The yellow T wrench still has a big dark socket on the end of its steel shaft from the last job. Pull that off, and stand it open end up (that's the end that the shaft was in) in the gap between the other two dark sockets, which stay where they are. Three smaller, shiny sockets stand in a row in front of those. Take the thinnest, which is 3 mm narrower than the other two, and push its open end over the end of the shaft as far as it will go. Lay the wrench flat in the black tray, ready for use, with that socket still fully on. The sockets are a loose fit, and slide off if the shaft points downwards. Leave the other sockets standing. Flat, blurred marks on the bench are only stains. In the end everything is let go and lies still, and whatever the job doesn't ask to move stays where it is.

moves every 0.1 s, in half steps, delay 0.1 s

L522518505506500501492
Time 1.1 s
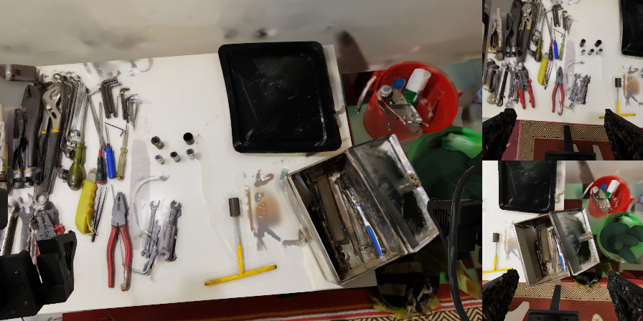C575 R572602261493588548599502511094 L435599250495587549599499511094

L545538512510500501492
L564548516518500502495
L566532523528496504491
L557522529534490504491
L554520535536488505500
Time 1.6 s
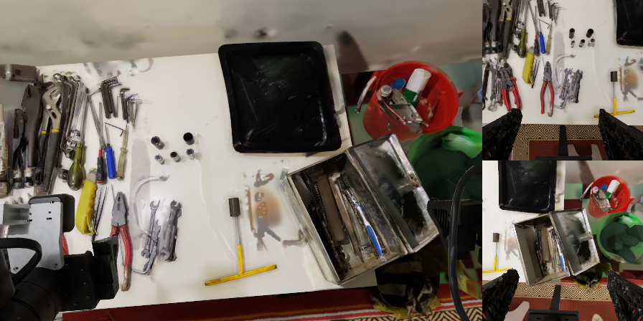C575 R572602261493588548599502511094 L447611250498587549600499506080

L553524539536486503492
L553524539536486503492
L553520539536486501500
L553518541538486499491
L553516541538486499492
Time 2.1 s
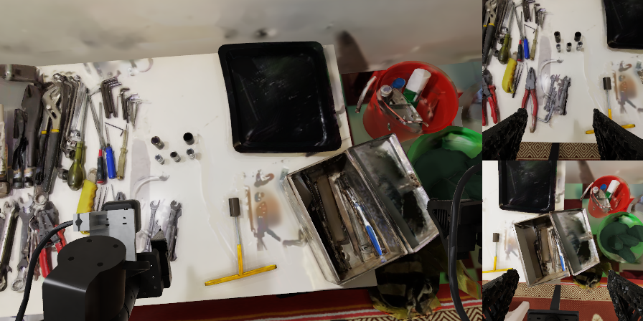C575 R572602261493588548599502511094 L460624253496582557600502505069

L553516539538486499500
L555514539539486497492
L557516540539486497492
L559520542537486497495
L559528542535486496491
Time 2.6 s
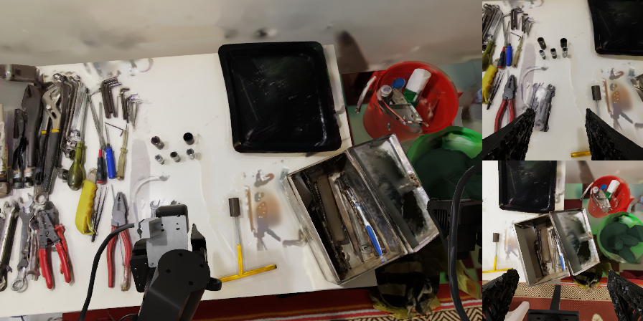C575 R572602261493588548599502511094 L473634256494573568600503506055

L557532542533486496491
L553528539533486494495
L552528537531488494500
L552532535531488494500
L543526530527490493500
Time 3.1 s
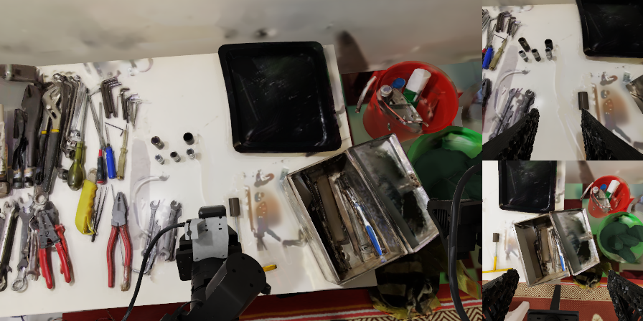C575 R572602261493588548599502511094 L485646260491565575600505508047

L535530527523490493500
L529526526521490493500
L527528524519492492500
L520516517515494494500
L514510514515494494500
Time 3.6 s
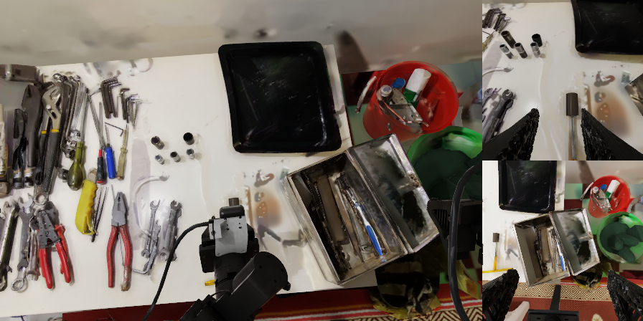C575 R572602261493588548599502511094 L491657263490561579599504510047

L514506514513494494500
L513512510511496495500
L511516505508496497500
L509512505508496499500
L509510505508496499500
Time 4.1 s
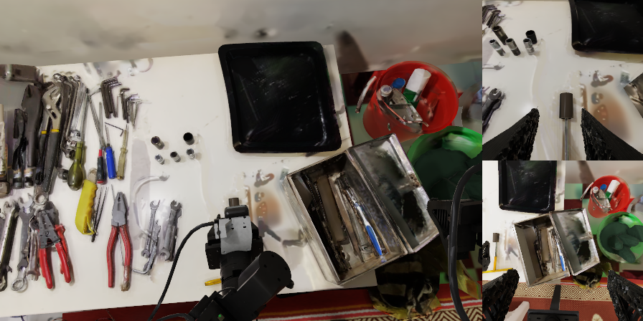C575 R572602261493588548599502511094 L494661264491559580599502510047

L507508505508496499500
L505510505508496499500
L503506504506496499500
L503502504506496499500
L502498502506496499500
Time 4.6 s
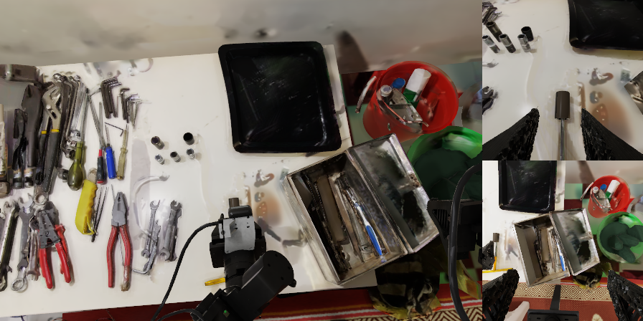C575 R572602261493588548599502511094 L495664265491558581599502510047

L502496502506496499500
L500498502506496499500
L500498500504496501500
hold
hold
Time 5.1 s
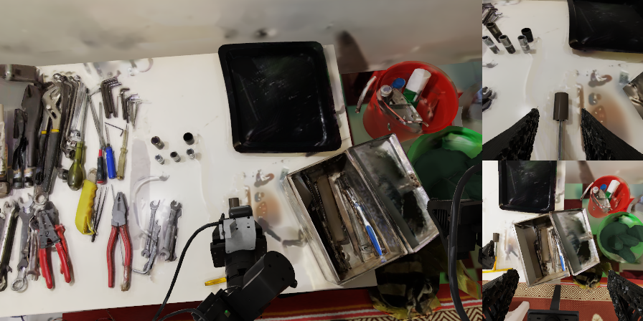C575 R572602261493588548599502511094 L495663265490557582599501511047

hold
hold
hold
hold
hold
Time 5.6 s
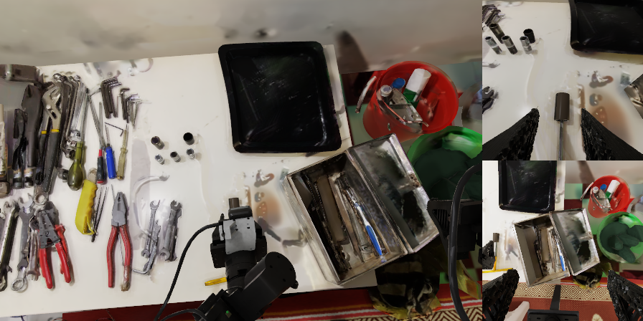C575 R572602261493588548599502511094 L495663265489556582599501512047

L501520504500504500500
L503538508500506500500
L501550508500506500500
L501548510500506500500
L506530513502506496500
L508520515503506494500
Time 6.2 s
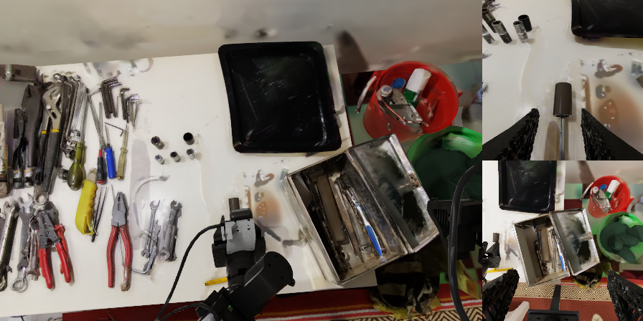C575 R572602261493588548599502511094 L495672265489556582599503511047

L504514513502506496500
L501514510
L499510508
L499506508
L497504506
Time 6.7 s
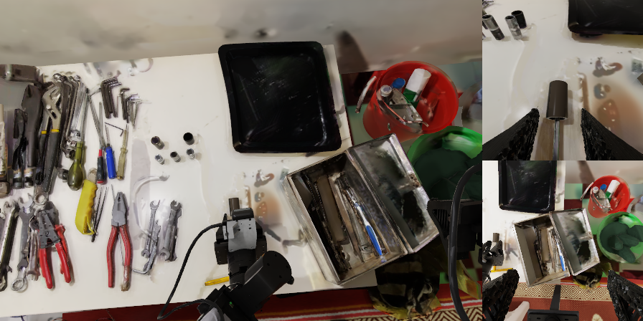C575 R572602261493588548599502511094 L496674266491555583599501511047

L497504506
L496506503496504499494
L496506503496504499494
L496506501496504499488
L500504500498502502488
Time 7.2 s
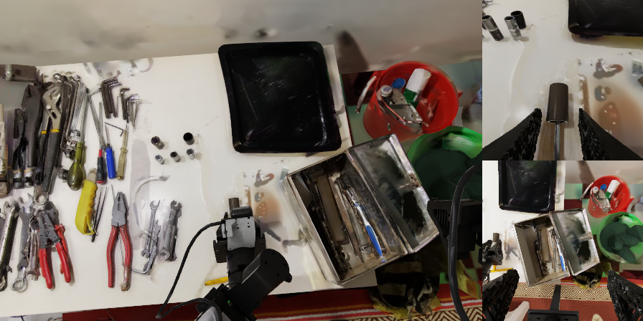C575 R572602261493588548599502511094 L496674266492555583599500510039

L502502500498502500488
L502500500500500500488
L502500500500500500488
L500500500500500500488
L500500500500500500494
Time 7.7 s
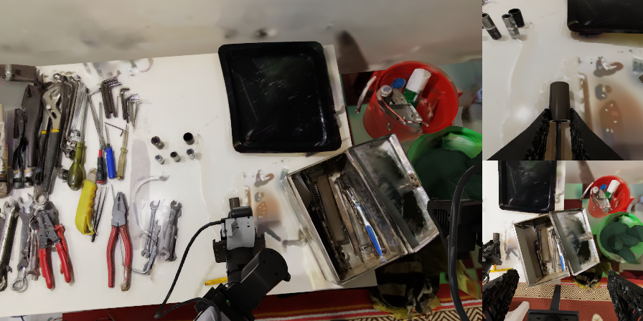C575 R572602261493588548599502511094 L496675266492556583600501509023

L500500500500500500494
L498498516500500500494
L496498530500500500504
L496498544
L499496552
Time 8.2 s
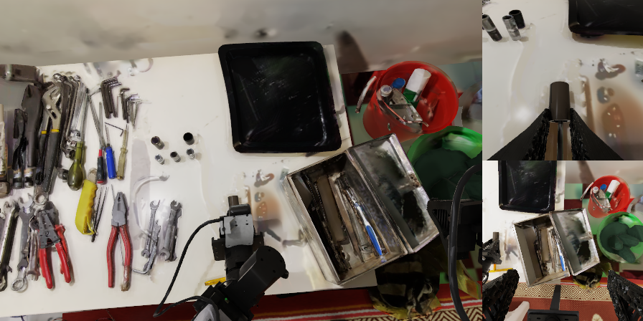C575 R572602261493588548599502511094 L495675268492556583600500509023

L501496555
L503496553
L504472545495510507500
L507450537490516513500
L506424529485524520500
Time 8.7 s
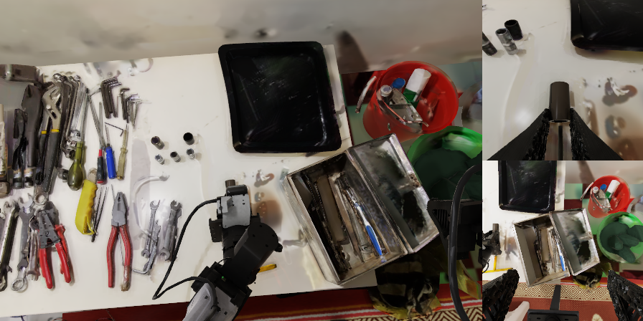C575 R572602261493588548599502511094 L493675277492557582600502509023

L507398525483530524500
L501394522483534526500
L497408520482536530500
L488442513478538533500
L483464508473540537500
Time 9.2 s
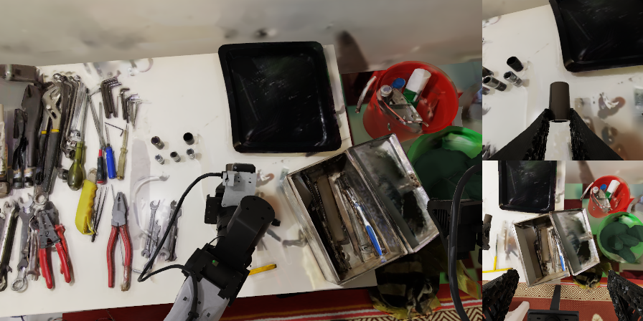C575 R572602261493588548599502511094 L493662283496564576598517491023

L481466510475542535500
L482460514478542533500
L486458516480544532500
L486458516480544532500
L486464514478544533500
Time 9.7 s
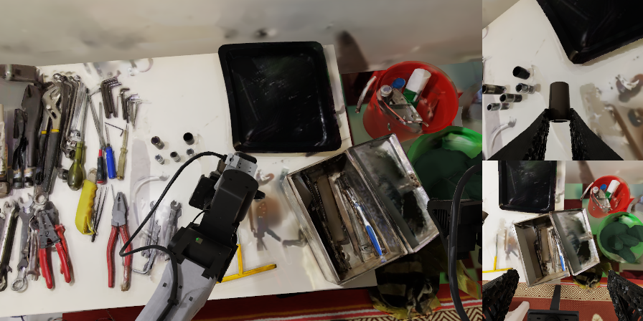C575 R572602261493588548599502511094 L488660286497576565588533465023

L482472512475542535500
L482482512473542535500
L479488507471542537500
L477488507471542537500
L477486507471542535500
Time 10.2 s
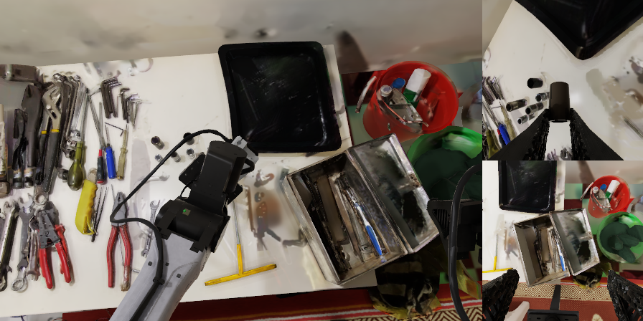C575 R572602261493588548599502511094 L484656290495583556568544442023

L475484507473542535500
L475484505471542535500
L473486503471540535500
L473484503471540535500
L471484502471540537500
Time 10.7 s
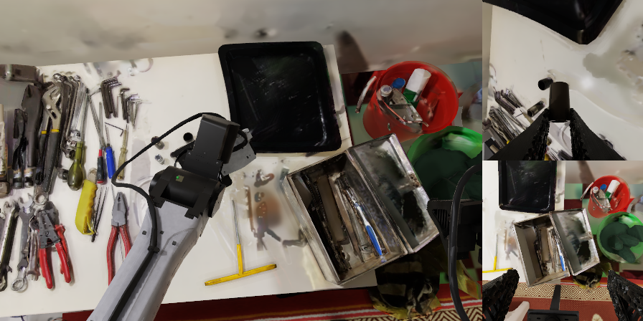C575 R572602261493588548599502511094 L480654294489588545543545422023

L470484500469540536500
L467484502469540538500
L462484499471538541500
L458486499470538543500
L456486498468538542500
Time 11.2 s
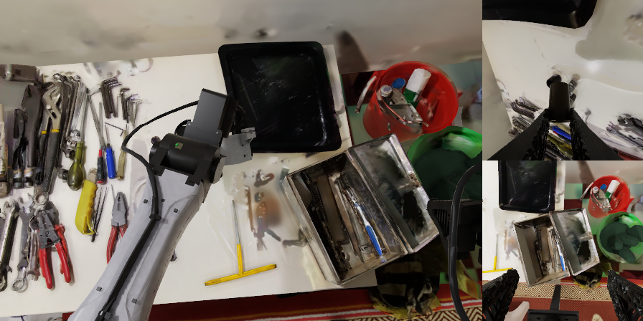C575 R572602261493588548599502511094 L477653298482591536513539409023

L454488500468538542500
L450490500468536542500
L448492499468536544500
L445494501468538544500
L447494501470536543500
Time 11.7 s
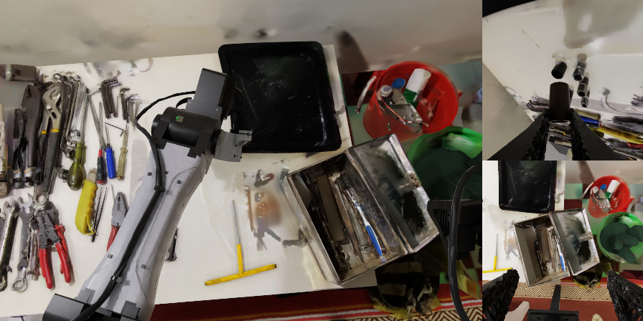C575 R572602261493588548599502511094 L472653303470591530485526405023

L448494497471532539500
L454492496475526535500
L465490493481518526500
L469490492483516522500
L469490492483514522500
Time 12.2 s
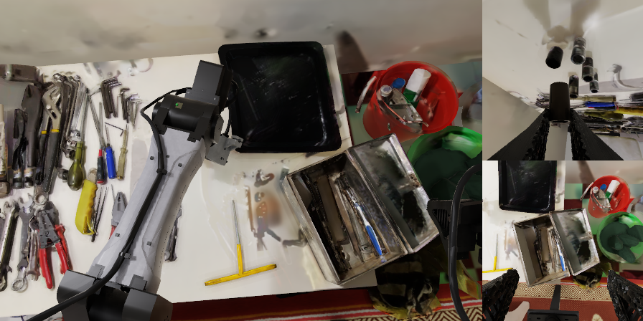C575 R572602261493588548599502511094 L467655305460588526465512407023

L469490494483514522500
L466492496483514524500
L467492494483514524500
L471490490485510520500
L475488489488506515500
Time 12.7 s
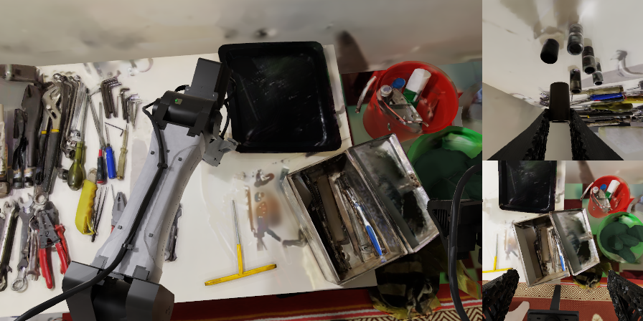C575 R572602261493588548599502511094 L464656307456586526456504410023

L479486487490502513500
L482486486491500511500
L484486486491498509500
L484488484491498509500
L486492484493498509500
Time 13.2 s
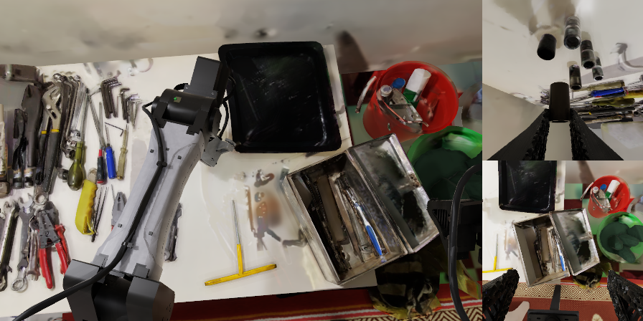C575 R572602261493588548599502511094 L463655308454585525454501411023

L488496484493498507500
L493498489496500503500
L497500496
hold
hold
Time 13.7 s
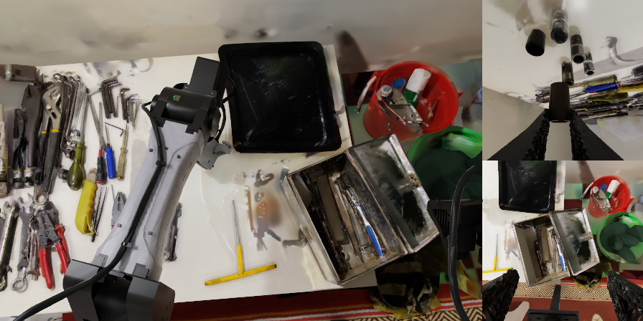C575 R572602261493588548599502511094 L461654306451584522454497411023

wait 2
L500516516504496501500
L498532530506494501500
L497548536506492501500
L498554534508492501500
L500538528510494499500
L503526523512494498500
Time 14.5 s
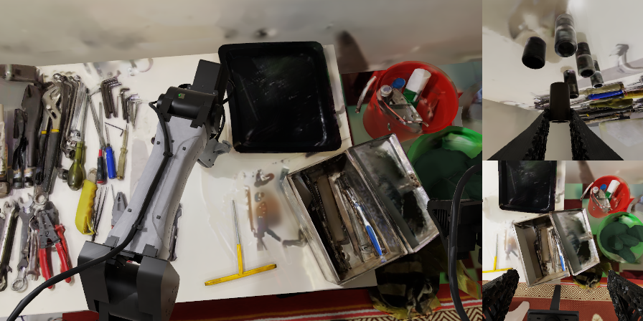C575 R572602261493588548599502511094 L460662308449584520455494411023

L502524516510494497500
L501532508506496499500
L499536504504496499500
L500538502
L499534504
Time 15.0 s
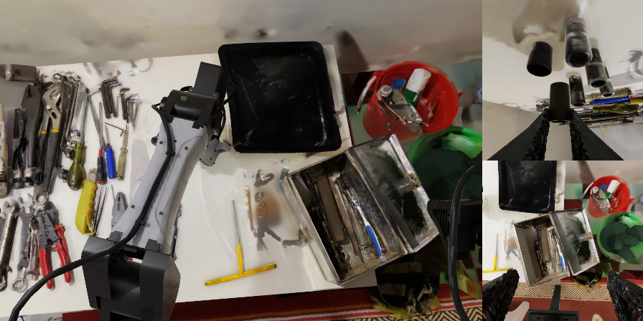C575 R572602261493588548599502511094 L461665310449583522455496411023

L499534504
L499528504504496501500
L502526502
L502526502502496500500
L502526502
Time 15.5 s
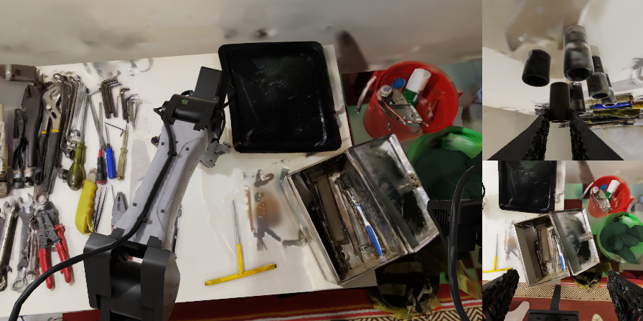C575 R572602261493588548599502511094 L460667309449583522455496411023

L502526500
L502520500
L502516502504496499500
L502516502504496499500
L502516502
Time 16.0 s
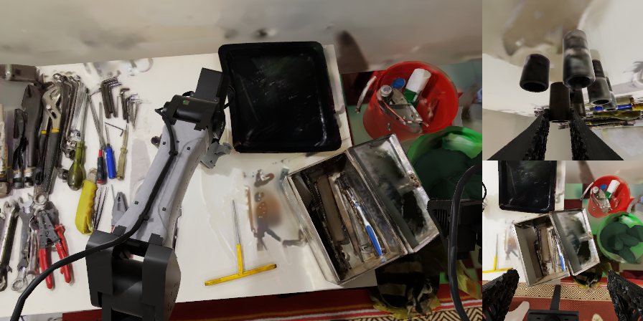C575 R572602261493588548599502511094 L460669309449583521456495411023

L502512500
L502508502
L502506502
hold
hold
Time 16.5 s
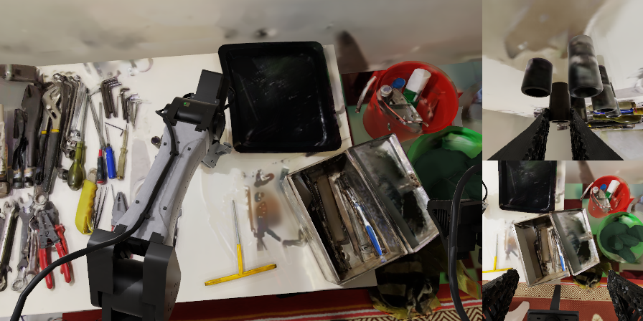C575 R572602261493588548599502511094 L460670310449583522457497410023

hold
hold
hold
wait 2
L500500498498500500514
L500500498498500500506
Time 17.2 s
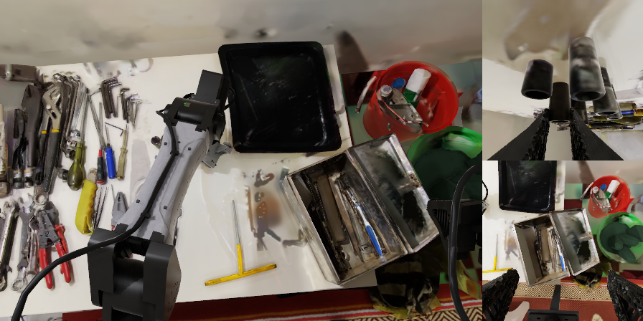C575 R572602261493588548599502511094 L460671310449583522457497410025

hold
hold
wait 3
L501492496
L501488492496500499500
L503478492499498496500
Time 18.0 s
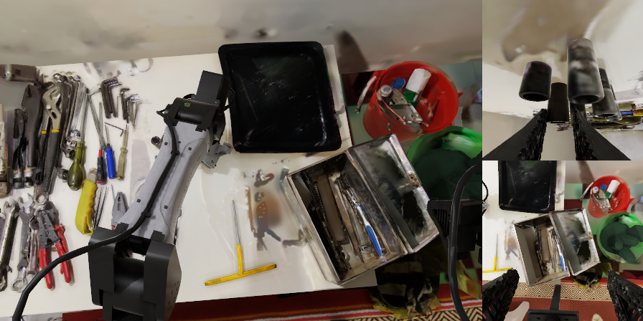C575 R572602261493588548599502511094 L460671309448583521457496410030

L507468493503494492500
L509444493510488485500
L513420492519484476500
L517402496528478467500
L516382500537476462500
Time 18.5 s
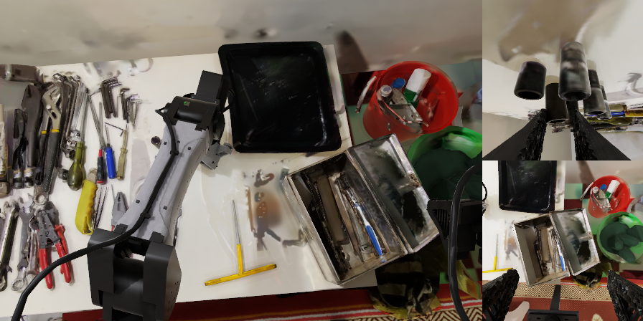C575 R572602261493588548599502511094 L461670308450585519462498408030

L510392497542472459500
L505416493540468457500
L504446497540468453500
L507460505543466451500
L509458509545466451500
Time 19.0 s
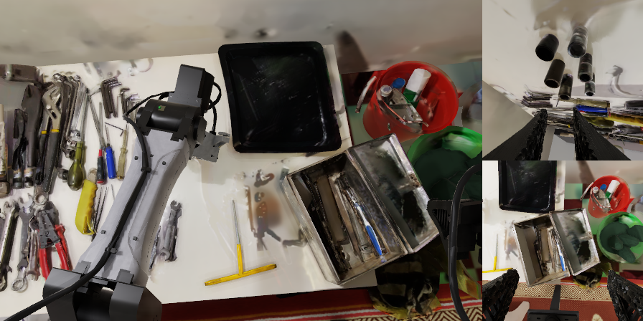C575 R572602261493588548599502511094 L460659304462589524481518403030

L512448516549466450500
L514440520553468450500
L513438522555468451500
L513438524555468451500
L513438526555466451500
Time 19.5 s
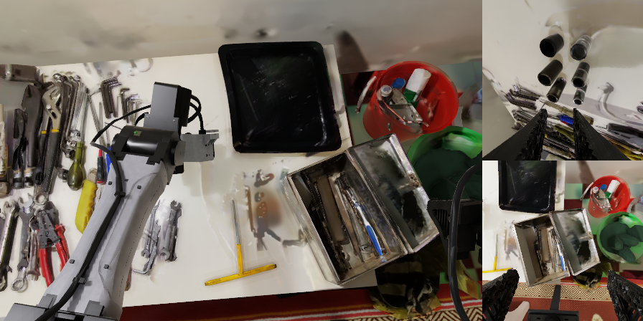C575 R572602261493588548599502511094 L458659301475591532508535407030

L511438526555466449500
L511434526555468449500
L511432526557468449500
L511428528559468451500
L513426528559468451500
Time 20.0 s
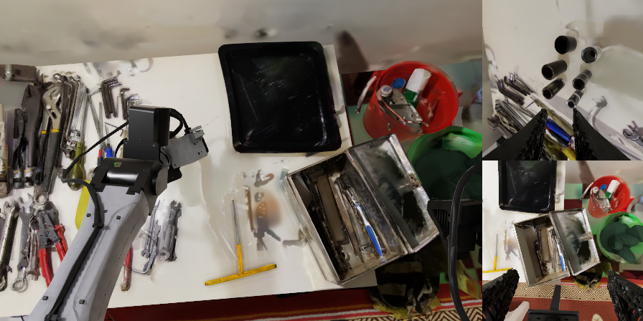C575 R572602261493588548599502511094 L457659298486589544537546419030

L510424530559468451500
L508422529561468451500
L507422527561468451500
L507420527561468451500
L506416529563468452500
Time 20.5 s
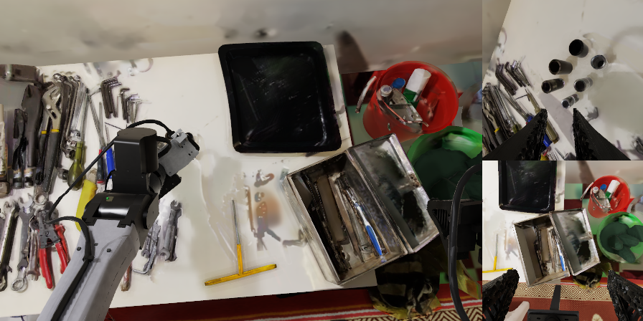C575 R572602261493588548599502511094 L456659296492582557564548440030

L504414529563468452500
L505412527563468452500
L503410527565468452500
L501408524564468454500
L499406522566468454500
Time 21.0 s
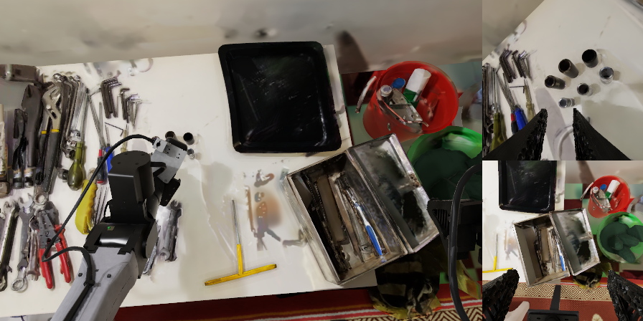C575 R572602261493588548599502511094 L455659294494571570585541466030

L497402522566466454500
L495400522566466456500
L493398521568466456500
L495400520568468460500
L496404518568470460500
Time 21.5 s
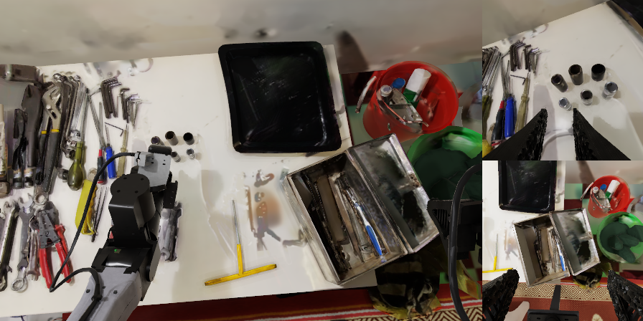C575 R572602261493588548599502511094 L453659292491559581597524493030

L499414522565472464500
L505428525561476465500
L509448523550484474500
L510464515537490481500
L511464511530494488500
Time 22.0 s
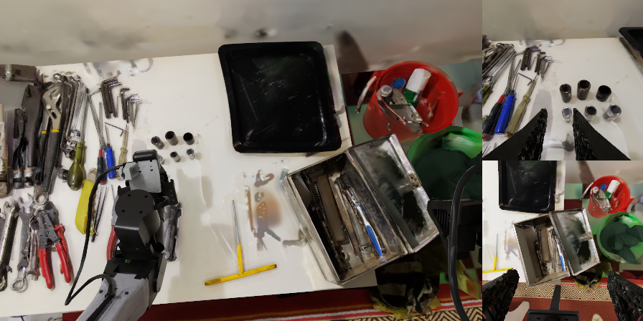C575 R572602261493588548599502511094 L451658292485545588599508513030

L513460512527496491500
L513462512525498493500
L511470507523500493500
L511472507521500493500
L513474506521500495500
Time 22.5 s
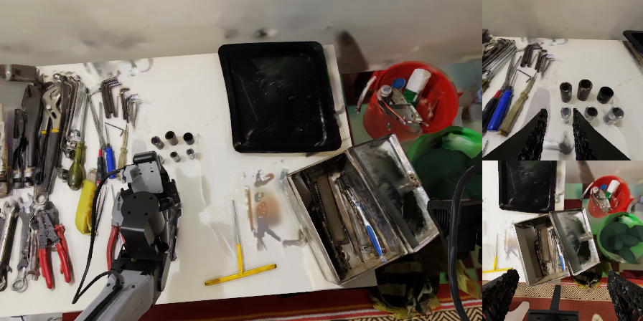C575 R572602261493588548599502511094 L451661293483543589598504517030

L513466508521502495500
L513460508523502497500
L511456509523502497500
L511456509523502497500
L513458508521504497500
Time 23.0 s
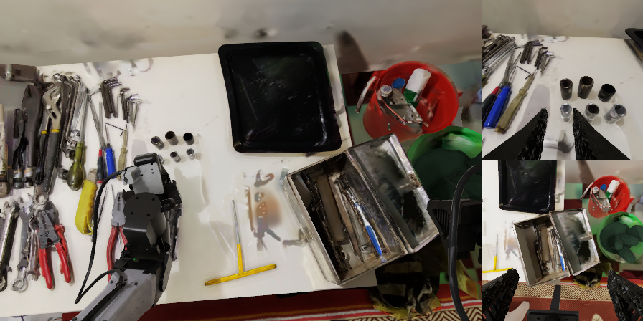C575 R572602261493588548599502511094 L451662292482543589598503518030

L513458508521504497500
L511458509519502496500
L509458511519502496500
L505462511516502498500
L503470508512502498500
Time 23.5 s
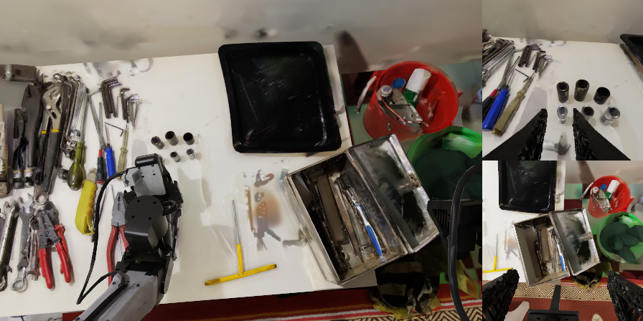C575 R572602261493588548599502511094 L452660293483539591598502517030

L501478504508502499500
L502486502
L502490500
L500492500
L500494500
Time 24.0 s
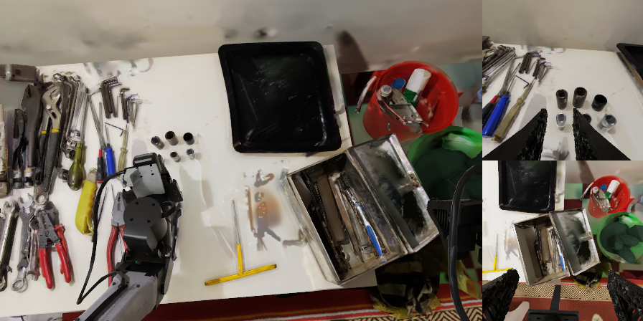C575 R572602261493588548599502511094 L452658293483535592598500518030

hold
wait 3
L499524508
L498544514
L497562522
L497578526
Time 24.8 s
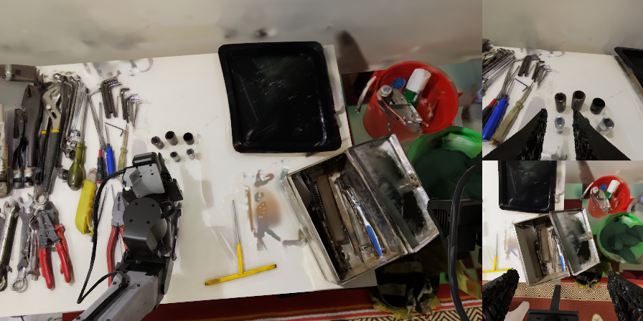C575 R572602261493588548599502511094 L453659294484534593599500517030

L496564528
L498542534
L496522534508498501500
L494518529508498501500
L493512521
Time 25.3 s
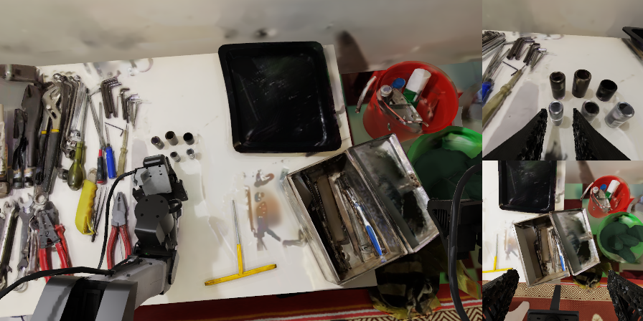C575 R572602261493588548599502511094 L453670296485537592599500516030

L494512517
L494510515
L494512515
L492514513
L494516513
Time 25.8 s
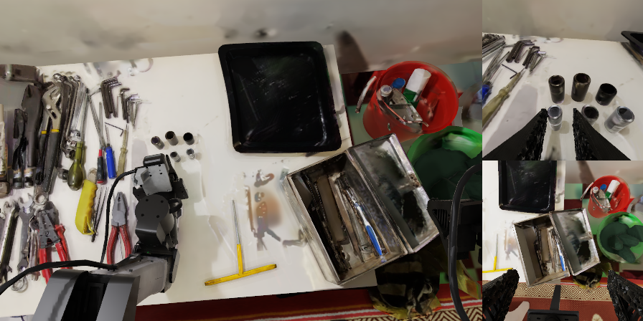C575 R572602261493588548599502511094 L453670297485534593599499516030

L493514509498498502494
L493508505498498502494
L494502501500498502488
L496502501500500502488
L496504499498500502489
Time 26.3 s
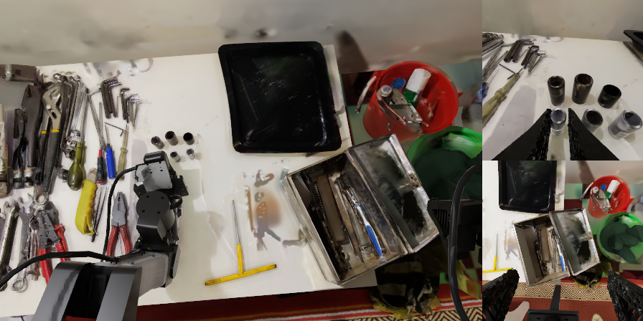C575 R572602261493588548599502511094 L453671299484534593599499517018

L498504500498500500491
L498504498498500500494
L500504498498500500495
R477516491502500500494 L502484496498500500504
R452530482506500501494 L503466494
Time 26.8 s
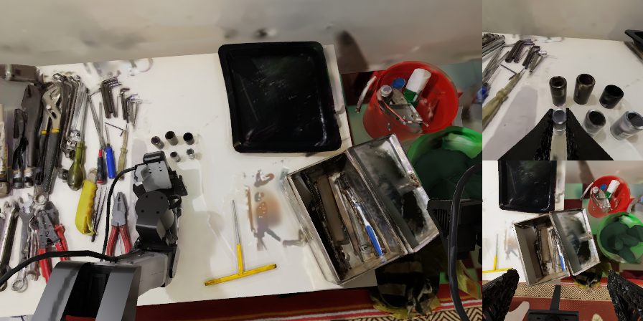C575 R572602261493588547599502511093 L452671299484534593599500517015

R435542475510502499493 L503448490
R433534475516506500488 L504432488
R440528484520512499489 L504422488502502500500
R445530491520514501495 L504430484
R446534495520516501490 L505450478499506510500
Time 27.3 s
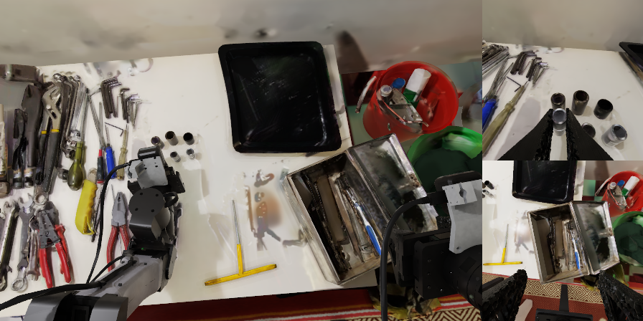C575 R556612253489587548598502518076 L452662299484533593599500517015

R446534495520518501494 L505462476498510518500
R444530495522518501495 L503470476499512522500
R444528495522520503489 L504474472501514526500
R446528497522522503494 L503470474502516531500
R448528497522522503495 L505462476506518531500
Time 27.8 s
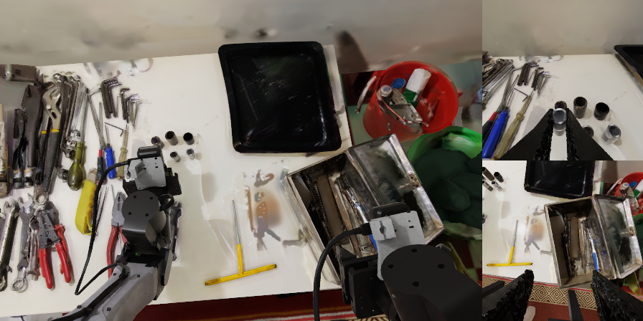C575 R542622247490585552598500519061 L452657297485532594599511512015

R446530497524522505489 L505452480512520532500
R444532495524522505494 L506444483516520532500
R444536497522520505495 L506442483518520533500
R442536497522520505488 L508440483518522533500
R440538496522520505494 L509438481518522533500
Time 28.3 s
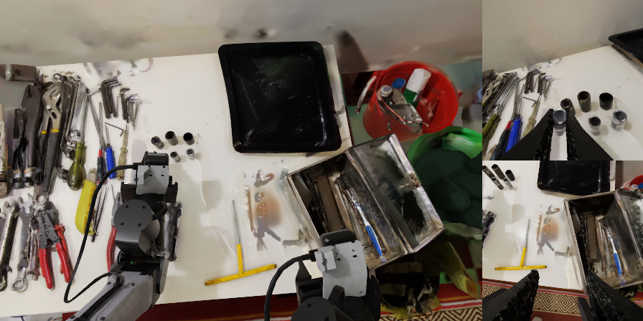C575 R528630242491581558598499518048 L452654295489529595596530502015

R440536494522518505495 L509438481518522533500
R440540496522518505488 L510438481520522533500
R444544495522518505494 L510440481520524535500
R450542496520516505495 L510444481518522533500
R454548496520514505500 L513440479518524535500
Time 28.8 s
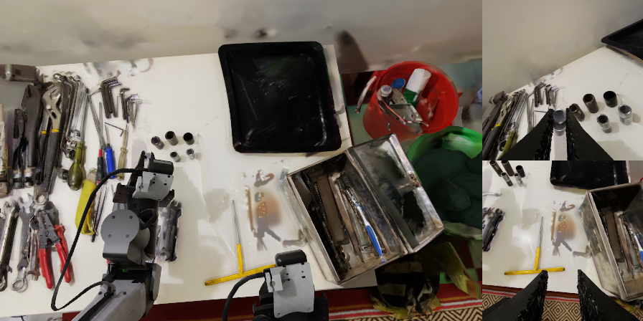C575 R514640237493577563599497515034 L452650293495523597588548493015

R456552496518514504495 L515438478520524535500
R464548499518512504500 L513442477518522531500
R468556498516510504500 L513446477518524533500
R472560498516510504500 L513446475517524537500
R478554499514508504500 L515450476516522532500
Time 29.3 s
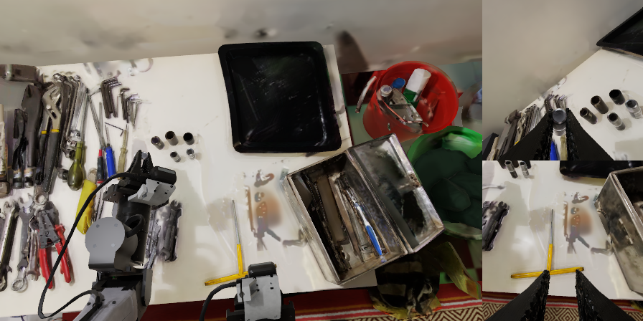C575 R505652234494574566599498512030 L452644292503518598575564486015

R480552501512508502500 L517450476516522530500
R484546502512506504500 L517456478515522528500
R484544502512506502500 L515462476513520526500
R490542501512504500500 L513466475509518523500
R496526503512504500500 L515472478508514515500
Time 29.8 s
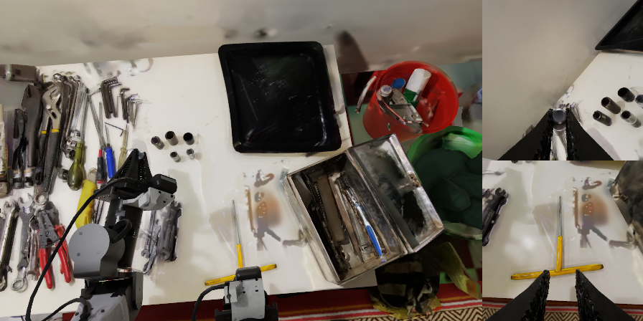C575 R500663233494574567599499511030 L452638291511512599561578484015

R503512506512504500500 L515472476507516521500
R509502507512504498500 L515478476505518525500
R511500507511504495500 L512476473507518527500
R515502506511504495500 L513480477504516519500
R515502506509504493500 L515482478504516519500
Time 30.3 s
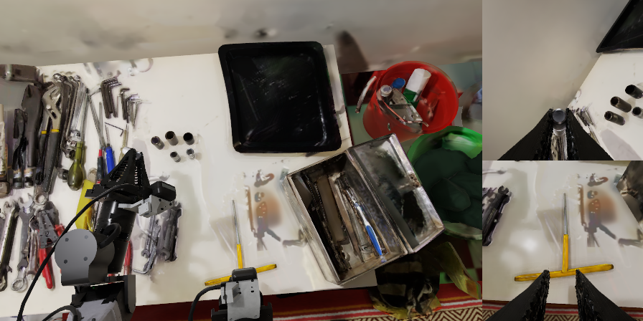C575 R498665233492573568599501510030 L452634289516509598548586484015

R514504504509504495500 L515484478503516521500
R510502503505502495500 L515476478505518523500
R508502501 L513474477505518523500
R506500501 L514478482504514515500
L514482486503510508500
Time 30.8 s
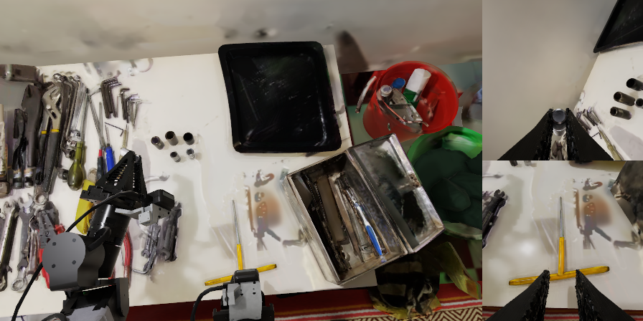C575 R500665233495570571600499509030 L452632287522510597536592483015

L513486490501508504500
L511484489502506502500
L511482489
L509480491
L507482493
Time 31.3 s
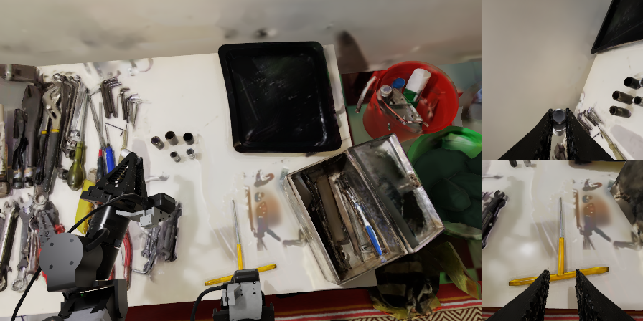C575 R500665233495570571600499509030 L453632286524510596532593482015

L507492495
L504502497
L502504498
hold
hold
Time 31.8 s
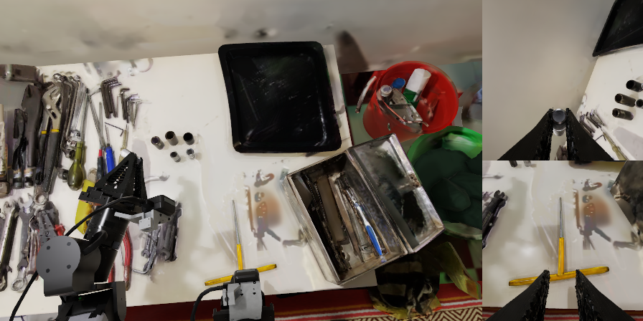C575 R500665233495570571600499509030 L454630286526509596532593482015

hold
R488512519500496502500 L500500498500500498490
R475522539501494504500 L500502500
R473532553501494506500 L500500500
R470536563501496508500 L500500498
R473536553501496510500 L500502498
R472538543499496510500 L500502500
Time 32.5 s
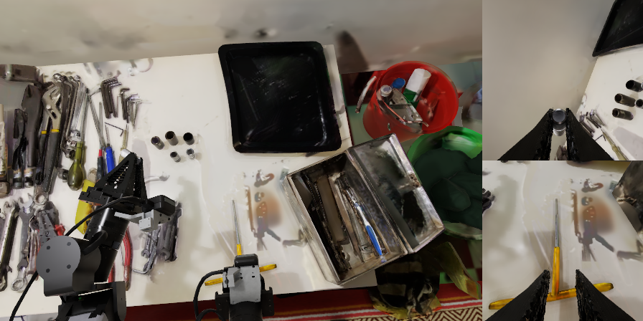C575 R501671240497570572600496508030 L454630286526509596532593482015

R476534529499496510500 L500500498
R475532521499496510500 L500500500
R478524513499496508500
R480520512499498508500 L500500500
R483510510499498508500 L500500500
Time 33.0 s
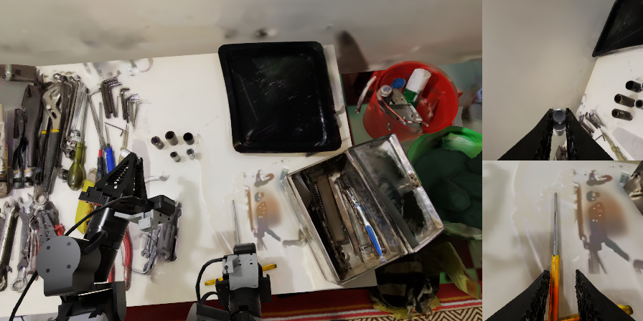C575 R500678244498570571599494509030 L454630286526509596533593482015

R485504510499498508500
R485502508499498508500
R485502508499498508500
R485502508499498508500
R485502508499498508500
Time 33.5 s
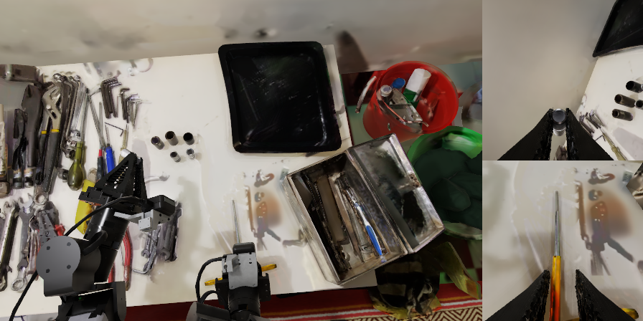C575 R500679244497570571599495509030 L454630286526509596533593482015

R487502506499500506470
R492502503499500504470
R494500501500500502489
R496500501500500502491
R496500501500500502491
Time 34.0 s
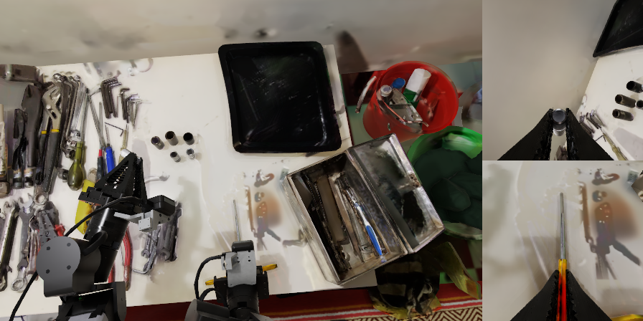C575 R499679245495570571600497509010 L454630286526509596533593483015

R496500501500500502491
R496470499
R498440500
R498426500
R496398503499498506491
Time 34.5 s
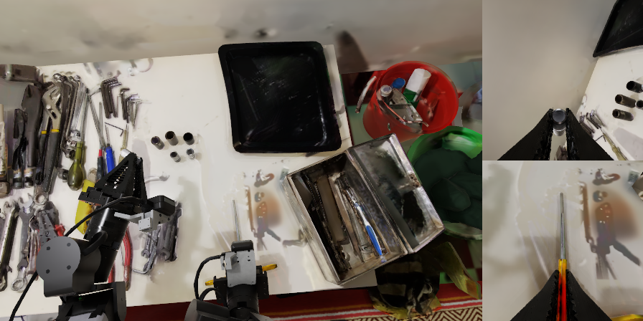C575 R499678245495571570599497510010 L454630286526509596533593483015

R495382509501498508491
R499400510501498506491
R500412516498492512491
R503426521496484518491
R502428531492476527491
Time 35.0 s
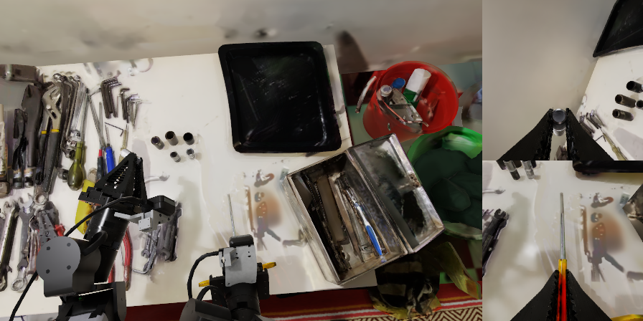C575 R497664247489572569599503512010 L454630286526509596533593483015

R498430534493470535491
R485436534493466541491
R472436533494462548491
R464432532495458552491
R460424531497456554491
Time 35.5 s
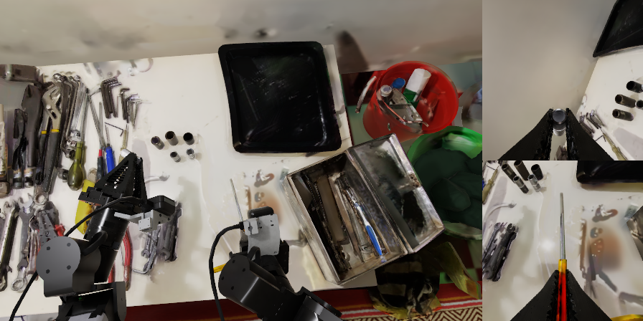C575 R501659255470575559595522521010 L454630286526509596533593483015

R456416531499456556491 L505504507502506514490
R454410528499456558491 L512504516507512527490
R452406526500454561491 L517504522511518540490
R452402528502454561491 L518496529514520546490
R450398532504454561491 L523480539520522549490
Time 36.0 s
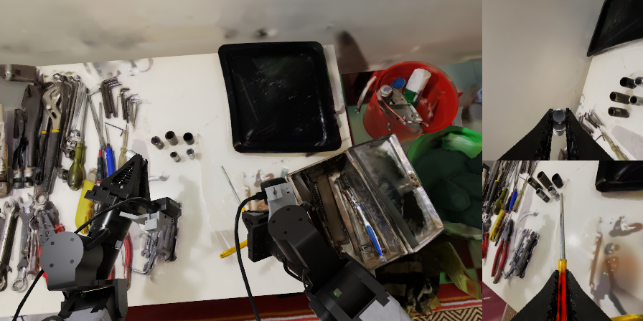C575 R501654263443569544582549530010 L456634286530512595523595481015

R447396536504454561491 L528478546522522549490
R449392536506454561491 L537488555518520545490
R452392530508456560491 L545498556513518538490
R457398521510462550491 L546496548510516530490
R463410507513470538491 L539496539507512525490
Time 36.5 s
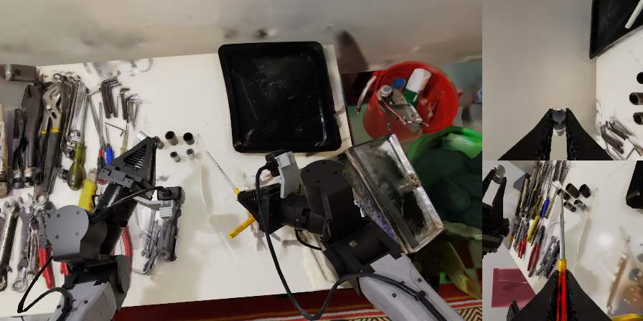C575 R499648271420553528560572535010 L461633294537511592497599489015

R468420498517476528491 L534498533506508519490
R474428497516482520491 L530502530502506516490
R478436501516486516491 L525506527500502514490
R481440504516490514491 L520502521501500510490
R483442506514490514491 L516500514501498508490
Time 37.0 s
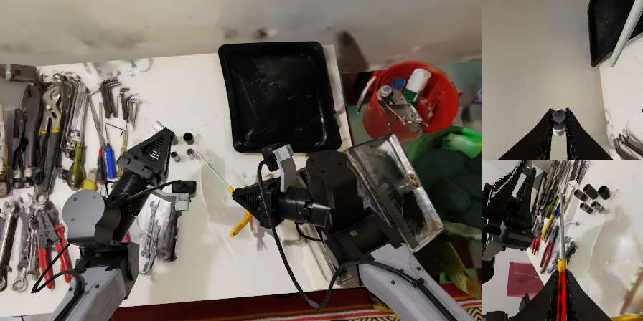C575 R496645271414546521550577539010 L467633298543511590488599493015

R485448504515492512491 L515502510499498506490
R490460503511494509491 L513502506499498506490
R496476499507498505491 L512502504499496506490
R498486498 L507502505499496506490
R500488500 L505502505499496504490
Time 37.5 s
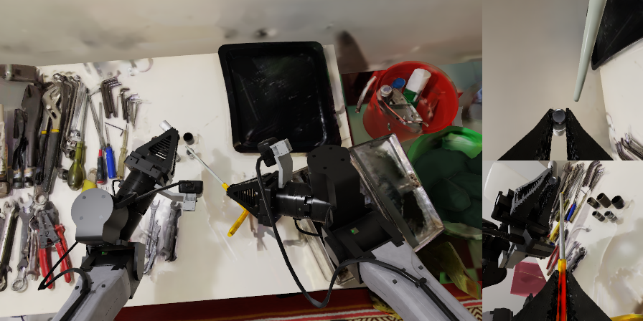C575 R494639272410540520544578545010 L470633298543511589487599494015

R500490500 L501502504
R500492500 L499502504
R500496500 L501502504
L501502504
L502502502
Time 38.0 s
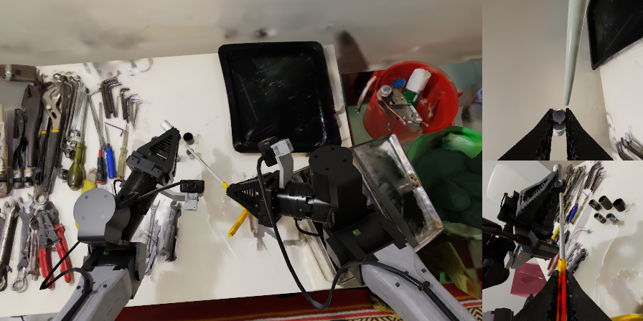C575 R494638271410539520544577546010 L470633298543511590486599494015

hold
hold
hold
hold
hold
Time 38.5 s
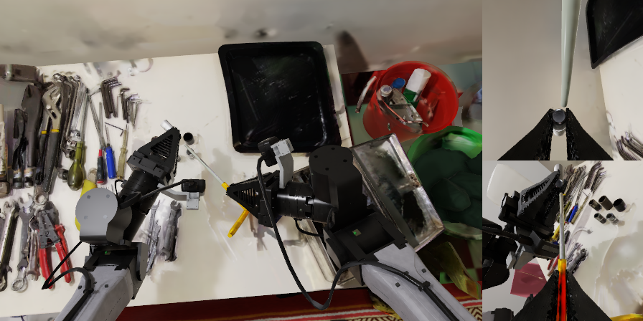C575 R494638271410539520544577546010 L470634298541512590485599494015

hold
hold
hold
L500496502
L506498497
L511500491
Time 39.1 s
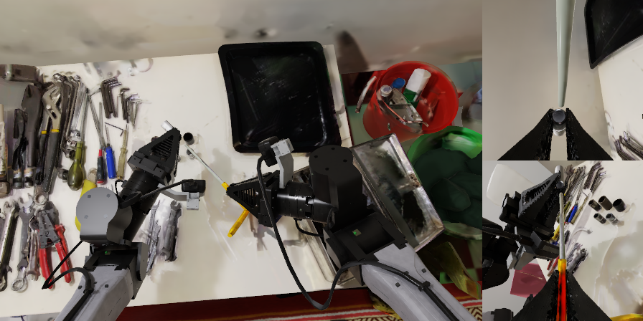C575 R494638272410539521544577546010 L470634298541513590485599493015

L513502490
L510502487
L506502487
L504498486
L504492484
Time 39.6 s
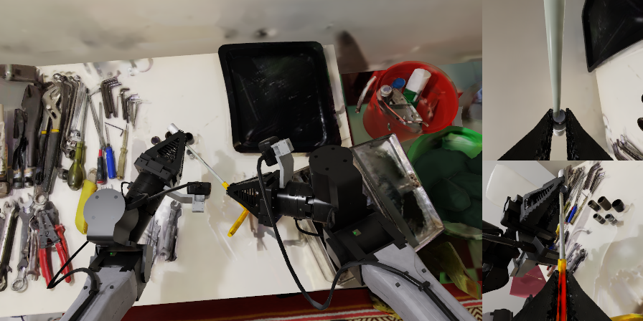C575 R494638272410539521544577546010 L473636297542514590485598492015

L506490485
L506486483
L508486483
L509486481
L509486481
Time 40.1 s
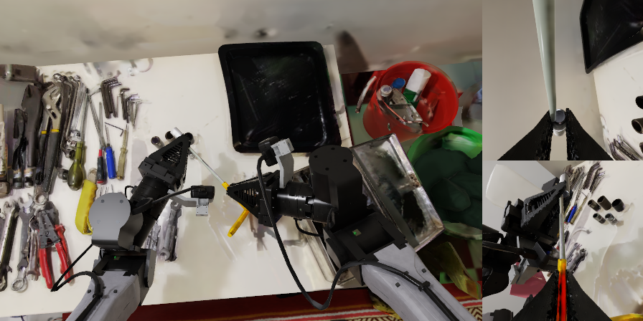C575 R494638272410539521544577546010 L474637296541515590484598491015

L506486483
L508488485
L510488487504504499490
L510486487504504499490
L510488487504504499490
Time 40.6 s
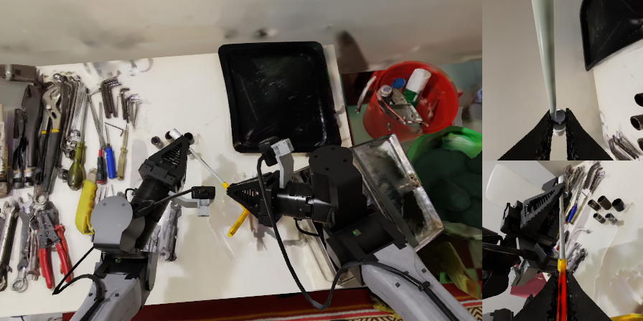C575 R494638272410539521544577545010 L474637295539515591484598491015

L510488487504504499490
L510488487504506499490
L511490489504506499490
L513490494504506499490
L513492494504508499490
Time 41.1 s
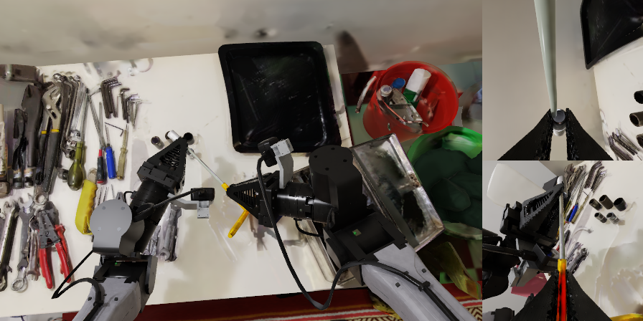C575 R494638271410539520544578546010 L473636294538515591484598491015

L513492496502508498490
L513492496502508498490
L513494496502508498490
L513494496502508498490
L504492501502502498490
L495492505502496500490
L495488507504494501490
L495484509504492501490
L495484509504494501490
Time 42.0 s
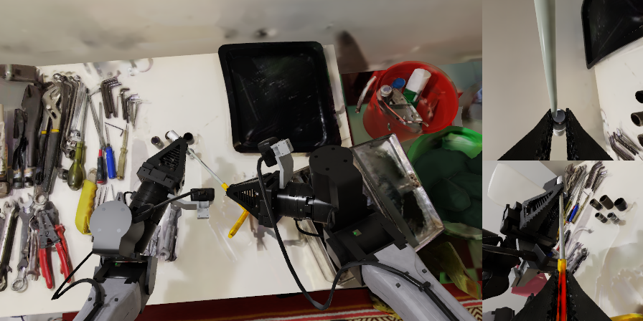C575 R494638271410539520543578546010 L473636294537514592484598492015

L495486509504494501490
L499490508504498499490
L497492508502498500490
R501502494 L480494512502492500490
R499502492 L478496511502492500490
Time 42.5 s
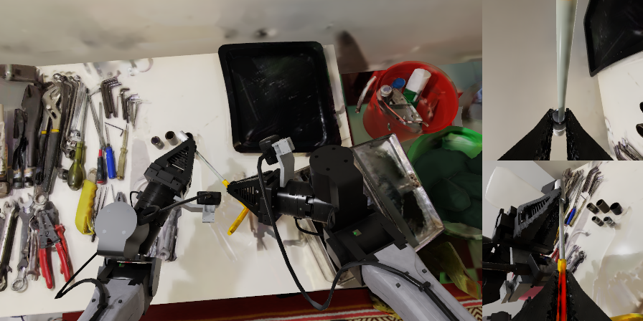C575 R494638273411539523545576546010 L478634293543512589484599494015

R499502492 L481496510500490500490
R499504490 L481496508500488500490
R499504492 L479496509500488500490
R499504490 L476496511502486500490
R499504492 L474496513502486500490
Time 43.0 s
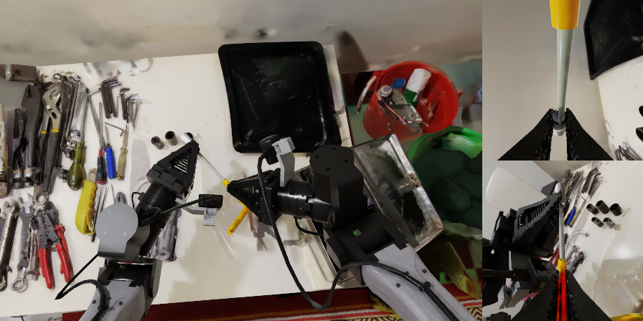C575 R494638273411539523545576547010 L479634292545512588484599495015

R499504492 L474496513502486500490
R499504492 L472496515500486500490
R499504492 L472496515500486500490
R499504492 L474496515500486500490
R499504492 L474496515500486500490
R499504494 L476496513500488500490
R501504494 L482496512502490500490
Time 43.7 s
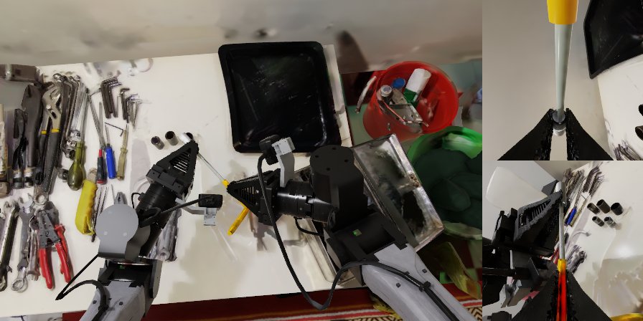C575 R494638272411539522545576546010 L478634292544512589484599494015

R501504496 L489496509
L493494507
L497494506
L498494504
L499496504
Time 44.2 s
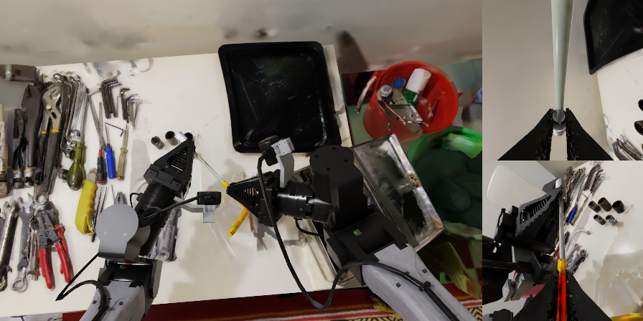C575 R494638272410539521544577546010 L477634293540512591484599494015

L499494504
L499494504
L499496504
L502496502
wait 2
L509500493
L516502486
L521502478
L524504473
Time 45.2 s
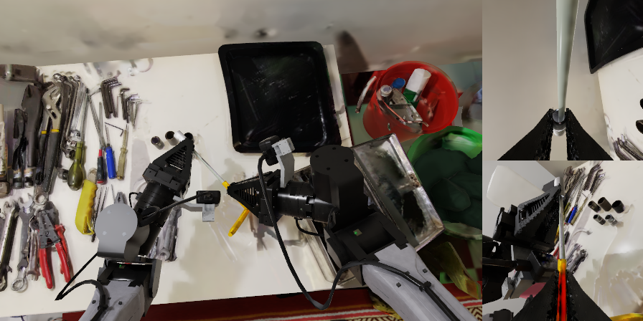C575 R495638272410539521544577546010 L477634293540512591484599494015

L524506471
L524506467
L529506463
L529506463500506500490
L531504462500506500490
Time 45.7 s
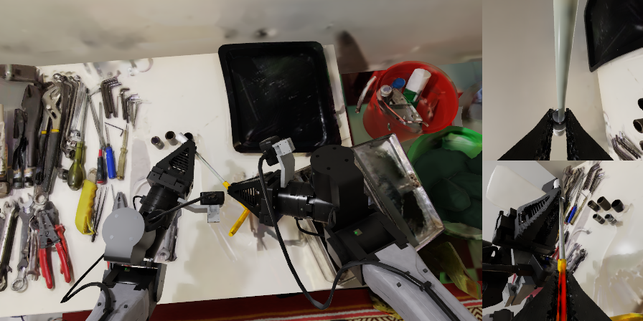C575 R495638272410539521544577545010 L478635292537512592484598494015

L531504462500506498490
L529504463500508498490
L524504469500508498490
L520502472500508500490
L520502472500508500490
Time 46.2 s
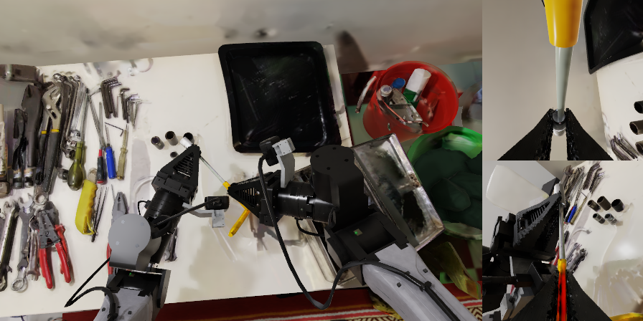C575 R495638272410539521544577545010 L479635291537512592484599494015

L520502472500508500490
L520504472500508500490
L517502478500506500490
R501500504 L512504487
R503500506 L511502491
R503500508 L513502492
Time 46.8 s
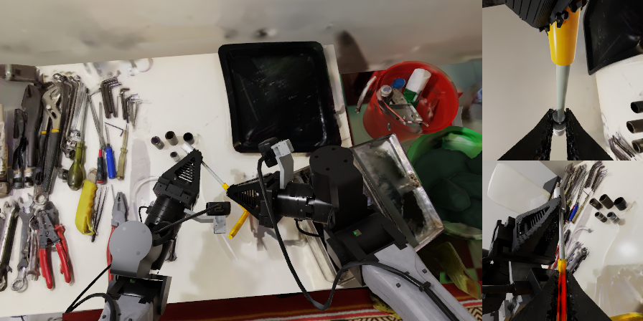C575 R494638271410539520543578546010 L480635288537512592484599494015

R503498508 L513502494
R503498508 L513502494
R503498508 L513502496500506500490
R501498506 L511502495
R501498506 L511500495500506500521
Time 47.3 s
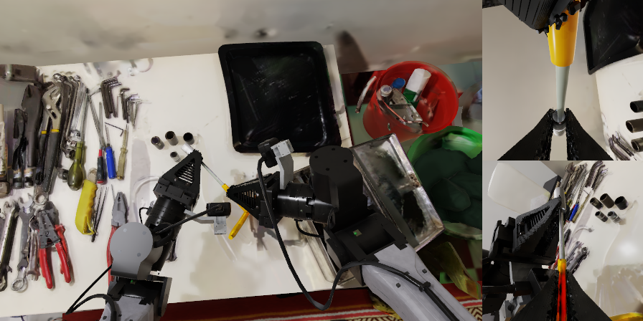C575 R494638271410539519543578546010 L480635288537512592484599494015

R503498508 L511502495500506500521
R501498506 L508502497498506500517
R500496502 L487514504494496501500
R500496500 L483514506494494501500
R500496500 L483514508494494501500
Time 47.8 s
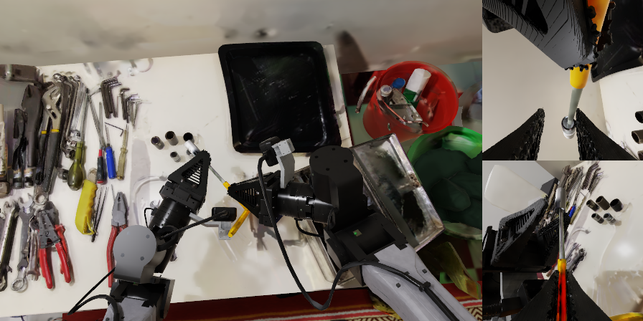C575 R495638272411540521545577545010 L484633286542509590485599497035

R500496500 L485512506494494501500
R498496500 L467510492494490501500
R498496500 L445506475494486501500
R498496500 L427498458494482501500
R498496500 L422494452494480501500
R498496500 L446504467492486501500
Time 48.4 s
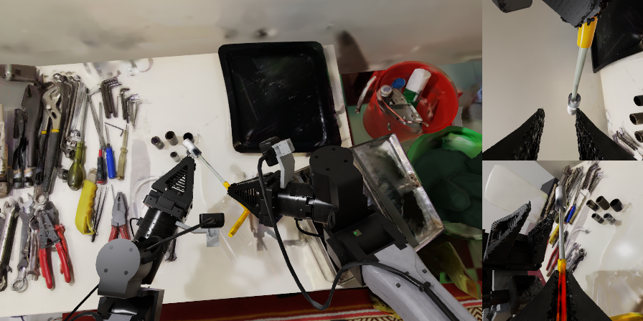C575 R495638272411540521545577545010 L476630282537507593485599498035

R508498517505506495491 L448510467488486500500
R517500537510514487491 L444514463484486500500
R520500547512520481491 L439512458484484500500
R525496558515524476491 L437502456486484500500
R528494566517526474491 L439508456482484500500
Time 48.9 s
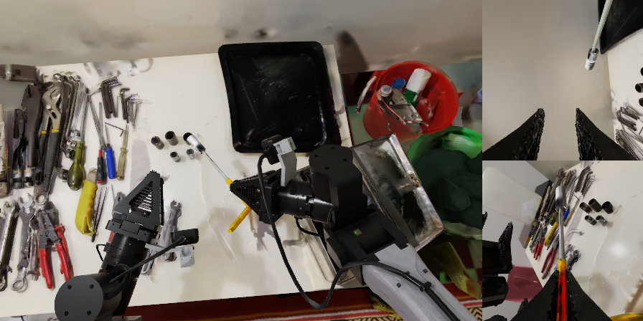C575 R496639274414544526551574544010 L465622274528503596485599501035

R530496564517526474491 L439516456478486499500
R537502573520530470491 L459530471478490497500
R544508582521536464491 L481548488476496497500
R549510591521540460491 L496556499476498497500
R550512595521540458491 L494550501480498497500
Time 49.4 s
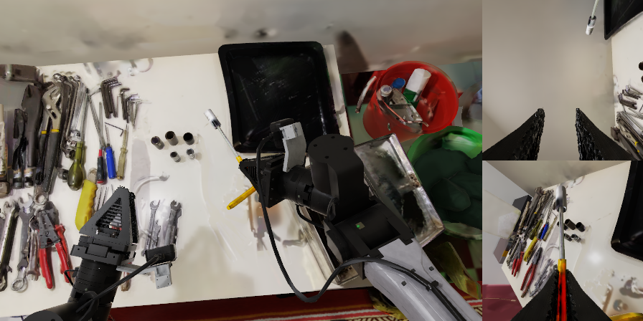C575 R501639285427552545568561541010 L457617268522504598485599500035

R550512595521542458491 L494542503484496498500
R551512593522542456491 L494538503486496498500
R552508593522542456491 L494534503488496498500
R552506593522542456491 L494526503490496499500
R551504591524542457491 L494516503494496499500
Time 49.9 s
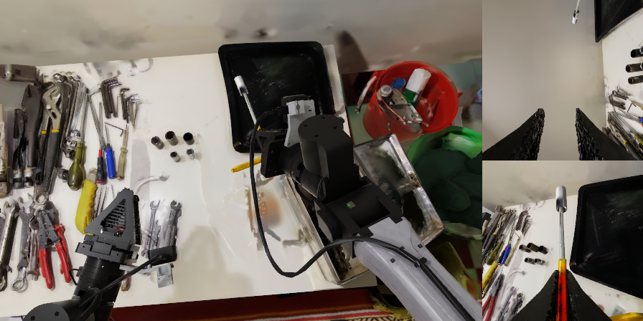C575 R509641301452559565587540528010 L457621268522509597486599494035

R549502587524542457491 L494506501
R548504585522540456491 L496500501
R545502586524540457491 L496498501
R542512580521536460491 L496498501
R539526574519534464491
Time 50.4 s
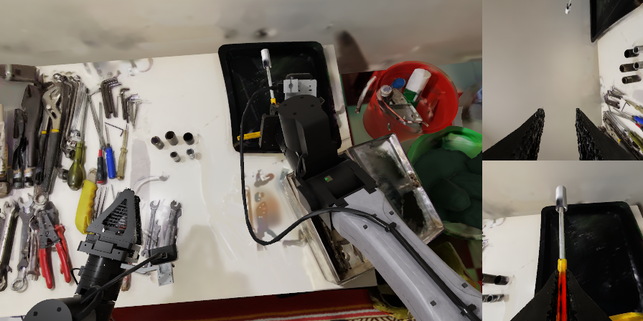C575 R516644315482560578598517510010 L457622268521512597486599491035

R530542566516526472491
R520550565515522478491
R511528552514516486491 L500496500
R508528549513512490491
R506532549513512492491 L500496500
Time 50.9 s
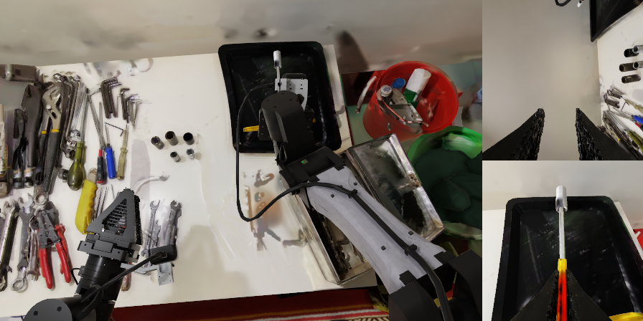C575 R521658323499562578600503500010 L457623268521512597486599491035

R506520547515510494491
R507536539509510493491
R510538532505508493491
R508524531507508495491
R507524527505508495491
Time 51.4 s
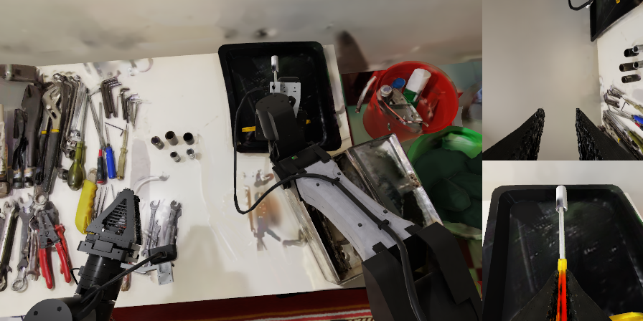C575 R520668326501563578600501499010 L457623268521512597486599491035

R507522525502508496491
R507520527502508496491
R509516521502508496491
R512520518500508498491
R512520516498508498491
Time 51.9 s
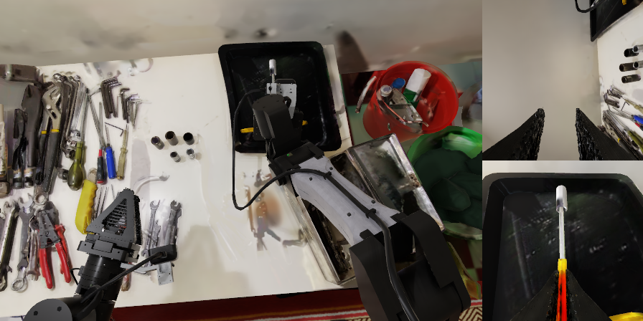C575 R519672327501565576600500499010 L457623268521512597486599491035

R512522516496508498491
R512524514494506497491
R515528510490506497491
R515532508488506496491
R515528506490506497491
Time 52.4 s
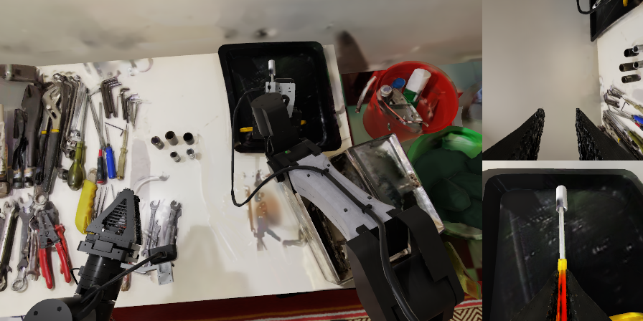C575 R519674328501566575600500498010 L457623268521512597486599491035

R515524506492506497491
R514520504494506497491
R513518506496506498491
R513518508496506498491
R513518508496506498491
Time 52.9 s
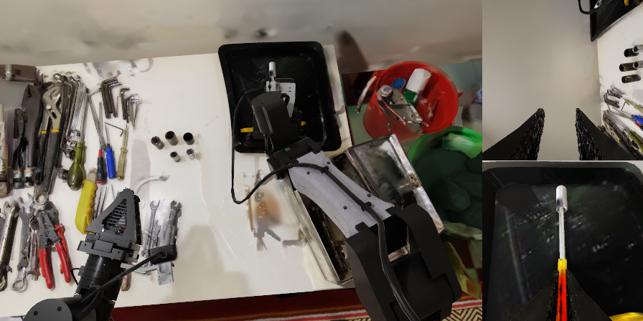C575 R519675328502568574600500497010 L457623268521512597486599491035

R511516505496504498491
R510510501
R508506499
R506506499
R506506499
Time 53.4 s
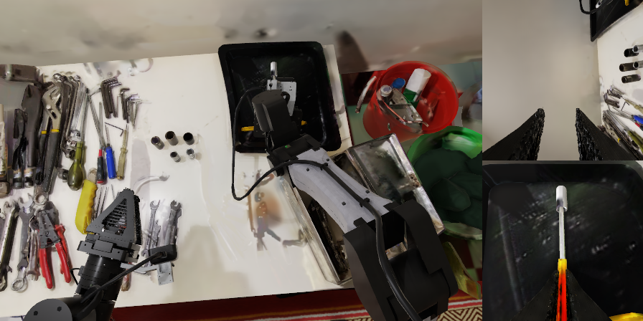C575 R520677329503568573600500496010 L457623268521512597486599491035

R506506499
R506506499
R504506499
R504506497
R504506497
R504504497
R502504496
R502504498
R502504498
R502504498
R500504498
R500504498
R500504498
R500504498
R500504500
R501504504
R501504506496500499491
R501502508
R501502510
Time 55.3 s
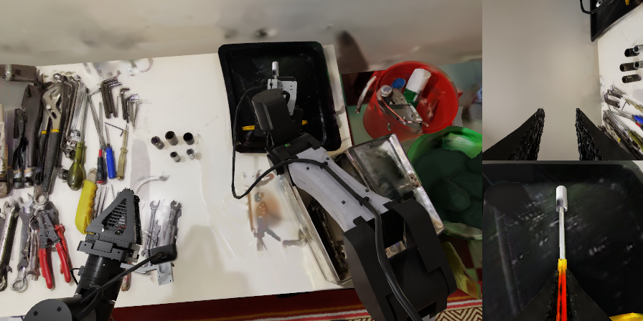C575 R521677330504569573600499495010 L457622268521511597486599491035

R499502508496498501491
R495500505
R494500501
R492500499
R492500499
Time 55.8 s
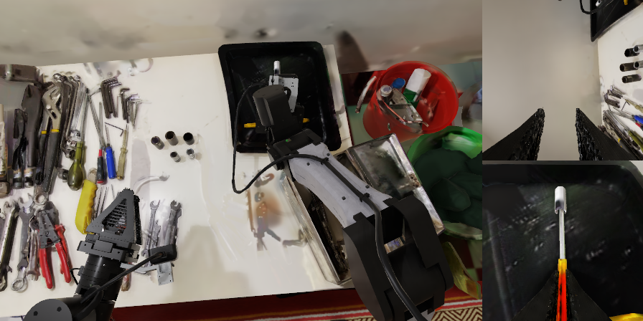C575 R522677331506569572600498494010 L457622268521511597486599491035

R492500499
R492500499
R492500499
R492500499
R492500499
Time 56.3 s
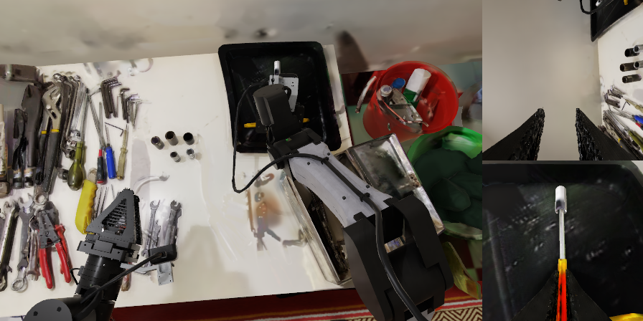C575 R522677331505570572600498494010 L457622268521511597486599491035

R494500499
R494500499
R496500499
R496500499
R496500499
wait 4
R498500498500500500523
R498500498500500500523
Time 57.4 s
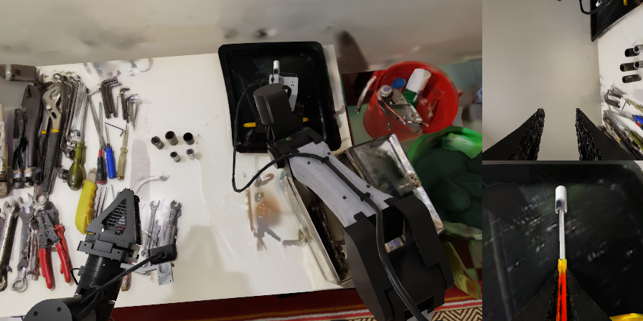C575 R521677331504570571600499495011 L457622268521511597486599491035

R498500500500500500518
hold
R502496502
R502496502
R502480502
R502464502
R502440486502502498505
R500414470502502498505
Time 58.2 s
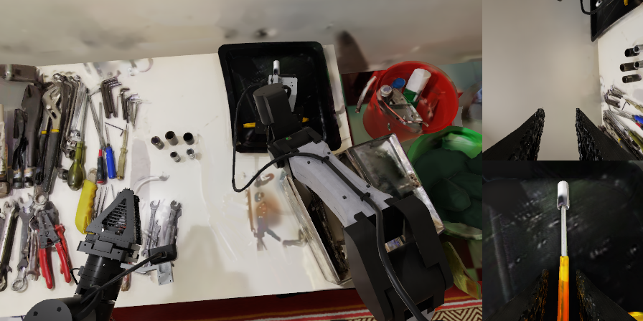C575 R521678331503572570600499496032 L457622268521511597486599491035

R501382446504502501509
R499354427508502501507
R497344413508504501511
R498352409506504499508
R507404430502506498500
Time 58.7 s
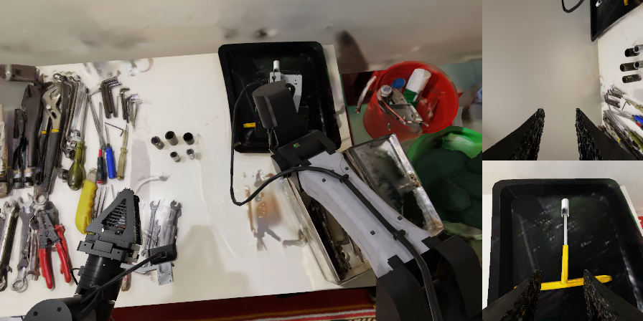C575 R519659322502571571600500498047 L457622268521511597486599491035

R516454452499508496500
R522490471497508496500
R521502477497508494500
R517496480501506496500
R514490484502506496500
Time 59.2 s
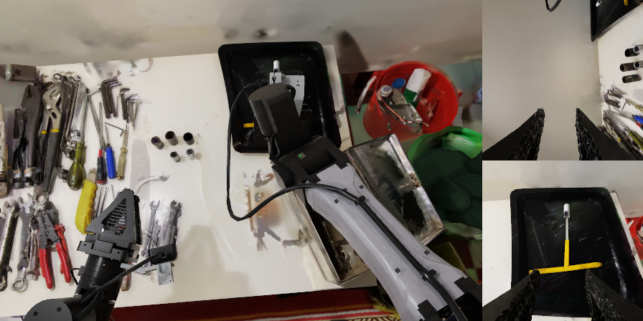C575 R519651316502571570600500497050 L457622268521511597486599491035

R512484487502506498500
R504472497506504501500
R498472500506502503500
R498484500
hold
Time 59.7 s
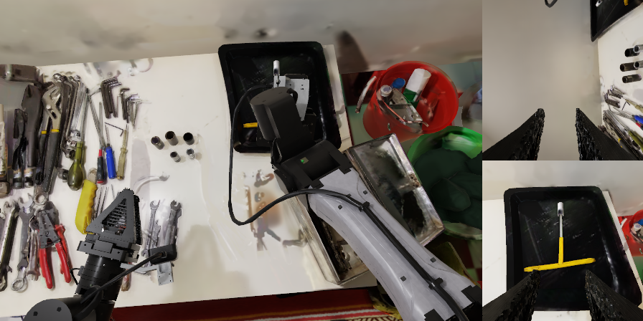C575 R521649314505571571600499494050 L457622268521511597486599491035

R498504502
R498504502
R498504502
R498504502
R498504500
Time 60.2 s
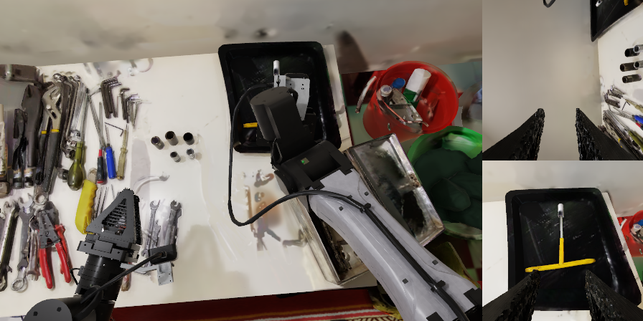C575 R521649314505570571600499494050 L457622268521511597486599491035

hold
hold
hold
hold
hold
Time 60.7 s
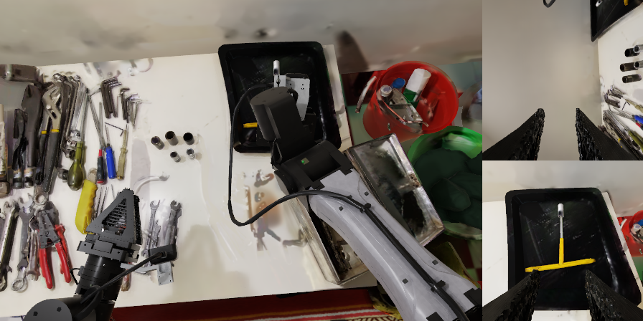C575 R521649314505570571600499494050 L457622268521511597486599491035

hold
hold
hold
hold
hold
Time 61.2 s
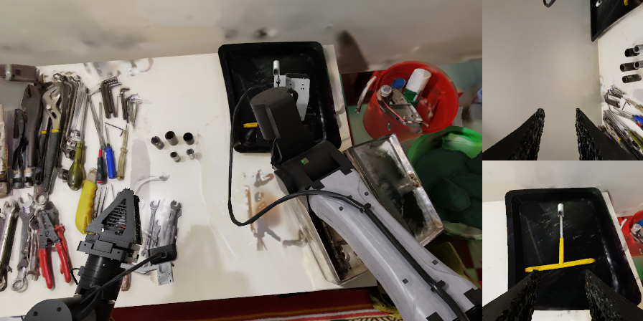C575 R521649314505570571600499494050 L457622268521511597486599491035

done
